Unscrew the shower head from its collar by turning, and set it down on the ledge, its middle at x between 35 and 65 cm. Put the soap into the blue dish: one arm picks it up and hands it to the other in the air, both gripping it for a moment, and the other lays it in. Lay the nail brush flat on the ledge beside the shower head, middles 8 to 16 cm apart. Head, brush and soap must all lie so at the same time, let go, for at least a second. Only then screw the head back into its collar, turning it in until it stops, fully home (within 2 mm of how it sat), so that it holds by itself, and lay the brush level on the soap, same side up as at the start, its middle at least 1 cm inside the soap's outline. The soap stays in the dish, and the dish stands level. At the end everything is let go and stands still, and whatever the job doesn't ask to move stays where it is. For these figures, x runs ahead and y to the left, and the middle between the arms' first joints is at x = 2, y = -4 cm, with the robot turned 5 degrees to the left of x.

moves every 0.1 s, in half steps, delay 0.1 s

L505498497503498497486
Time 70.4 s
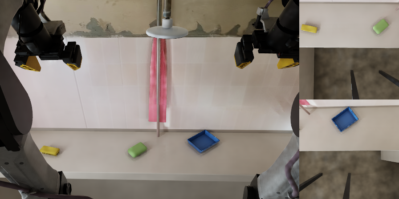C534 R575567379499588548600502499094 L437569380502589545600498500094

L512496494503496493485
L530490485508492483472
L546480478516488474478
L566470469523482465480
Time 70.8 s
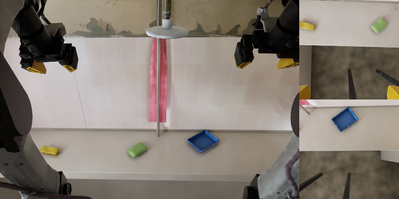C534 R575567379499588548600502499094 L439570379504589545600495502065

L577464465525478459489
L584464463525476453495
L583468464525474450500
L580470467521474448500
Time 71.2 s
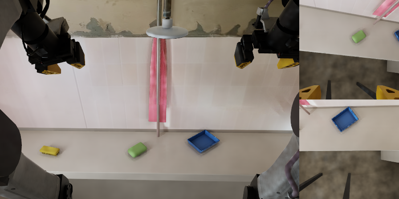C534 R575567379499588548600502499094 L452565374515579559596474509050

L577472465520472447500
L574472469517470447500
L568474470516468449500
L556476476513466452500
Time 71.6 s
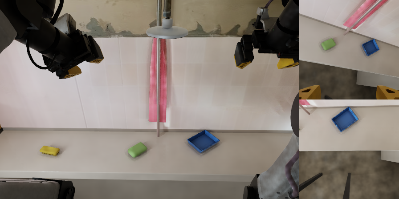C534 R575567379499588548600502499094 L467560369530565570586450510050

L546480481511464455500
L538480487510462456500
L532480492511460458500
L531478497514458457500
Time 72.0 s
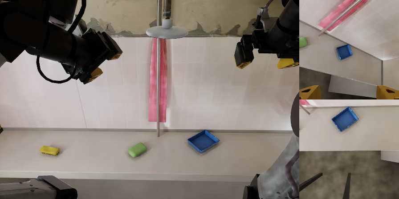C534 R575567379499588548600502499094 L478558365536554576574434512050

L528476500515456459500
L527474504517456457500
L528472507518454455500
L529472508519454454500
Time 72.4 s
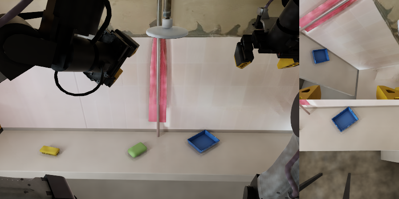C534 R575567379499588548600502499094 L489554363538539584556418513050

L531472509519454454500
L533478514518456455500
L533478514518458458500
L512486510511468473500
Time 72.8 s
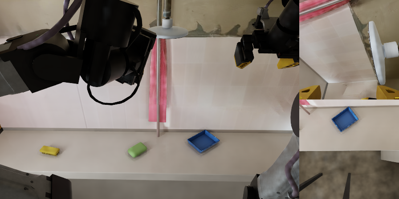C534 R575567379499588548600502499094 L502550364531519593528405511050

L508488506510472478500
L511480506513476474500
L520486504513478477500
L512498502509482489500
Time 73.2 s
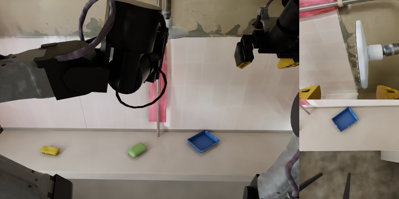C534 R575567379499588548600502499094 L506547365522509597512401506050

L507498501506486492500
L506494502506488492500
L510494500506490492500
L511500499504490495500
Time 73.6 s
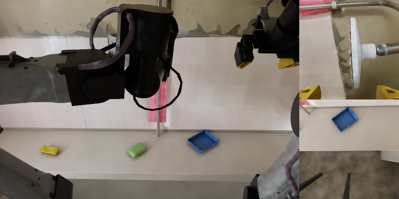C534 R575567379499588548600502499094 L508546366517504598504400503050

L511500499504492498500
L508498499505492497500
L508496499505492497500
L506502499503494503500
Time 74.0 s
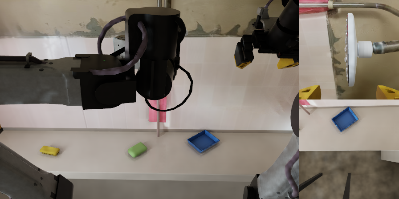C534 R575567379499588548600502499094 L511545366514500599498400500050

L503504497501496506500
L500502497
hold
hold
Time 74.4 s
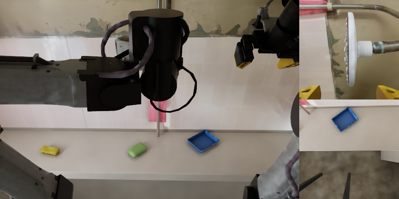C534 R575567379499588548600502499094 L511545366512500599499400500050

hold
L501498508500496503500
L504496521500490503500
L504494537500486500500
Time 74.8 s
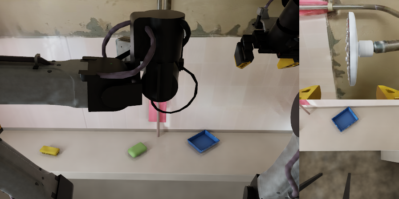C534 R575567379499588548600502499094 L512547366511501599502400501050

L499482548501484496500
L493468553503486490500
L494466552503488490500
L497470539503494493500
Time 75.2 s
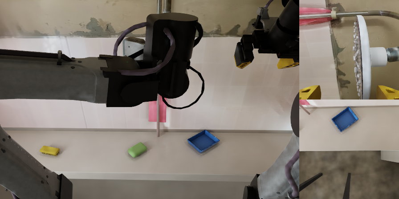C534 R575567379499588548600502499094 L512548374502501600504400501050

L500472528503500493500
L500472516503502493500
L501470508503504490500
L501470506503502490500
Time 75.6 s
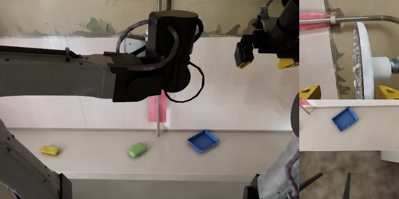C534 R575567379499588548600502499094 L512548377501501600505400501050

L499472507503502490500
L499472507503502490500
L499472507503502490500
L499472507503502490460
L499478504503502493460
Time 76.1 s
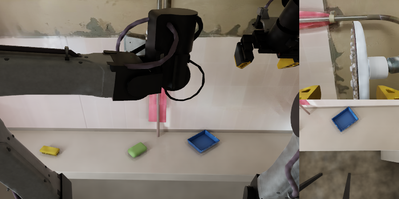C534 R575567379499588548600502499094 L512546377501501600503400501029

L500486503501500496472
L500500503500500500486
L500498503500500500486
L500498503500500500486
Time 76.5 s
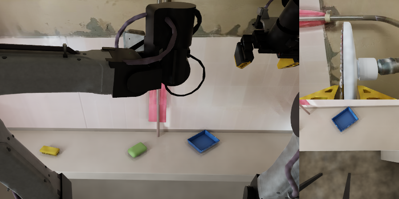C534 R575567379499588548600502499094 L512545377502500600501400500015

L499500502500504500490
L499500502500508500490
L497500500500516500490
L494500501500524500490
L494500501501534498490
L493500502501540498490
L493500502501542498490
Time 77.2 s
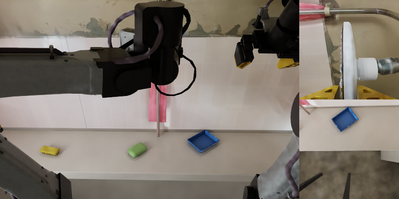C534 R575567379499588548600502499094 L511545377515501599501400501015

L493500502503544500490
L495500503503544500490
L495500503503542500490
L497502503503542500490
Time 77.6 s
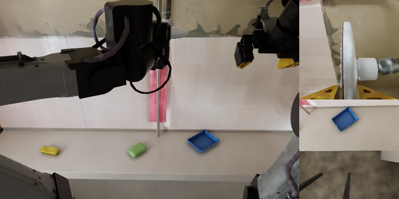C534 R575567379499588548600502499094 L510545378535501594501400501015

L497502503503542500490
L499502504503542500490
L499502504503540500490
L501502506504540501490
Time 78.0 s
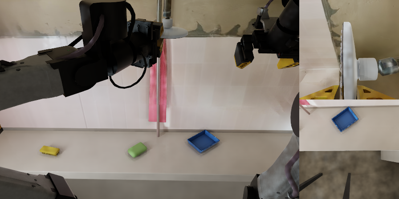C534 R575567379499588548600502499094 L508545378555502584501400502015

L501504506504540501490
L501504506504540501490
L502504504503540500490
L502504504503538500490
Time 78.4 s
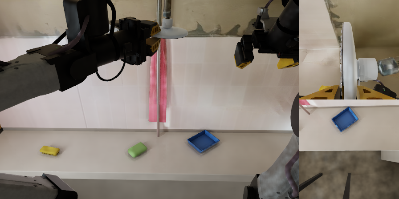C534 R575567379499588548600502499094 L506545380574501568501400502015

L502506504502538501490
L502506504502538501490
L502506504502540501490
L503510505502540501490
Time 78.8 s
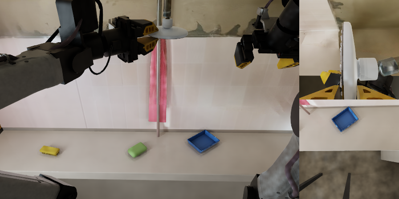C534 R575567379499588548600502499094 L506545381586500551500400500015

L502514504500540503490
L502520504499536502490
L503522503499534502490
L504520501499528502490
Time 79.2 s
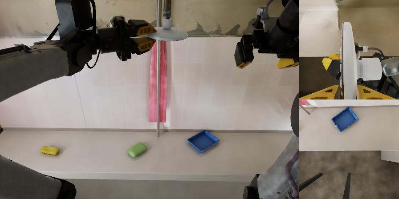C534 R575567379499588548600502499094 L505547382595500532500400500015

L504514501500524500490
L503504497504524501490
L503496490506520499490
L504492488507518498490
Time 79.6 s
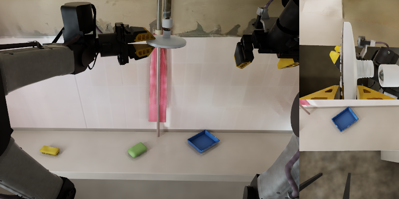C534 R575567379499588548600502499094 L505551385597502523501400504015

L506492489507516498490
L505494491503510500490
L503492493
L503488493
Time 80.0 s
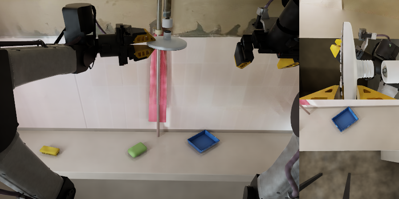C534 R575567379499588548600502499094 L505552384599501516501400502015

L504488495
L503488497
L503490497
L503492497
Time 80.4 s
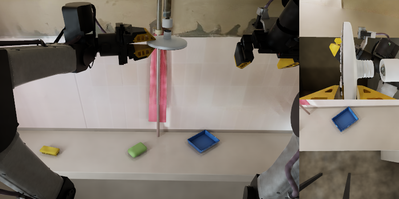C534 R575567379499588548600502499094 L505551384599501516501400502015

L503496497
L503496497
L501496498
L501496498
L500496497
L500496497
L500496497
L500496497
L500496497
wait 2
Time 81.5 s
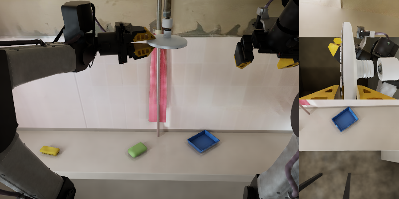C534 R575567379499588548600502499094 L505550383599500516500400501015

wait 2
L500506500
L502514501
L505530507500498500490
L507548513497496500490
L517578529492488501490
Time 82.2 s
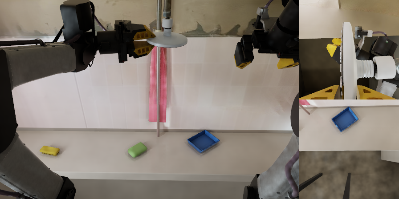C534 R575567379499588548600502499094 L505549384599499516499400495015

L528602545483480502490
L525598549480480502490
L526600560480474502490
L528596564483470502490
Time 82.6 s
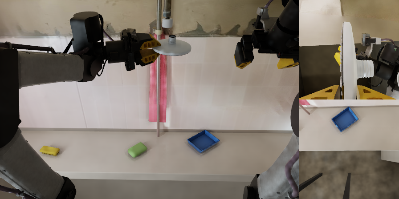C534 R575567379499588548600502499094 L509557388597498523499400495015

L536604567480468502490
L523592554479474504490
L523594552479472504490
L525596551483470502490
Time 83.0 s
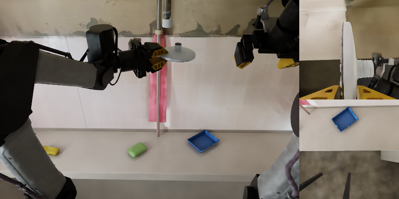C534 R575567379499588548600502499094 L514565396594498535499400497015

L536610554480468502490
L523604544476474504490
L517604542478472502490
L521602540483470502490
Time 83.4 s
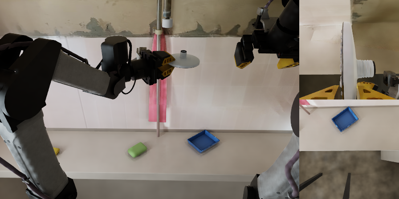C534 R575567379499588548600502499094 L520573402589499546499400499015

L530618542480468502490
L519610531478476505490
L513612528478474505490
L516606528483472502490
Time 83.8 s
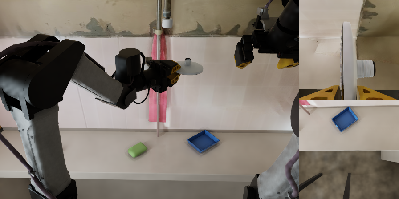C534 R575567379499588548600502499094 L525583408583500556499400501015

L524622527482472503490
L525638523478470505490
L521634522481468505490
L518620519485470503490
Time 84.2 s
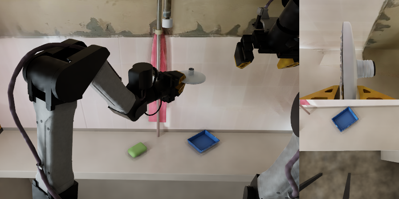C534 R575567379499588548600502499094 L532596411576502565499400504015

L515618517485468503490
L513614516487468503490
L514602514489470501490
L512600510492470501490
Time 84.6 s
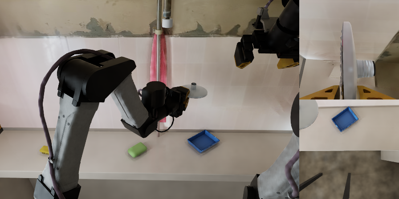C534 R575567379499588548600502499094 L537612412567506574501400507015

L509602508492468501490
L507600503492468501490
L504606498490468502490
L501606496492466501490
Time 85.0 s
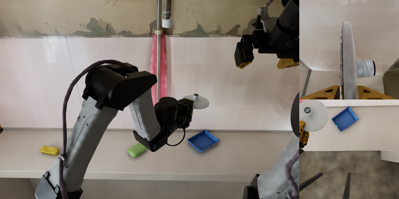C534 R575567379499588548600502499094 L540623412558507581500400508015

L497602495493466502490
L492606488493466502490
L488608483493464502490
L485606483493464502490
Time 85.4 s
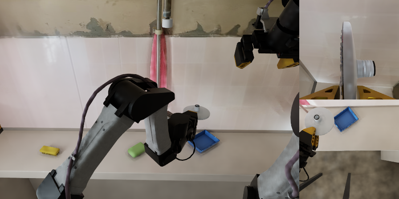C534 R575567379499588548600502499094 L544637410544507589500400508015

L480608476493464502490
L474608474496462502490
L471608472496462502490
L466612465495462503490
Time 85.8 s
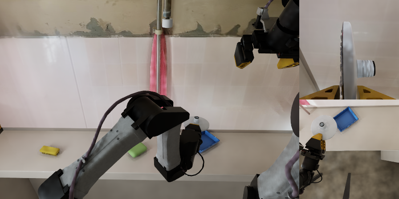C534 R575567379499588548600502499094 L545650407530507595499400508015

L459610462496462505490
L456608459497460503490
L458582469497470503490
L452582467497470503490
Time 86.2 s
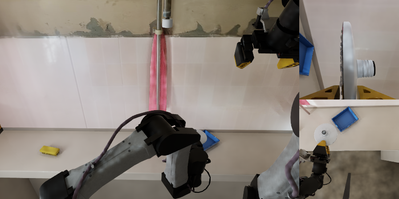C534 R575567379499588548600502499094 L544663401515507599499400508015

L451584465499468502490
L450598457497468503490
L451588458498474506490
L450578463498476506490
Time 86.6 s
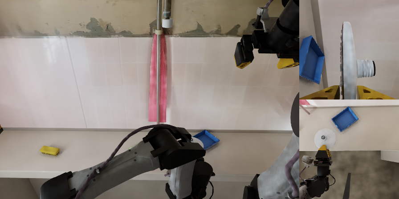C534 R575567379499588548600502499094 L541672397503506600498400506015

L451568468498478506490
L454566471498480506490
L455564469498482506490
L456560472498486506490
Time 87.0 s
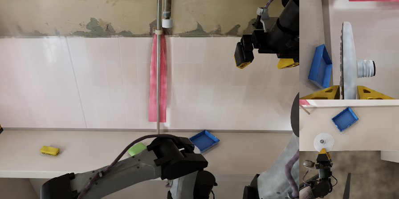C534 R575567379499588548600502499094 L539677394495505600497400505015

L459554475498488506490
L462552477497490507490
L464550478497490507490
L462550477497490507490
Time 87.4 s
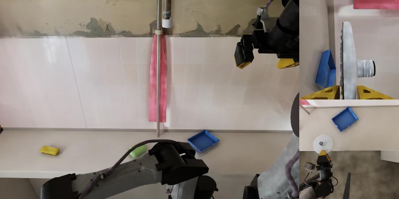C534 R575567379499588548600502499094 L538679393490505599497400504015

L462552477498490506490
L464548478498492506490
L464544481497494507490
L467538484497496507490
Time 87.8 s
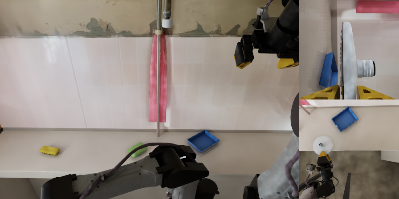C534 R575567379499588548600502499094 L537681392487504599497400504015

L469536485497498507490
L469536485497498507490
L469536485497498507490
L472532487497498507490
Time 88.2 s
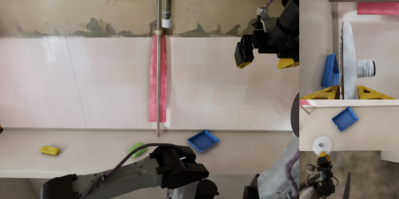C534 R575567379499588548600502499094 L536683391487505599497400504015

L479520491
L487510494
L493506497
L497504497
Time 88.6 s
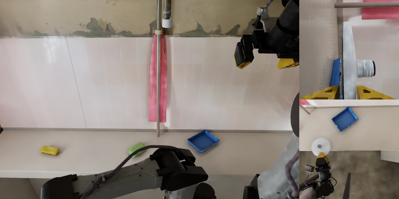C534 R575567379499588548600502499094 L533685390486505599499400505015

L497502497
hold
hold
hold
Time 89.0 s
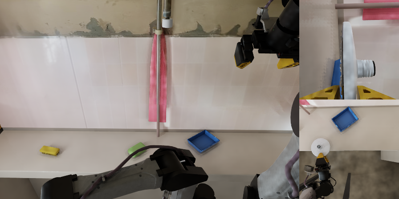C534 R575567379499588548600502499094 L533686390486505599500400505015

hold
L502510501
L500518503
L502532504
L507536508
L512534510
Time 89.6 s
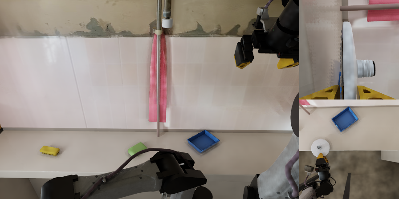C534 R575567379499588548600502499094 L532691389486506599501400506015

L511532512
R499502502 L511522512
R496504502499502502500 L511514512
R495510503 L510506510
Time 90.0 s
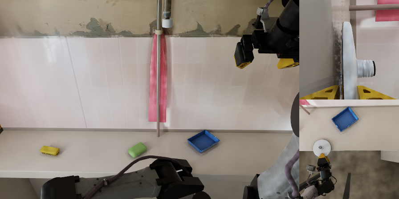C534 R575567379499588548600502499094 L532696389485505599500400505015

R491514505496506502500 L508504509
R485522509495508503500 L505504509
R483526512493512505500 L505504509
R482534513491514505500 L507504508
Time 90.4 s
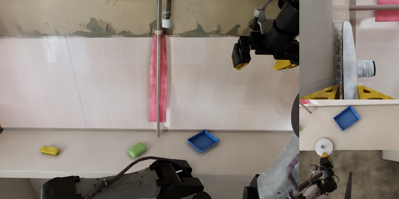C534 R573569379498589546600503498094 L532696390485505599499400505015

R479538516489518507500 L507504508
R476546520489520507500 L506504505500504500535
R474550520488522508500 L505504504499504502535
R472554519485524509495 L503502503500502500524
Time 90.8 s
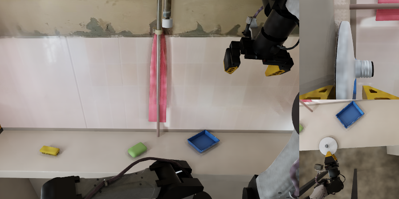C534 R568575382498591542599506492094 L533697390487505599500400505047

R470556522485526509495 L503496505
R468558523485528509495 L503494497
R468558520485528509500 L500496490
R468558520484530507500 L500494474
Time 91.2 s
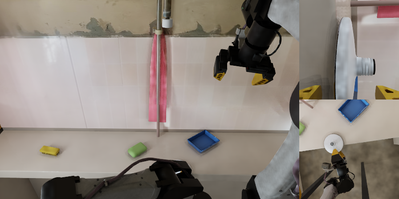C534 R563583385497593536598510482088 L534697390487505599500400505048

R468558520484530507500 L501490460
R467558522485528509500 L502472450
R468558520485528509500 L506444451501496496500
R467556519485528509495 L514406470503494490500
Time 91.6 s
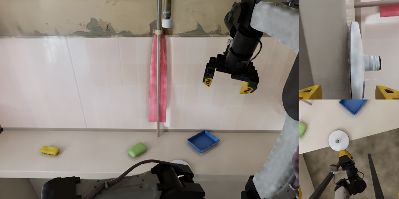C534 R557591389496596529595513470088 L531699383488508599509401509048

R467556519484526507495 L523374488507494482500
R474544513488522506500 L524392496508496481500
R473544514488520506500 L510404498505500494500
R469546516489522507500 L497412497501504508500
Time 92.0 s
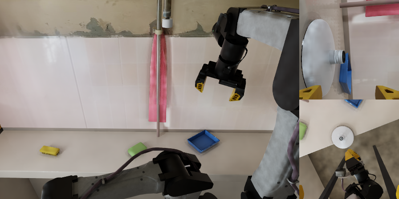C534 R553598391495597523591514460084 L533685382488507599503400507048

R462556518487524507500 L492416504497510526506
R459560519484524510500 L498416512495516532506
R458562517484524510500 L496426517490520541507
R458560517484524510500 L490436522489522545500
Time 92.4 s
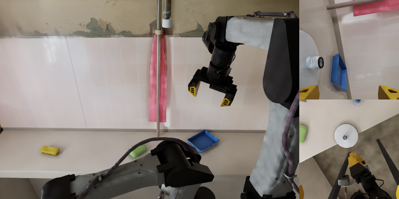C534 R549605395494598518587513452084 L531677382493508599517402509054

R455558518486524511500 L490442525490524544506
R454556519484526513500 L491448527490526544500
R452554521484526513500 L490454528489528545505
R450550524487526513500 L489456530489528542500
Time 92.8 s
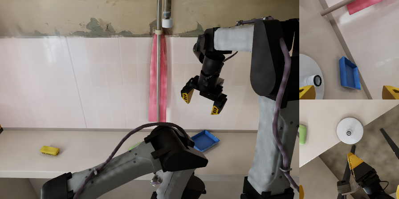C534 R543617397492599508580511441084 L525672386502516599545412513062

R449542531490524512500 L488460534489530540506
R448540533492524514500 L490466535490534538505
R448542533490524512500 L487474538488536537506
R448544530489524514500 L484480539488538537500
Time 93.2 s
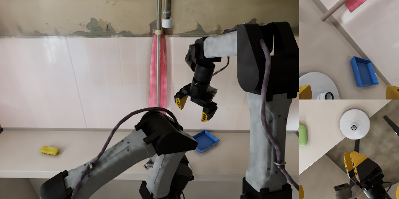C534 R537625400488599502572510432084 L520671391511525596566426512069

R448544530489524514500 L485484541490540535506
R448544530489524514500 L485488541490544535505
R446544531490524512500 L482492545491546534506
R446544531488524511500 L479494545492548532500
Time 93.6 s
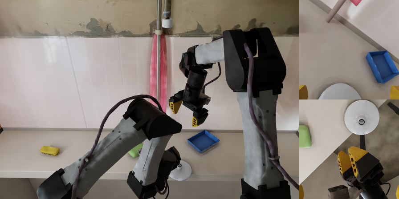C534 R532632403483599497565509425084 L514673398519536591579439507075

R446546529487524513500 L478496544496552530500
R446546529487524513500 L475498541497554529500
R449546525487524513500 L471500539500556528500
R449544525490524512500 L468500536502558530500
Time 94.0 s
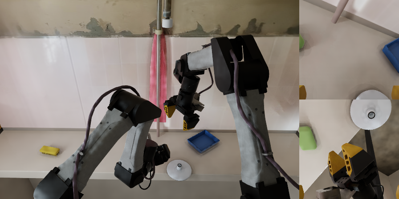C534 R525641407478597492555505417084 L504678407532547582589454492077

R453538524490522512500 L467498535507560526500
R454534522490520510500 L467494538511562524500
R458530520490516510500 L467492535515562523500
R461528517491514508500 L463496527517562524500
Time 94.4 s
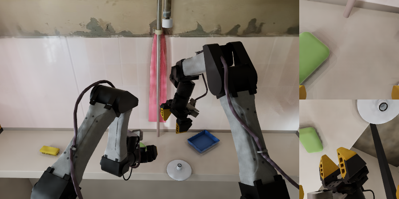C534 R521648411473596489547504412084 L492683412543555572590467471077

R467524512492512507500 L462496521521562525500
R470520509492510507500 L461498517524560524500
R475514506495508506500 L481492511520546516500
R478510505496506505500 L486496504520542516500
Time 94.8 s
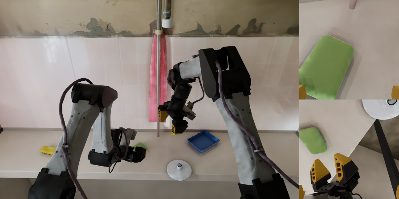C534 R518650412470595488543502410084 L483686416553557563584479449077

R479508504497504503500 L483502502519538515500
R481510505 L480504502516536515500
R482510503 L482502503514526511500
R483508505 L487500503514522508500
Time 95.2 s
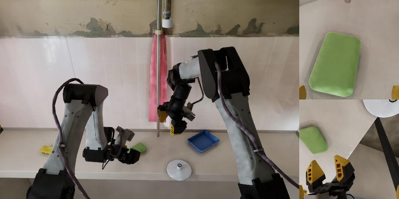C534 R518651412470595488542502409084 L480688416557558558576488437077

R483508505 L490502500511520509500
R483508505 L487506500509518508500
R483508505 L486504502508516506500
R486506502 L489502501508516506500
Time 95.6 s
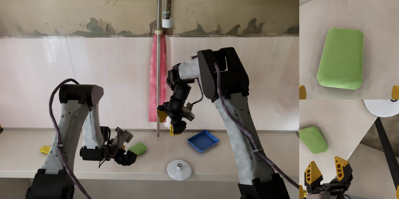C534 R517651412470594487542501409084 L477689416559559555571494430077

R490502502 L489502501508514506500
R497500503 L489502501509514505500
R500500503 L493500502507510503500
L497498500504508501500
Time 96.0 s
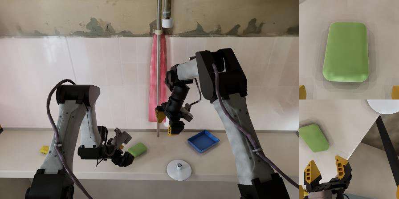C534 R515652413469594487542502409084 L474691416560560553566500425077

L503496500
L502494501
L502494501
L502494501
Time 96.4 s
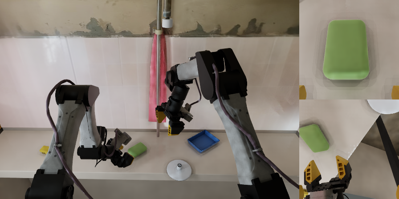C534 R515652413469594487542502409084 L475691416561560552565501424077

L500494503
L500496503
L500496503
hold
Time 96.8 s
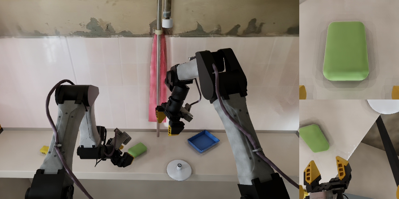C534 R515652413469594487542502409084 L475690416562559552564500424078

hold
L505504509
L511510514
L522520523
L528532520
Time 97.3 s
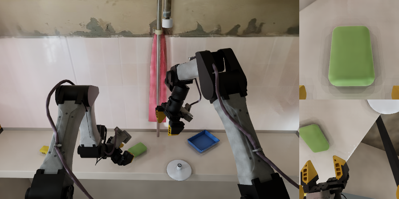C534 R515652413469594487542502409084 L475690419562558553564502424078

L535538518
L537538517
L528530513
L519524508496496502500
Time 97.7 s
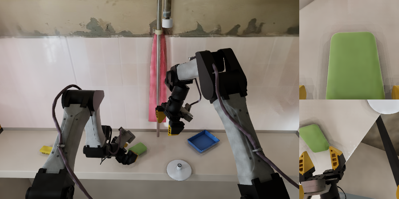C534 R515652413469594487542502409084 L480695423563558552563501423078

L512518502496496502500
L507514498496496502500
L507512495
L508512493
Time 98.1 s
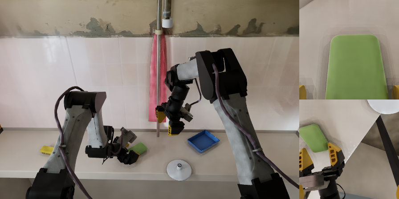C534 R515652413469594487542502409084 L480696424562558553564501423078

L508512493
L508512493
L507510495
L504506498
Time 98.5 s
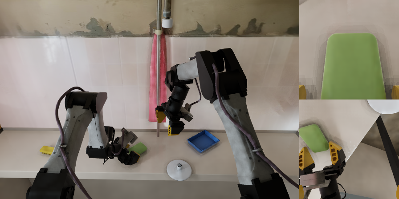C534 R515652413469594487542502409084 L481697423562559552564500424078

L500502500500498500460
L499500502500500500460
L499498502500500500460
L500498503500500500460
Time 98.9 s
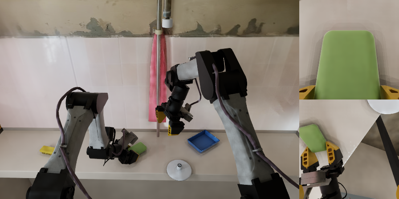C534 R515652413469594487542502409084 L481697423561559552565500424055

L500492503500500500460
L501486506501500498460
L501466508
L501446511
L511418506500504500490
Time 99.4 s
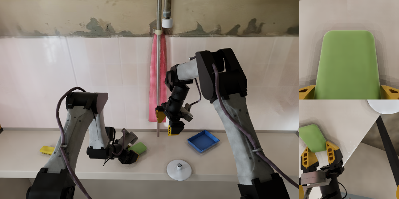C534 R515652413469594487542502409084 L481697423561560551565499424055

L519390502504508498490
L541372494511516499490
L559370481514522498490
L569390463513528497490
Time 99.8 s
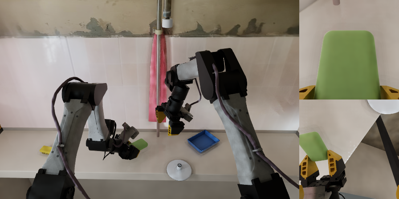C534 R515652413469594487542502409084 L485684420562562548562497422055

L569412453510528498490
L559426455508526496490
L544438468508522496490
L537438476508520496490
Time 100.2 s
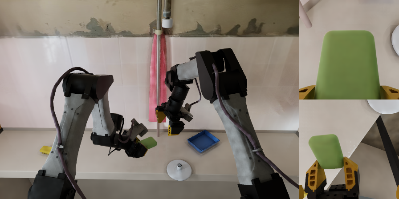C534 R515652413469594487542502409084 L494677412567562540553497415055

L533440478509518495490
L535440479509516495490
L532442482509516495490
L527446486509514495490
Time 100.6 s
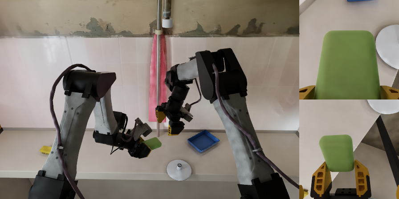C534 R515652413469594487542502409084 L498674409569562537549497413055

L522448489509512495490
L520452488508512496490
L521454486508512496490
L521452486509512495490
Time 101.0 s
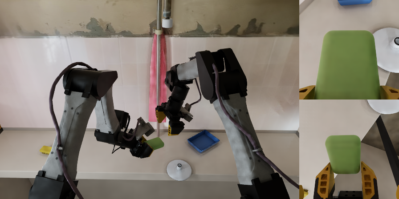C534 R515652413469594487542502409084 L500672407570562534546497411055

L520452488509512495490
L515456491509510495490
L513458497509510495490
L510460498508508496490
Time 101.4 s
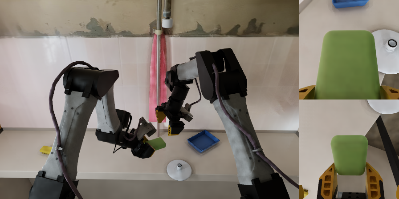C534 R515652413469594487542502409084 L502671406571562533544498410055

L510460498508508496490
L510458500509508495490
L510458500509508495490
L508466499507506495490
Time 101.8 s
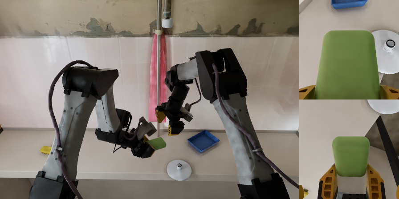C534 R515652413469594487542502409084 L502668406572561533543499410055

L505482497503504497490
L502496494
L501502496
hold
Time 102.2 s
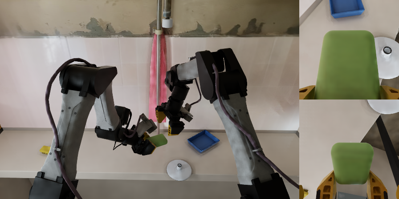C534 R515652413469594487542502409084 L503666406574559533541500409055

hold
hold
R497512497499502502500
R494524495
R492544488
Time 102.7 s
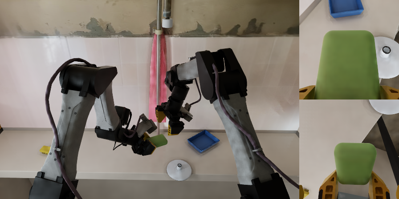C534 R515652414468594490542504409084 L503666406574559533541500409055

R489560476493504499500
R485566470492504501500
R481562469490504500500
R480544474492504501500
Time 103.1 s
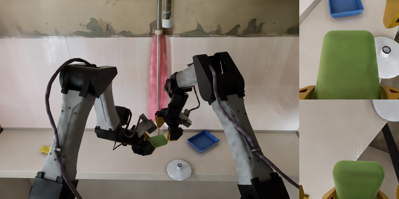C534 R515661413468594490541504409084 L503666406574559533541499409055

R481530479493502502500
R485514483494502501500
R489508486494502501500
R489506486
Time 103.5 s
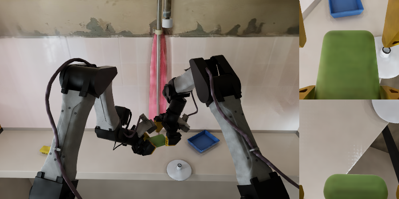C534 R513665412468594489541503409084 L503666406574559533541499409055

R490506484
R490504487
R490504487
R492504488
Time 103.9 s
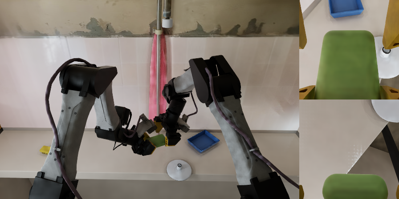C534 R513665412468594489540503408084 L503666406574559533541499409055

R496504489
R499502492497502500460
R500500497499500502460
R499498502500500500460
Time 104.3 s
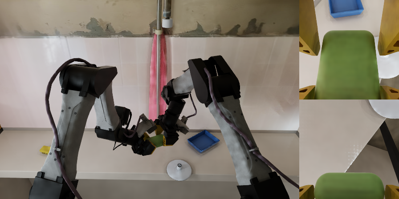C534 R512666410468594487540501408055 L503666406574559533541499409055

R499498502502500501460
R499498502502500501460
R499498502500500500460
hold
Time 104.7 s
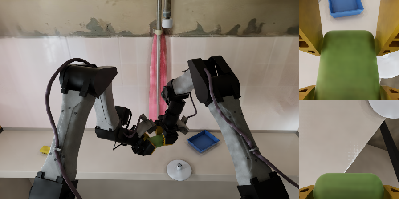C534 R512666410468594487540501408055 L503666406573560532541499409055

hold
L500500500501500498526
L500498500501500498526
L494494498500500500522
L488492493
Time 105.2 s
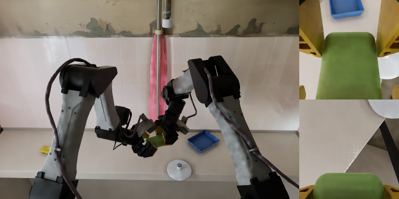C534 R512666410468594487540501408055 L503666406574559533541500409079

R503498505504496501490 L470482486
R507500508506492499490 L456478478498498499500
R515504510510480500490 L438480478496490499500
R524506514514470498490 L427486482493484499500
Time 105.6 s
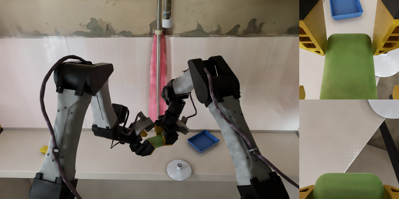C534 R512666410468594487541501409055 L499661405573559534543500409080

R536510522521460496490 L419498492487474500500
R545512526525452494490 L416510496483466499500
R555514531528448494490 L415520501478458498500
R562516532528446491490 L411526505476452498500
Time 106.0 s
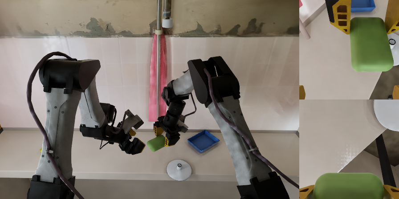C534 R514668411469594488559509420055 L487660405568560541555494417080

R563516530528446491490 L409526511476448498495
R561516529526444490490 L407526513476446498495
R561516526524442489490 L407528510476444498495
R562518525523442488490 L407530507473444499500
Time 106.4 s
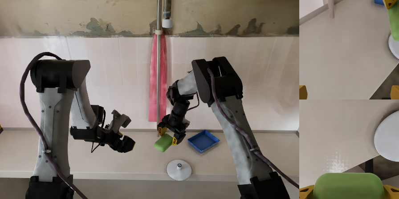C534 R521670414474596492578516439055 L474663408558564551574486434075

R561518526523442488490 L405532506473444499500
R561514529523442488490 L404532507473444499500
R560512531524442486490 L404532507474444500500
R559512532524440486490 L403530512476444498500
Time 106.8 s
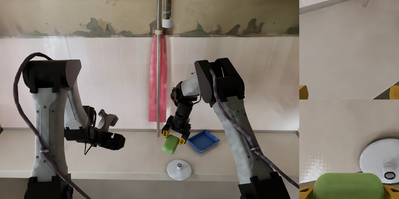C534 R527672416479598495592518464055 L462666409544570556588478457074

R559510529521440486490 L404528517477444500494
R560512525518440484490 L401526521477442500494
R560512528518442484490 L401530521477442500500
R558510534520442485490 L399532516477442500500
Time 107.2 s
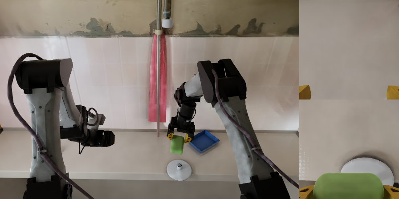C534 R531674418483599497598516489055 L450667412532575558595474481069

R556508535520442485490 L399536514477442500500
R556506535519440482490 L400542509476442498500
R554504536518440481490 L401546505473442499500
R554502536518440481490 L399548504473442499500
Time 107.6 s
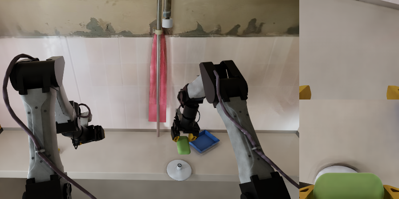C534 R537677420488599500598512517055 L437669416518580557596473509069

R552502537517442483490 L399546504474442500500
R554502536515442481490 L399546504474442500500
R554502536514442480490 L401546502474442500500
R551502536514442480490 L399546501476440501500
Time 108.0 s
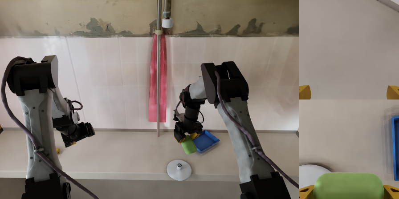C534 R541678423494600502590505544055 L424671419505586550589473536069

R550500537512442479490 L399546501476440501500
R550500537512442479490 L399548498476440501500
R550498537510442478490 L399546498476442501500
R549498535510442478490 L399546495475442503500
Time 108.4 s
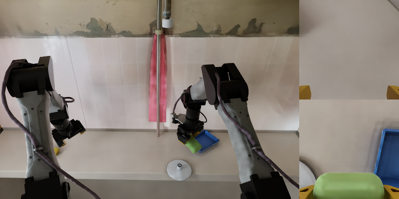C534 R545680425499600505574497567055 L411674422495591540576477561069

R549498535509442476490 L400546496475442503500
R548498533508442478490 L401546495478442502500
R546500532506442477490 L405546493479444504500
R546498532506442477490 L408546490479446504500
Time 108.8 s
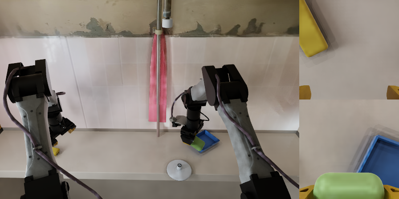C534 R548682428505600508551491585055 L399676425488595527557484581069

R546498532504442475490 L416546489479450504500
R546496532504444475490 L422546488479454504500
R540494530504460480490 L441544484483466505500
R541492528502460478490 L448542481488472506500
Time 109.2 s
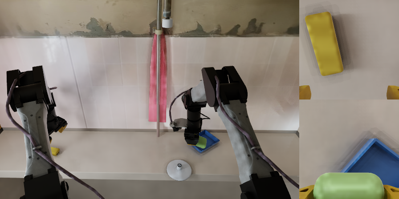C534 R551683430510599511522487597055 L387678427483597516537491593069

R541492528502458478490 L454542478485474503500
R538492523502466481490 L459542477486478504500
R541494523502462478490 L465544477489480504500
R540496527500458477490 L469542472487484503500
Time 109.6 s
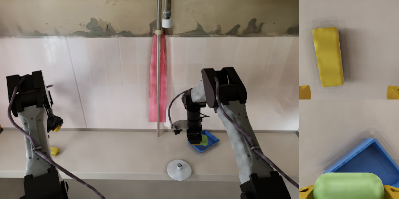C534 R552683431514598512504487599055 L383679428482598512529493596069

R543496527499452473490 L474542471487488503500
R541496525497448472490 L477542471489490504500
R541494525497446472490 L481542469489492504500
R540492530497446472490 L483542471487492503500
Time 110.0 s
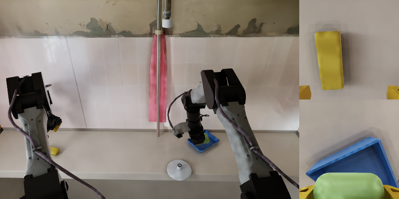C534 R555685433519597513479491597055 L382679428482598511526494596069

R539490529497450472490 L483542471487494503500
R537490527496454473490 L483542471489494504500
R535490523498464478490 L487536472490494502500
R531490522498472480490 L491520482493496502500
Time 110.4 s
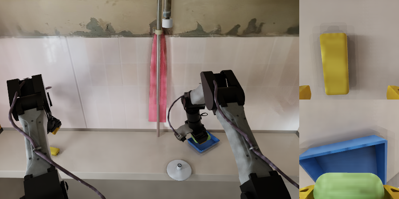C534 R557685434524596515457497590055 L381683426481598507524498597069

R528488520500482484490 L496508492
R526488519503490487490
R524488514503496490490
R526488513503498490490 L502498504
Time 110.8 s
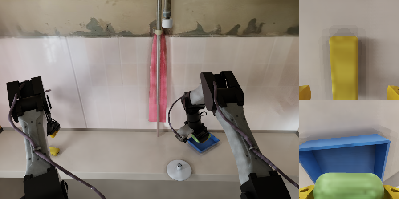C534 R557686435525595516451499587055 L380684424480598505523500597069

R524488514505498491490 L502498504
R521488512503500493490
R518490509504500495490
R512492507
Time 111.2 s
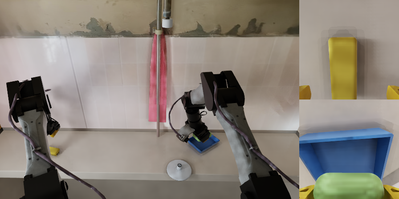C534 R559685436528594517450500586055 L380684425480598505523499597069

R506496505
R500496503
R496496502
R497496500
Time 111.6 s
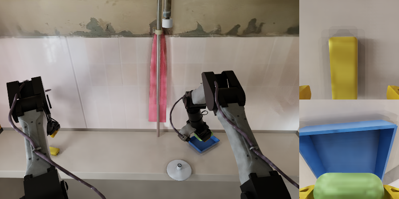C534 R560684436529594518450499586055 L380684425480598505523500597069

R497498500
R497498500
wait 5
R500508497 L500512497
R501520496 L499522494
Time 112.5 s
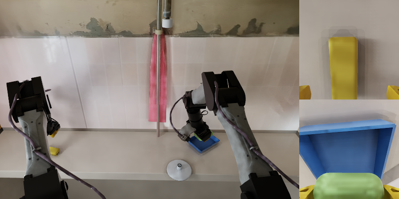C534 R560684437529594518450499586055 L380684424480598505523500597069

R503536493497502500490 L499540492
R504554485 L500552490
R505570484494502501490 L500558487
R506574487 L501558486
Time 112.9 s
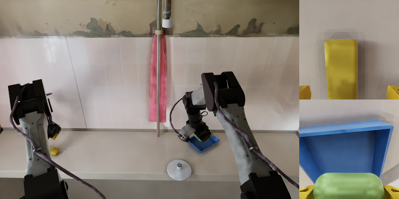C534 R560688437529594519450498586055 L380691424480598505523499597069

R505556491 L498542493
R504540498 L493524502
R502524504 L491504508
R503516505 L490496510
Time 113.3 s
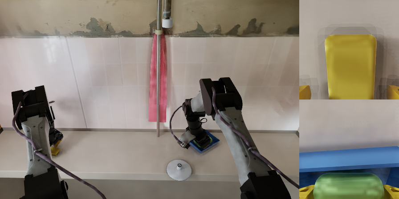C534 R561694436529594518450499586055 L381697422481598503523501597069

R504516501 L492494507
R504518498 L491494505
R504518498 L492496504
R504518498 L492496504
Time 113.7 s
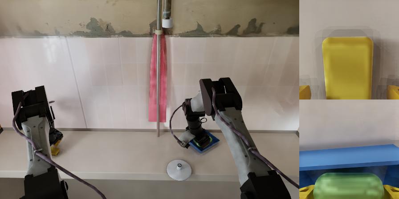C534 R561694436529594518450499586055 L381697423480598504523500597069

R503516497 L493496502
R503510497 L494496501
R500504500500502500514 L497496500500500500460
R499500502500502500505 L500496503500500500460
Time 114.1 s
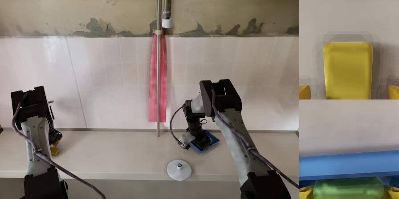C534 R561696436529594518450499587055 L380697423480598505522500597047

R499496502 L500496503502500501460
R498500493 L500498503502500501466
R497482495 L502498501500500500466
R495466496 L501498498498500499466
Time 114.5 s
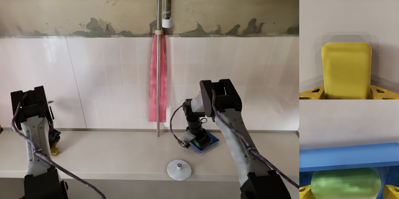C534 R561695437530594519451498587060 L380697423480598506522499597035

R496436502 L502492501
R494406511 L498484506
R493404518506500502500 L497484507
R494394521509500502500 L494464513
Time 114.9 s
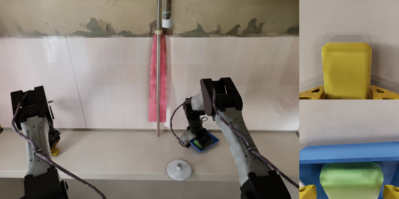C534 R562691436530594515451502587060 L380697422481598504522500597035

R495396506 L496444515
R497414495500500503506 L505422517506502502490
R495428496502500501506 L511402524509504505490
R495448496 L536400522509508505490
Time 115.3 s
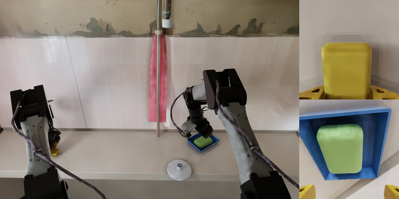C534 R561679438530594518451499587063 L381694420482598501522503597035

R498464490 L561416516509512505490
R498472490 L560448512506512502490
R496470492 L572466504502512501490
R497468495 L575474496502512501490
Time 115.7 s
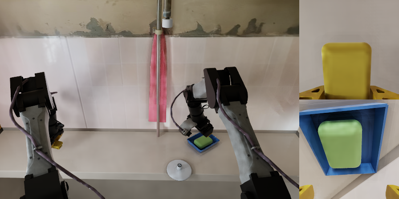C534 R561678438530594518451499587065 L388685422481598505528500596035

R497468495 L579468494502510501490
R496472499 L583462503504512501490
R496480502 L586458505506512502490
R497494497 L588460502506510502490
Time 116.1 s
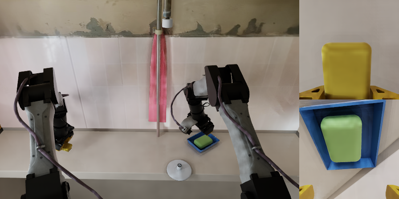C534 R561673438530594519451498587065 L402685420482598505536501593035

R497504495 L566466502506506502490
R498506496 L564470500506506502490
L569470497506508502490
L583470493503510503490
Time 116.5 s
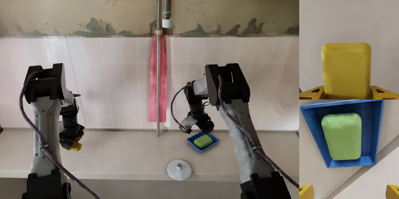C534 R561673438530594518451499587065 L413684418483598507541501591035

L568470498503508503490
L568470501506506502490
L569472497506506502490
L580474493505508504490
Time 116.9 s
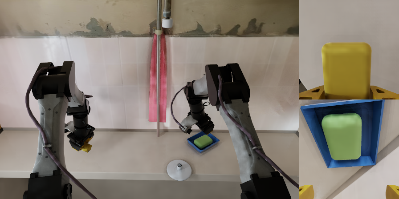C534 R561673438530594518451499587065 L425683417484598508547501588035

L567474497505506504490
L567476497505506504490
L568476496506506502490
L577478493506508502490
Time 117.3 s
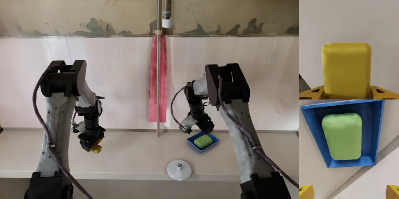C534 R561673438530594518451499587065 L436683416485598508552501585035

L565476496505506504490
L566478494505506504490
L567480493507506503490
L578482489505508504490
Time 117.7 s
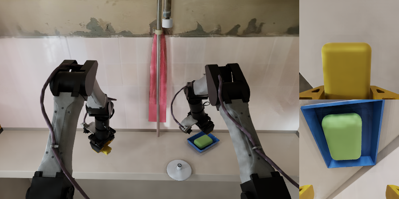C534 R561673438530594518451499587065 L448683414485598509557501582035

L563482492505506504490
L565482493506506502490
L566486492505506504490
L578490489505508504490
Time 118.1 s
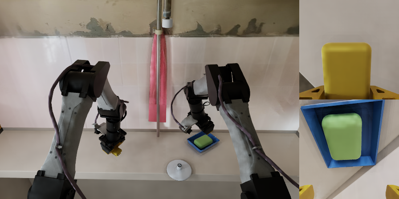C534 R561673438530594518451499587065 L460683413486598511563500578035

L564490490503506503490
L563494492503506503490
L566498492503506503490
L577502493503506503490
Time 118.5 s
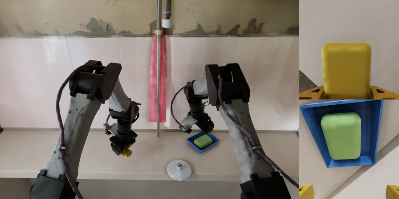C534 R561673438530594518451499587065 L471683411487598513567500574035

R500504497 L566504494503506503490
R500504497 L564512490502506504490
R500504497 L564520485499506504490
R500504497 L569522484499506504490
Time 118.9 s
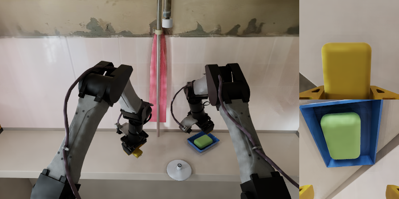C534 R561673438530594518451499587065 L484683411488598515572498569035

L561518485499506504490
R500502497 L551516487500504503490
R501502498 L542514490502502504490
R501504498 L537514489501502506490
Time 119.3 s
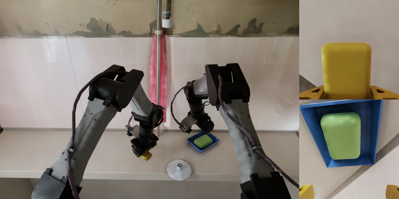C534 R561673438530594518451499587065 L494685410490598516575497566035

L534514489
L528512491499502504490
L521512494
L516512493501500506490
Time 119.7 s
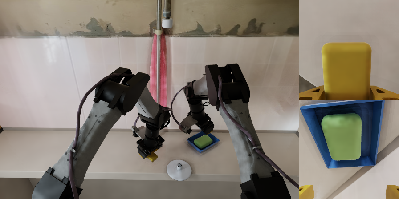C534 R561673438530594518451499587065 L499686409489598516577498564035

L518512491502502504490
L519512489
L517512488
L512512492
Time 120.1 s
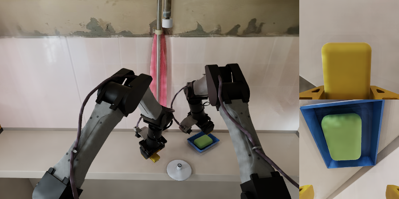C534 R561673438530594518451499587065 L502687408490598516578497563035

L506510492
L502508494
L501508496
L501508496
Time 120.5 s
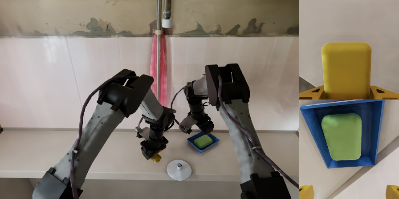C534 R561673438530594518451499587065 L503687408490598517578497563035

L499508494
L499504494
hold
hold
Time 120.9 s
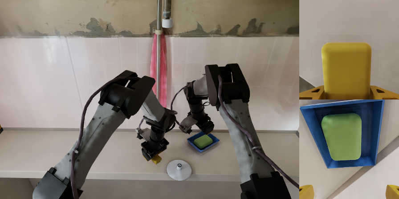C534 R561673438530594518451499587065 L503688408488598517577499563035

hold
hold
R501498498502504501500 L502512501
R503498497502506504500 L502526501
R505500494503512505500 L501542498
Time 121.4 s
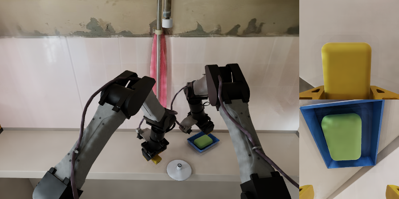C534 R561674438530594518452499588065 L503689408487598517577499563035

R506500489504516508500 L500550497
R511500486504526511500 L504544501
R514498486507532513500 L506534502
R518492487512540517500 L506516505
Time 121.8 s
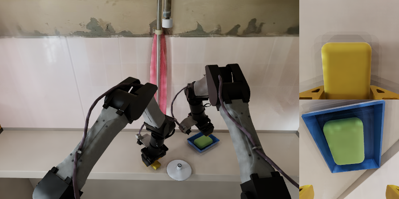C534 R562675436528595516460496592065 L502697406486598515577501563035

R520490485512546520500 L507506508
R519478489516548521500 L503506503
R517466498521550522500 L502506501
R516460500522550523500 L500506500
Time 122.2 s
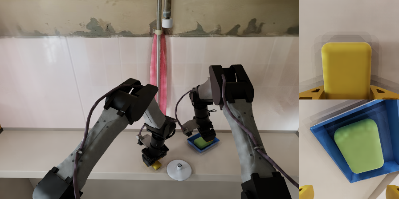C534 R565679432524596512479493598065 L503697407487598516577500563035

R515456504522552523500 L500506500
R514458501522552523500 L500506500500502500528
R514460501522552523500 L500506500500502500528
R514462498521552522500 L500506497498502499523
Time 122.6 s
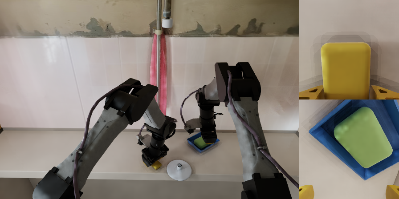C534 R568679429518597514509484598065 L503698407487598517577499563061

R514462498520552524500
R514462498520552524500 L505488504
R516462500521552522500 L505482507
R516462500522552523500 L507458508
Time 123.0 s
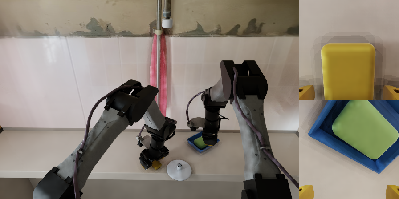C534 R571679427512598516535480592065 L503698407487598516577500563061

R514462498521552522500 L510434513
R515462497520552524500 L516406518505500497500
R514462498520550524500 L529378528515498491500
R514462498520550524500 L540376530528496487500
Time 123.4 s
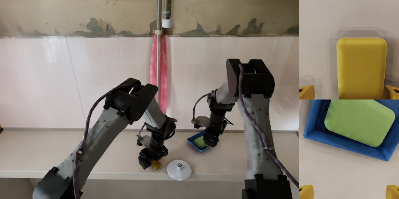C534 R573679425508598520558479578065 L503692407486598515577502563061

R517462498520552524500 L540394514533492488500
R515462497520552524500 L538428497537488489496
R517462498521552522500 L534448489539484490500
R515462497521550522500 L533452485543480488495
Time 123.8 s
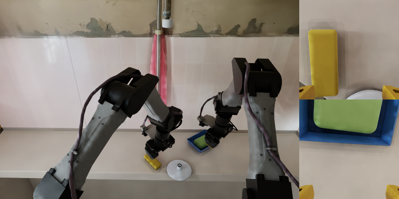C534 R576679422505597524576481562065 L510682409493595532576485563059

R515462497520550524500 L532448490544476487500
R515464497520552524500 L532444490547476484500
R517464498520552524500 L530444491548474482500
R517464495520552524500 L525448484545474482495
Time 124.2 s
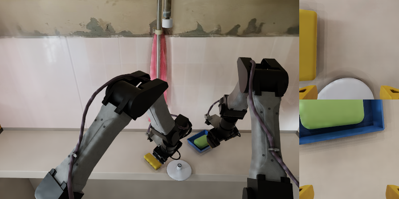C534 R579679420502595531592486537065 L519679406499583556568460562056

R517464495520550524500 L522452482545474482495
R515464497519548521500 L521456481545474480500
R516464500518544519500 L518462478545472480500
R513464500516538518500 L509478469542472480500
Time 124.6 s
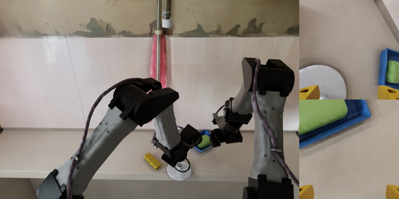C534 R581679418502593536599493513065 L528673404503566575555436554052

R513464503516532515500 L502496463541472481500
R511464506514524511500 L491516454537472483500
R507464508514518508500 L485522452535472485500
R505462509512512504500 L484518453535470482500
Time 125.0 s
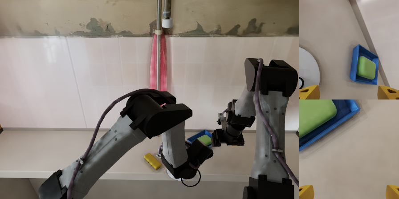C534 R582679417501592538600499500065 L534673398504547588538417542052

R505462509510508503500 L484518453536470480500
R506462512512504502500 L487516456537470476500
R506464512510502500500 L493512458539470475500
R507464511510502500500 L494512459538470472500
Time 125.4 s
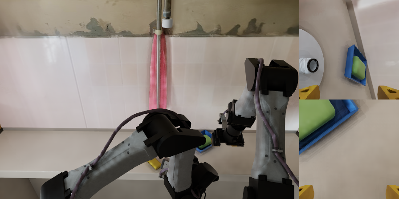C534 R582678416501592539600500497065 L535678390499529596522407528052

R506470512508502499500 L493514458538472472500
R502482507 L487526462533474475500
R500496500 L485538465528476481500
R498502496 L485548477519480489500
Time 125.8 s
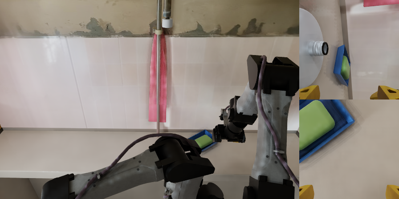C534 R583674418502590543600500496065 L536683383492511599501401511052

L486552486513486497500
L488544493507490501500
L490538497503494505500
L496530499501496506500
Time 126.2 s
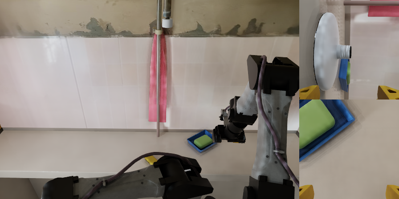C534 R583674418502590543600500496065 L535691381487506599497400506052

L500524500
L501520498
L501518498
L498516499
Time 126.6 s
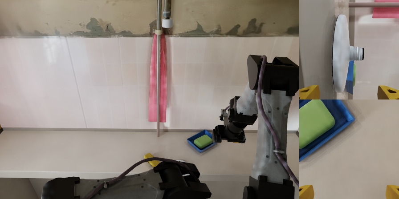C534 R583674418502590543600500496065 L535695381486506599498400505052

L498516499
L498518499
L498518499
L498512499
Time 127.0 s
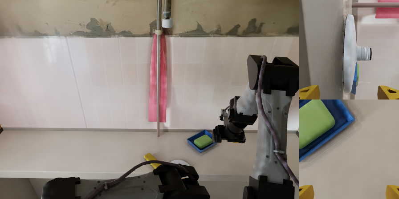C534 R583674418502590543600500496065 L535697381486506599497400505052

L498506499
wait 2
L498498506
L497494513
L493492528
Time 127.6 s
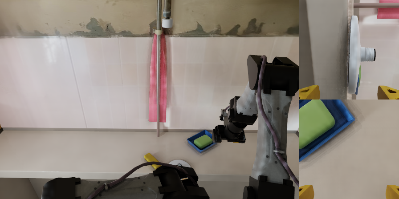C534 R583674418502590543600500496065 L535698381486505599497400505052

L491492539
L488498550498502509500
L489502552497502510500
L493506541496504512500
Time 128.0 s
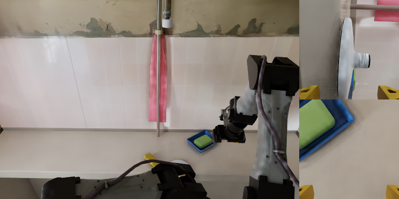C534 R583674418502590543600500496065 L533697387485505599496400504052

L498504532498504509500
L502502520498504506500
L501504511498504506500
L501502508498504506500
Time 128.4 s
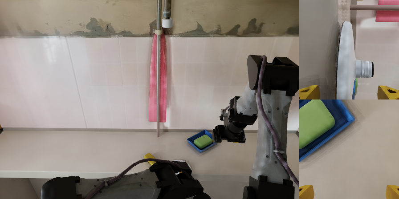C534 R583674418502590543600500496065 L533697389485505599497400504052

L501502508498504506500
L500502510
L498502509
L498502509
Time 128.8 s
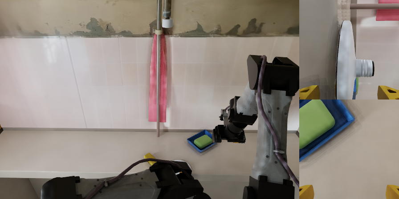C534 R583674418502590543600500496065 L533697389486505599498400504052

L497502507
L498502506499500502460
L497502503499500502460
L497502500500500500470
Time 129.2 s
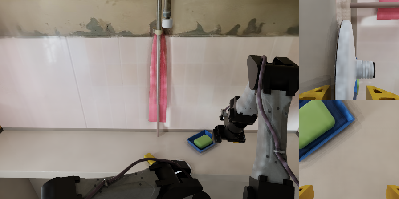C534 R583674418502590543600500496065 L533697390487505599499400505015

L498502499500500500485
L498502499499500502486
L498502499499500502486
L500494500
L503488503
L506466502
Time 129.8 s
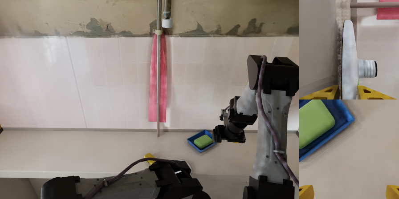C534 R583674418502590543600500496065 L533697390487505599499400505015

L509444505
L515416510
L526390516503502490490
L535384520507502485490
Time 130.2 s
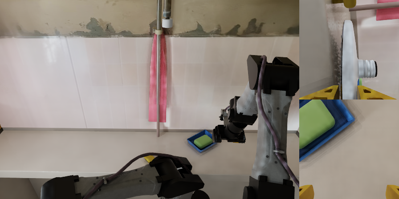C534 R583674418502590543600500496065 L530694389487507599506401508015

L541378528507508482490
L538382533503514487490
L535386536502516491490
L540380543503522487490
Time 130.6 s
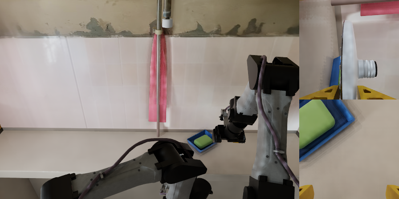C534 R583674418502590543600500496065 L533680393492509599504400509015

L544378544503528487490
L545378546503532487490
L541400535504524488490
L540398533504528488490
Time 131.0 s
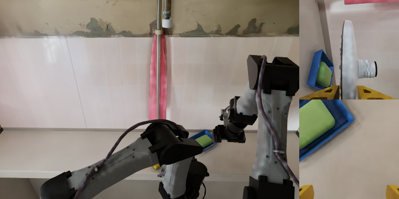C534 R583674418502590543600500496065 L535669399503511599503401510015

L536392532504532488490
L534376538504534488490
R494502501500498500500 L531362541507536485490
R488502498 L531358535507538485490
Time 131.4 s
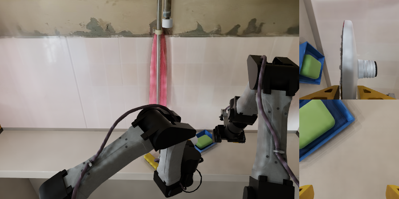C534 R583674418502590543600500496065 L536658405519513597503401512015

R487502497500496500500 L529370528507538488490
R473504496500492500500 L524372522507538488490
R458504497500488500500 L519370518507540488490
R450504498500486500500 L516372515507536488490
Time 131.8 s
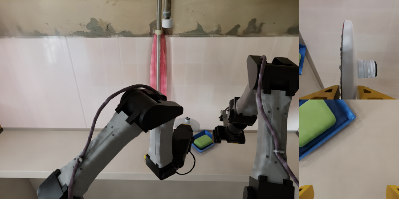C534 R581675417501591542600500498065 L536645409535514593504401514015

R440504498502484501500 L511366512510536488490
R434506496502482501500 L508364506510538488490
R435506494500482500500 L506372502512536489490
R431504493500482500500 L501368498512536489490
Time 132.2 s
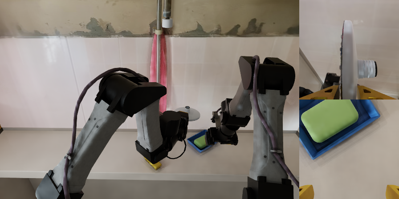C534 R572676416498591542600500506065 L534632412548514586503401515015

R430504495502482501500 L498366490512536489490
R435504494502484501500 L496370489512534489490
R435506494500484500500 L491366485514534489490
R434506493499482502500 L488368480514534489490
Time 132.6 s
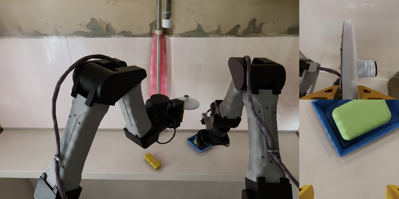C534 R563676415494590542599500514065 L531621413559514579503401515015

R437508493499484502500 L486374476516532490490
R435510491499484502500 L484372472516534490490
R435512488499484502500 L482374465515534491490
R436514487499484502500 L479376462515534491490
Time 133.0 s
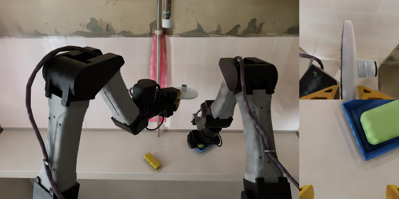C534 R552676415490590542597499524065 L526608411571513570503401515015

R436518484497484500500 L477372456518536491490
R437520483497484500500 L473376450518536491490
R435522481497484500500 L471378446518538491490
R437526483494484501500 L471384441518538491490
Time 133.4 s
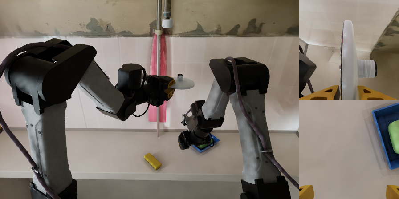C534 R542676415486589543594499533065 L520594408580510559503401513015

R438530481493486499500 L470386435519540492490
R438532481493486499500 L470388429519540492490
R456528488494490501500 L484408441518532494490
R455526492496490499500 L483410438519534495490
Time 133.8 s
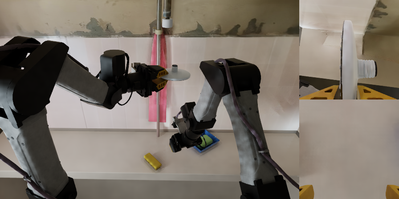C534 R534677412483590541592500540065 L514584402588507548502401512015

R450524495497488500500 L477410433518536497490
R438526494496486499500 L465394428521536494490
R452526492496488499500 L479396440525530492490
R451526491496488499500 L485392439526530493490
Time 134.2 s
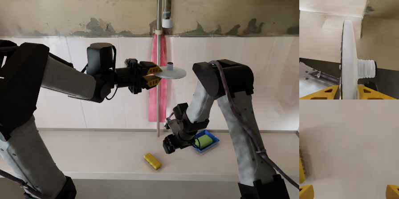C534 R525678412480589540589500546065 L509577394594506534502401511015

R445528489496486499500 L481392438522532495490
R440528488496486499500 L478390441525528494490
R433528487494484498500 L484382446528524494490
R438530488494484498500 L491392451525522494490
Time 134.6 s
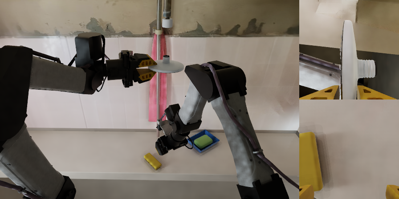C534 R517678411477589538585500553065 L505569388597504523502401511015

R442528489496486499500 L492402462524516496490
R460526489496490499500 L494420469521512496490
R466528488494490498500 L497426475521508496490
R469528491494492498500 L499430479521504496490
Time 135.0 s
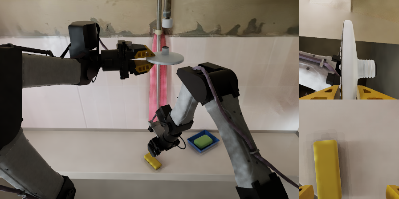C534 R510679411475589538582499557065 L505563386598503517502400509015

R466528491494490498500 L498430480521502496490
R469526488494490498500 L498432480521502496490
R472526490494492498500 L499432482518502497490
R478526490496492499500 L498436483518502497490
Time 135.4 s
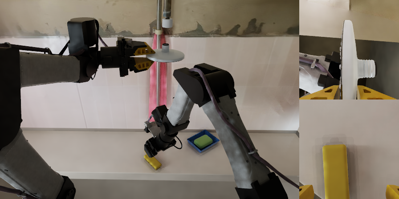C534 R506679410474589536580500560065 L505561385599503516502400509015

R478526490497492497500 L498436483520502498490
R476526488497492497500 L498438483520502498490
R475526490497492497500 L499438482521502496490
R481524492497494497500 L498440480521502496490
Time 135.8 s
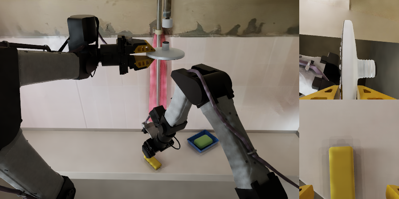C534 R503680409473589536579500562065 L505560385599504516502400509015

R487524494496496499500 L498444480521502496490
R492524494494496498500 L497442482521502496490
R492524494494496498500 L497444482521502496490
R492526494495496496500 L498444483521500496490
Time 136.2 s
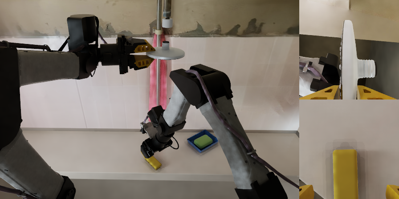C534 R503680410473589536579500562065 L505559385599503516502400509015

R493526492497496497500 L498452483518500497490
R495522491 L500470490510500498490
R495512493 L501490498
R496502499 L502502501
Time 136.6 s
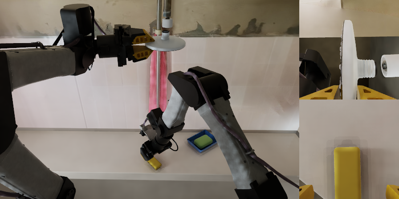C534 R502683409473590534578500562065 L504552383599500516500400500015

R497498503 L502504501
L502504501
L500504503
L502504501
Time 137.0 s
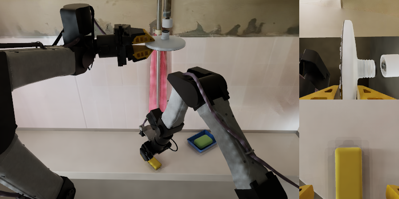C534 R502683409473590534578500563065 L504552383599500516500400500015

L502504501
L500504503
L500504503
L500504503
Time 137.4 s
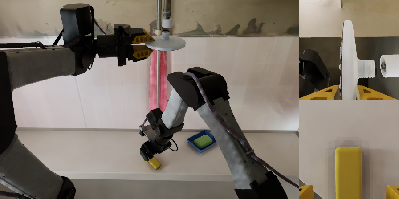C534 R502683409473590534578500563065 L504552383599500516500400500015

L500504503
R498510499 L500504503
R500522497 L502504501
R501540496 L502504501
R501552493 L500504503
R501554493 L499504502
R499550494 L499504502
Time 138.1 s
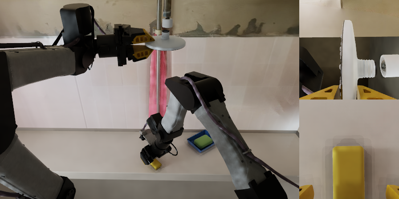C534 R502691408473590533578500563065 L504552383599500516500400500015

R497534500 L502504501
R496522502 L502504501
R495508503
R495502503
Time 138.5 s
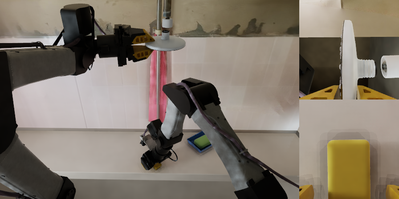C534 R502696408474591533578500563065 L504552383599500516500400501015

R496500502
hold
hold
hold
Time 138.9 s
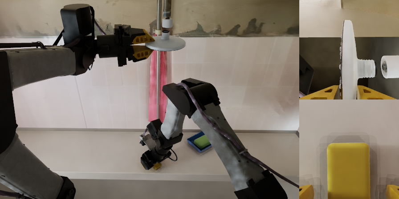C534 R502696408473590534577500563065 L504552383599500516500400500015

hold
L500500500
R500500500499498502460 L503498500
R501500498499498502460 L503496500
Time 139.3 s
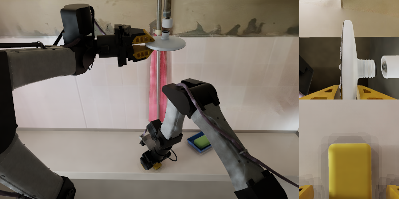C534 R502696408473590534577500563045 L504552383599500516500400500015

R501500498499500502460 L504494501
R500500500500500500466 L506492499
R500500500500500500466 L506488499
R500498500500500500466 L506484499
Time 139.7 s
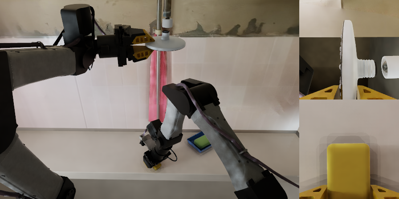C534 R502696408473590533577500563035 L504552383599500516500400501015

R500494503 L506476499
R499488504 L506470499
R497468507 L506466499
R495452509 L504468498
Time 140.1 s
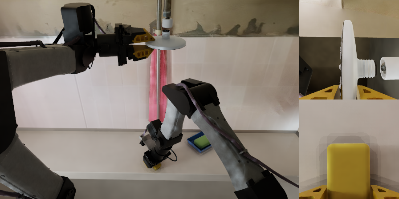C534 R502696408473590533577500563035 L504551383599501516500400502015

R494450511 L504472498
R492440517 L504474498
R491434518 L504474498
R491432518505500504490 L504472498
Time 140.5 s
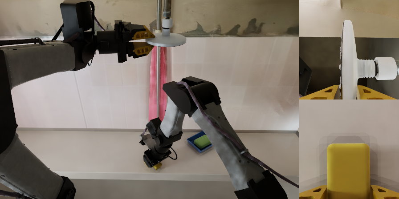C534 R502693407474591531577500564035 L505549383599501516500400502015

R492438517 L504474498
R496446512 L504476498
R497454510 L504476498
R497454510 L504474498
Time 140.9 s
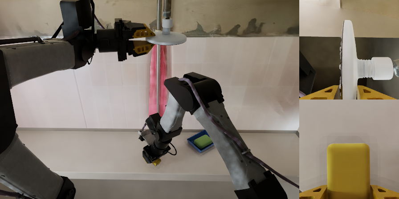C534 R501689408474591531577500564035 L505549383599501516500400503015

R497450510 L503474500506500499490
R498448509 L503472500506500499490
R498450509 L501474498506500499490
R499458507 L500478500506498499490
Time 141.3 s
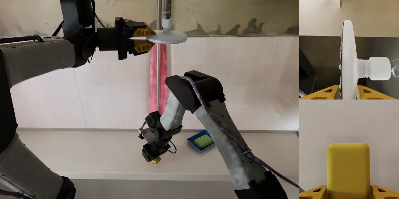C534 R501686409473591532577500564035 L505548383599501515501400503015

R502466501 L500480500506498499490
R503472500 L500480500506498499490
R503470500 L500480500506498499490
R502470501 L500484500
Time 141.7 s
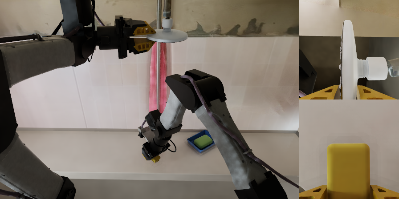C534 R501685409473591532577500564035 L505546383599501515500400502015

R501474506 L500490500
R499482504 L500496500
R503494500
R505502497
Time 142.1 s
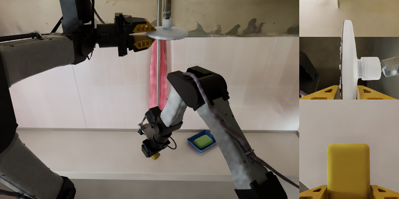C534 R500682410472590533577500564035 L505545383599500515500400501015

R504504498
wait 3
R506502502500504500490 L498496499
R512500504500508500490 L498492499
R525500510500518500490 L498492499
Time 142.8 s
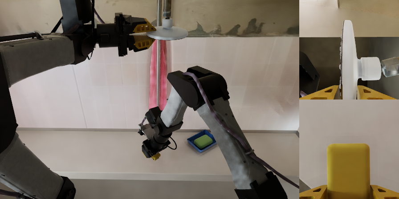C534 R501682409473590533577500564035 L505545383599501516500400501015

R539498519500530500490 L498494499
R559496532502544501490 L500494497503496500490
R570492541503554500490 L500494497503492500490
R576490546506560499490 L501494496501480498490
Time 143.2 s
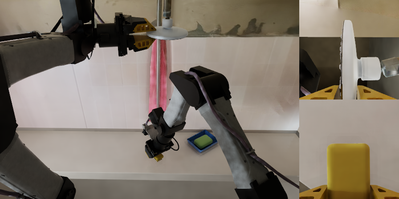C534 R506683410476591533584502555035 L505545383599501516501400502015

R578488547506562499490 L502494494503470500490
R578488547506562499490 L503496493504456498490
R579488546506564499490 L505496491504450498490
R579488546507564498490 L505498491504446498490
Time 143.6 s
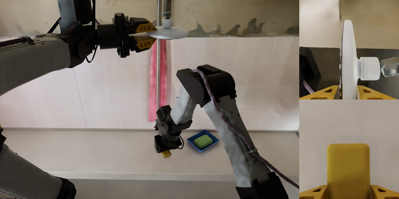C534 R518683415487591538596503527035 L506545382594502535501400503015

R578486547505564497490 L505498494504446498490
R579484551507564498490 L507502495504446498490
R578480560510564498490 L507502495504446498490
R578482560510564498490 L508502496503446497490
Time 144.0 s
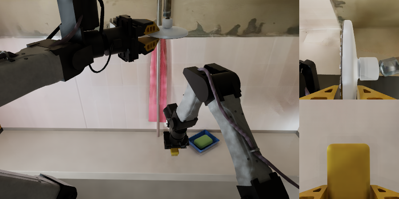C534 R529682419499592539600502499035 L507545380579503561501400502015

R578486556510564498490 L507504498503448497490
R579492551510564498490 L508504499503448497490
R582498548507564495490 L508504499503448497490
R584506545504564495490 L508504499503448497490
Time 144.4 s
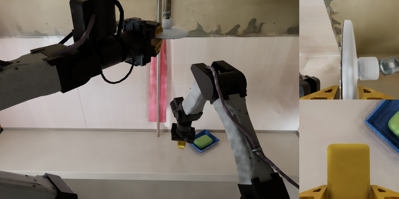C534 R538679425508592539597503474035 L508545379561502579502400502015

R585512541505564494490 L510504500501448496490
R588520535504564495490 L510504500500448497490
R587522529502564494490 L510502500500448497490
R583520531502562494490 L509502502500452497490
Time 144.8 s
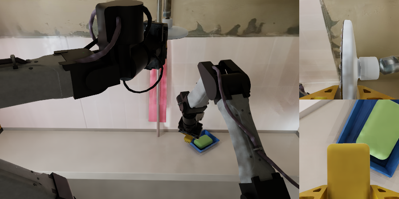C534 R550677431519592534583503445035 L510545378533501594501400500015

R576516530503556493490 L507502501500458497490
R564516526506548492490 L506502502498468499490
R556518520506540492490 L506500502498472499490
R548522513503534493490 L506500502500478497490
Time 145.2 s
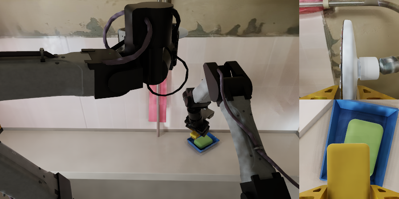C534 R559677436526592530569504428035 L512545378515501599502400500015

R545522511501530493490 L506500502500480497490
R541522510499528492490 L506500502500484497490
R537522509502522491490 L504500501501488496490
R535522510502520491490 L506500502501484496490
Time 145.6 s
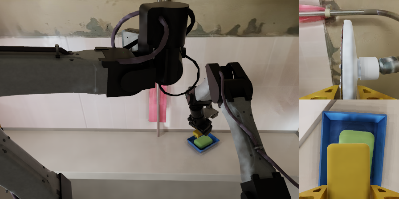C534 R562676437528592526562503422035 L512545378507501600502400500015

R536524506500520490490 L506500502500478497490
R535524505500518490490 L506500502500480497490
R529524503500514490490 L506500502500482497490
R526524500500512490490 L507500503501482498490
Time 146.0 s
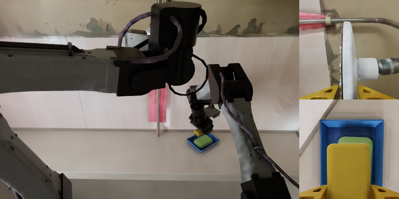C534 R564676438530592525557504418035 L512545377496500600501400500015

R523522500499510492490 L509502505501482498490
R523524500499510492490 L509502505501486498490
R523524500499508492490 L509502505500492500490
R521520496499508492490 L509502505
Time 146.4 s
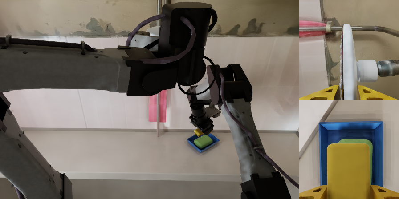C534 R564677438531592525556503417035 L512545377489500599501400500015

R514512498499504494490 L509502505
R506500505 L509500505
R501496506 L509500505
R499498504 L510502503
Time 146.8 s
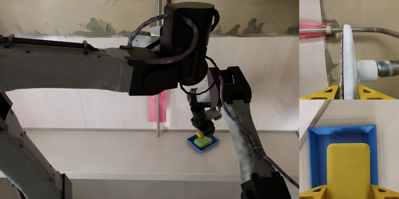C534 R567680438535591523554501416035 L512545377487500599501400500015

L510502503
L509500502
L509500502
L509500502
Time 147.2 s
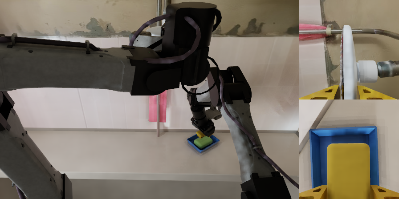C534 R567679438535591524554501416035 L512545377485500599501400500015

L509500502
L509500502
L509500502
L509500502
R500510500 L509500502500506500535
R500518503 L509500502500506500535
R502530504 L507504501499504502524
R502538504 L502518501
R502540504 L497518495498502506500
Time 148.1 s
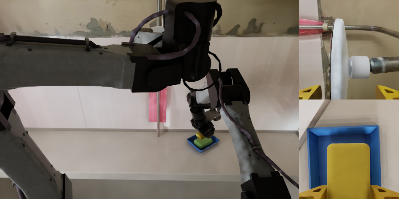C534 R567683438535591523554501416035 L514543378488499599499400499048

R502538504 L496516489499504504500
R502526504 L492516475499508504500
R501518506 L486516463499514504500
R501506506 L479510447499522504500
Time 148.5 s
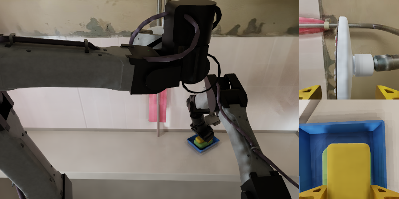C534 R567688439535591523554501416035 L514544375492499600499400499048

R500506503 L474510440499528504500
R500506500 L468512438499534504500
R500506500 L465516438499540507500
R500506500 L467516445499540507500
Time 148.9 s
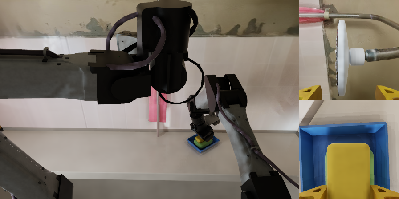C534 R567688439535591523554501416035 L509542366509499600498400500048

R501506498 L474516453501538506500
R500506497 L486520466499530507500
R500506497 L496526473500522510500
R499506494499500502536 L504528485500514510500
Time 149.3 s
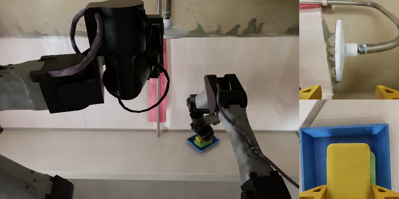C534 R567688440535590524554502416035 L504541360525498597496400500048

R498506496499500502536 L505530491500508510500
R499506494499500502529 L504528495498504512500
R498502496 L501528496498502512500
R497494500 L501524496500502510500
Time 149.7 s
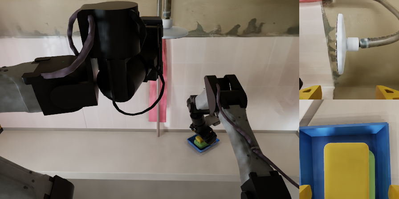C534 R567689439535591524554502416069 L504541359528499596497400500048

R497488503 L500522497499500507500
R498468506 L500518497499500507500
R498448509 L498512499
R497422516 L498506499
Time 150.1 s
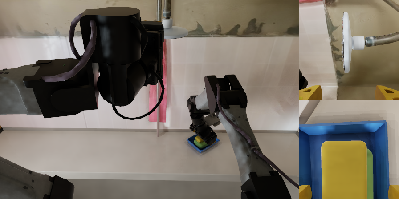C534 R567690437535591521554499416070 L505544359529500596500400500048

R497400526507500501500 L497504500
R495384537513500500500
R496394540516500500500
R496406533513500500500
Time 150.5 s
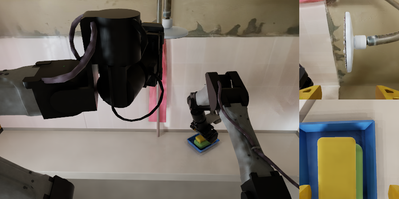C534 R567684437535592519554497416070 L505544359529500596500400500048

R498420522508500499500
R498422519508500499500
R498420524510500500500
R497418526511500499500
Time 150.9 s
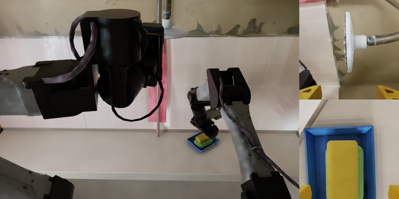C534 R567679438535592519554497416070 L505544359529500596501400500048

R497426523510500500500
R497428523510500500500
R497426523510500500500
R497422526513500500500
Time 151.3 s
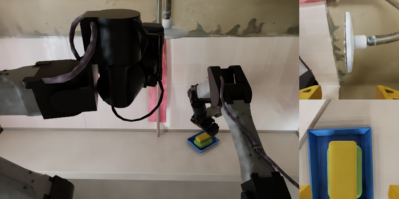C534 R567676437535592518554496416070 L505544359529500596501400500048

R497426526513500500500
R497432526513500500500
R498440522510500500500
R498446519508500499500
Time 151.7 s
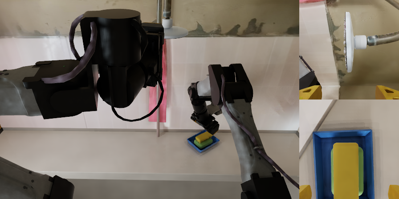C534 R567674438535592520554498416070 L505544359529500596501400500048

R498446519508500499500
R498446519510500500500
R498448522510500500500
R497462516508500499500
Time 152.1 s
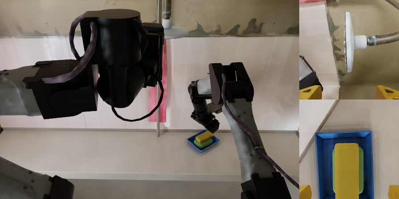C534 R567670439535591521554499416070 L505544359529500596501400500048

R498486506
hold
R500506497
R500506497
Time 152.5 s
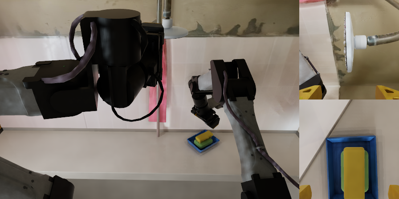C534 R567666441534591524554502416070 L505544359529500596501400500048

R501506498
R503506497
R503506497
R503506497
R501506498
R501506498
R500506497
R500506497
R500506497
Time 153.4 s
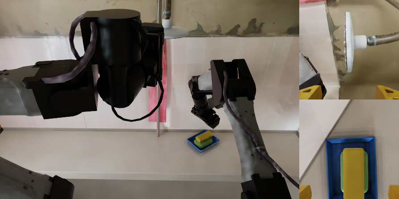C534 R567666441535591524554502416070 L505544359529500596501400500048

R500506497
R500506497
R501506498
R500506497
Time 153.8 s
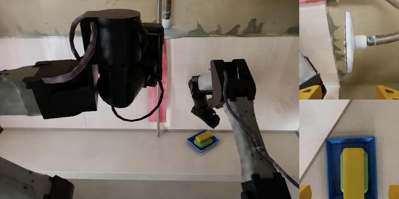C534 R567666441535591524554502416070 L505544359529500596501400500048

R500506497
R500506497
R500506497
R500506497
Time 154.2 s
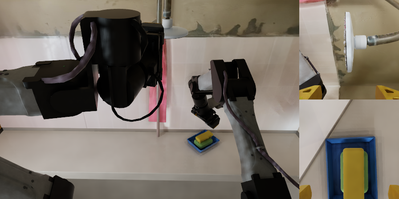C534 R567666441535591524554502416070 L505544359529500596501400500048

done
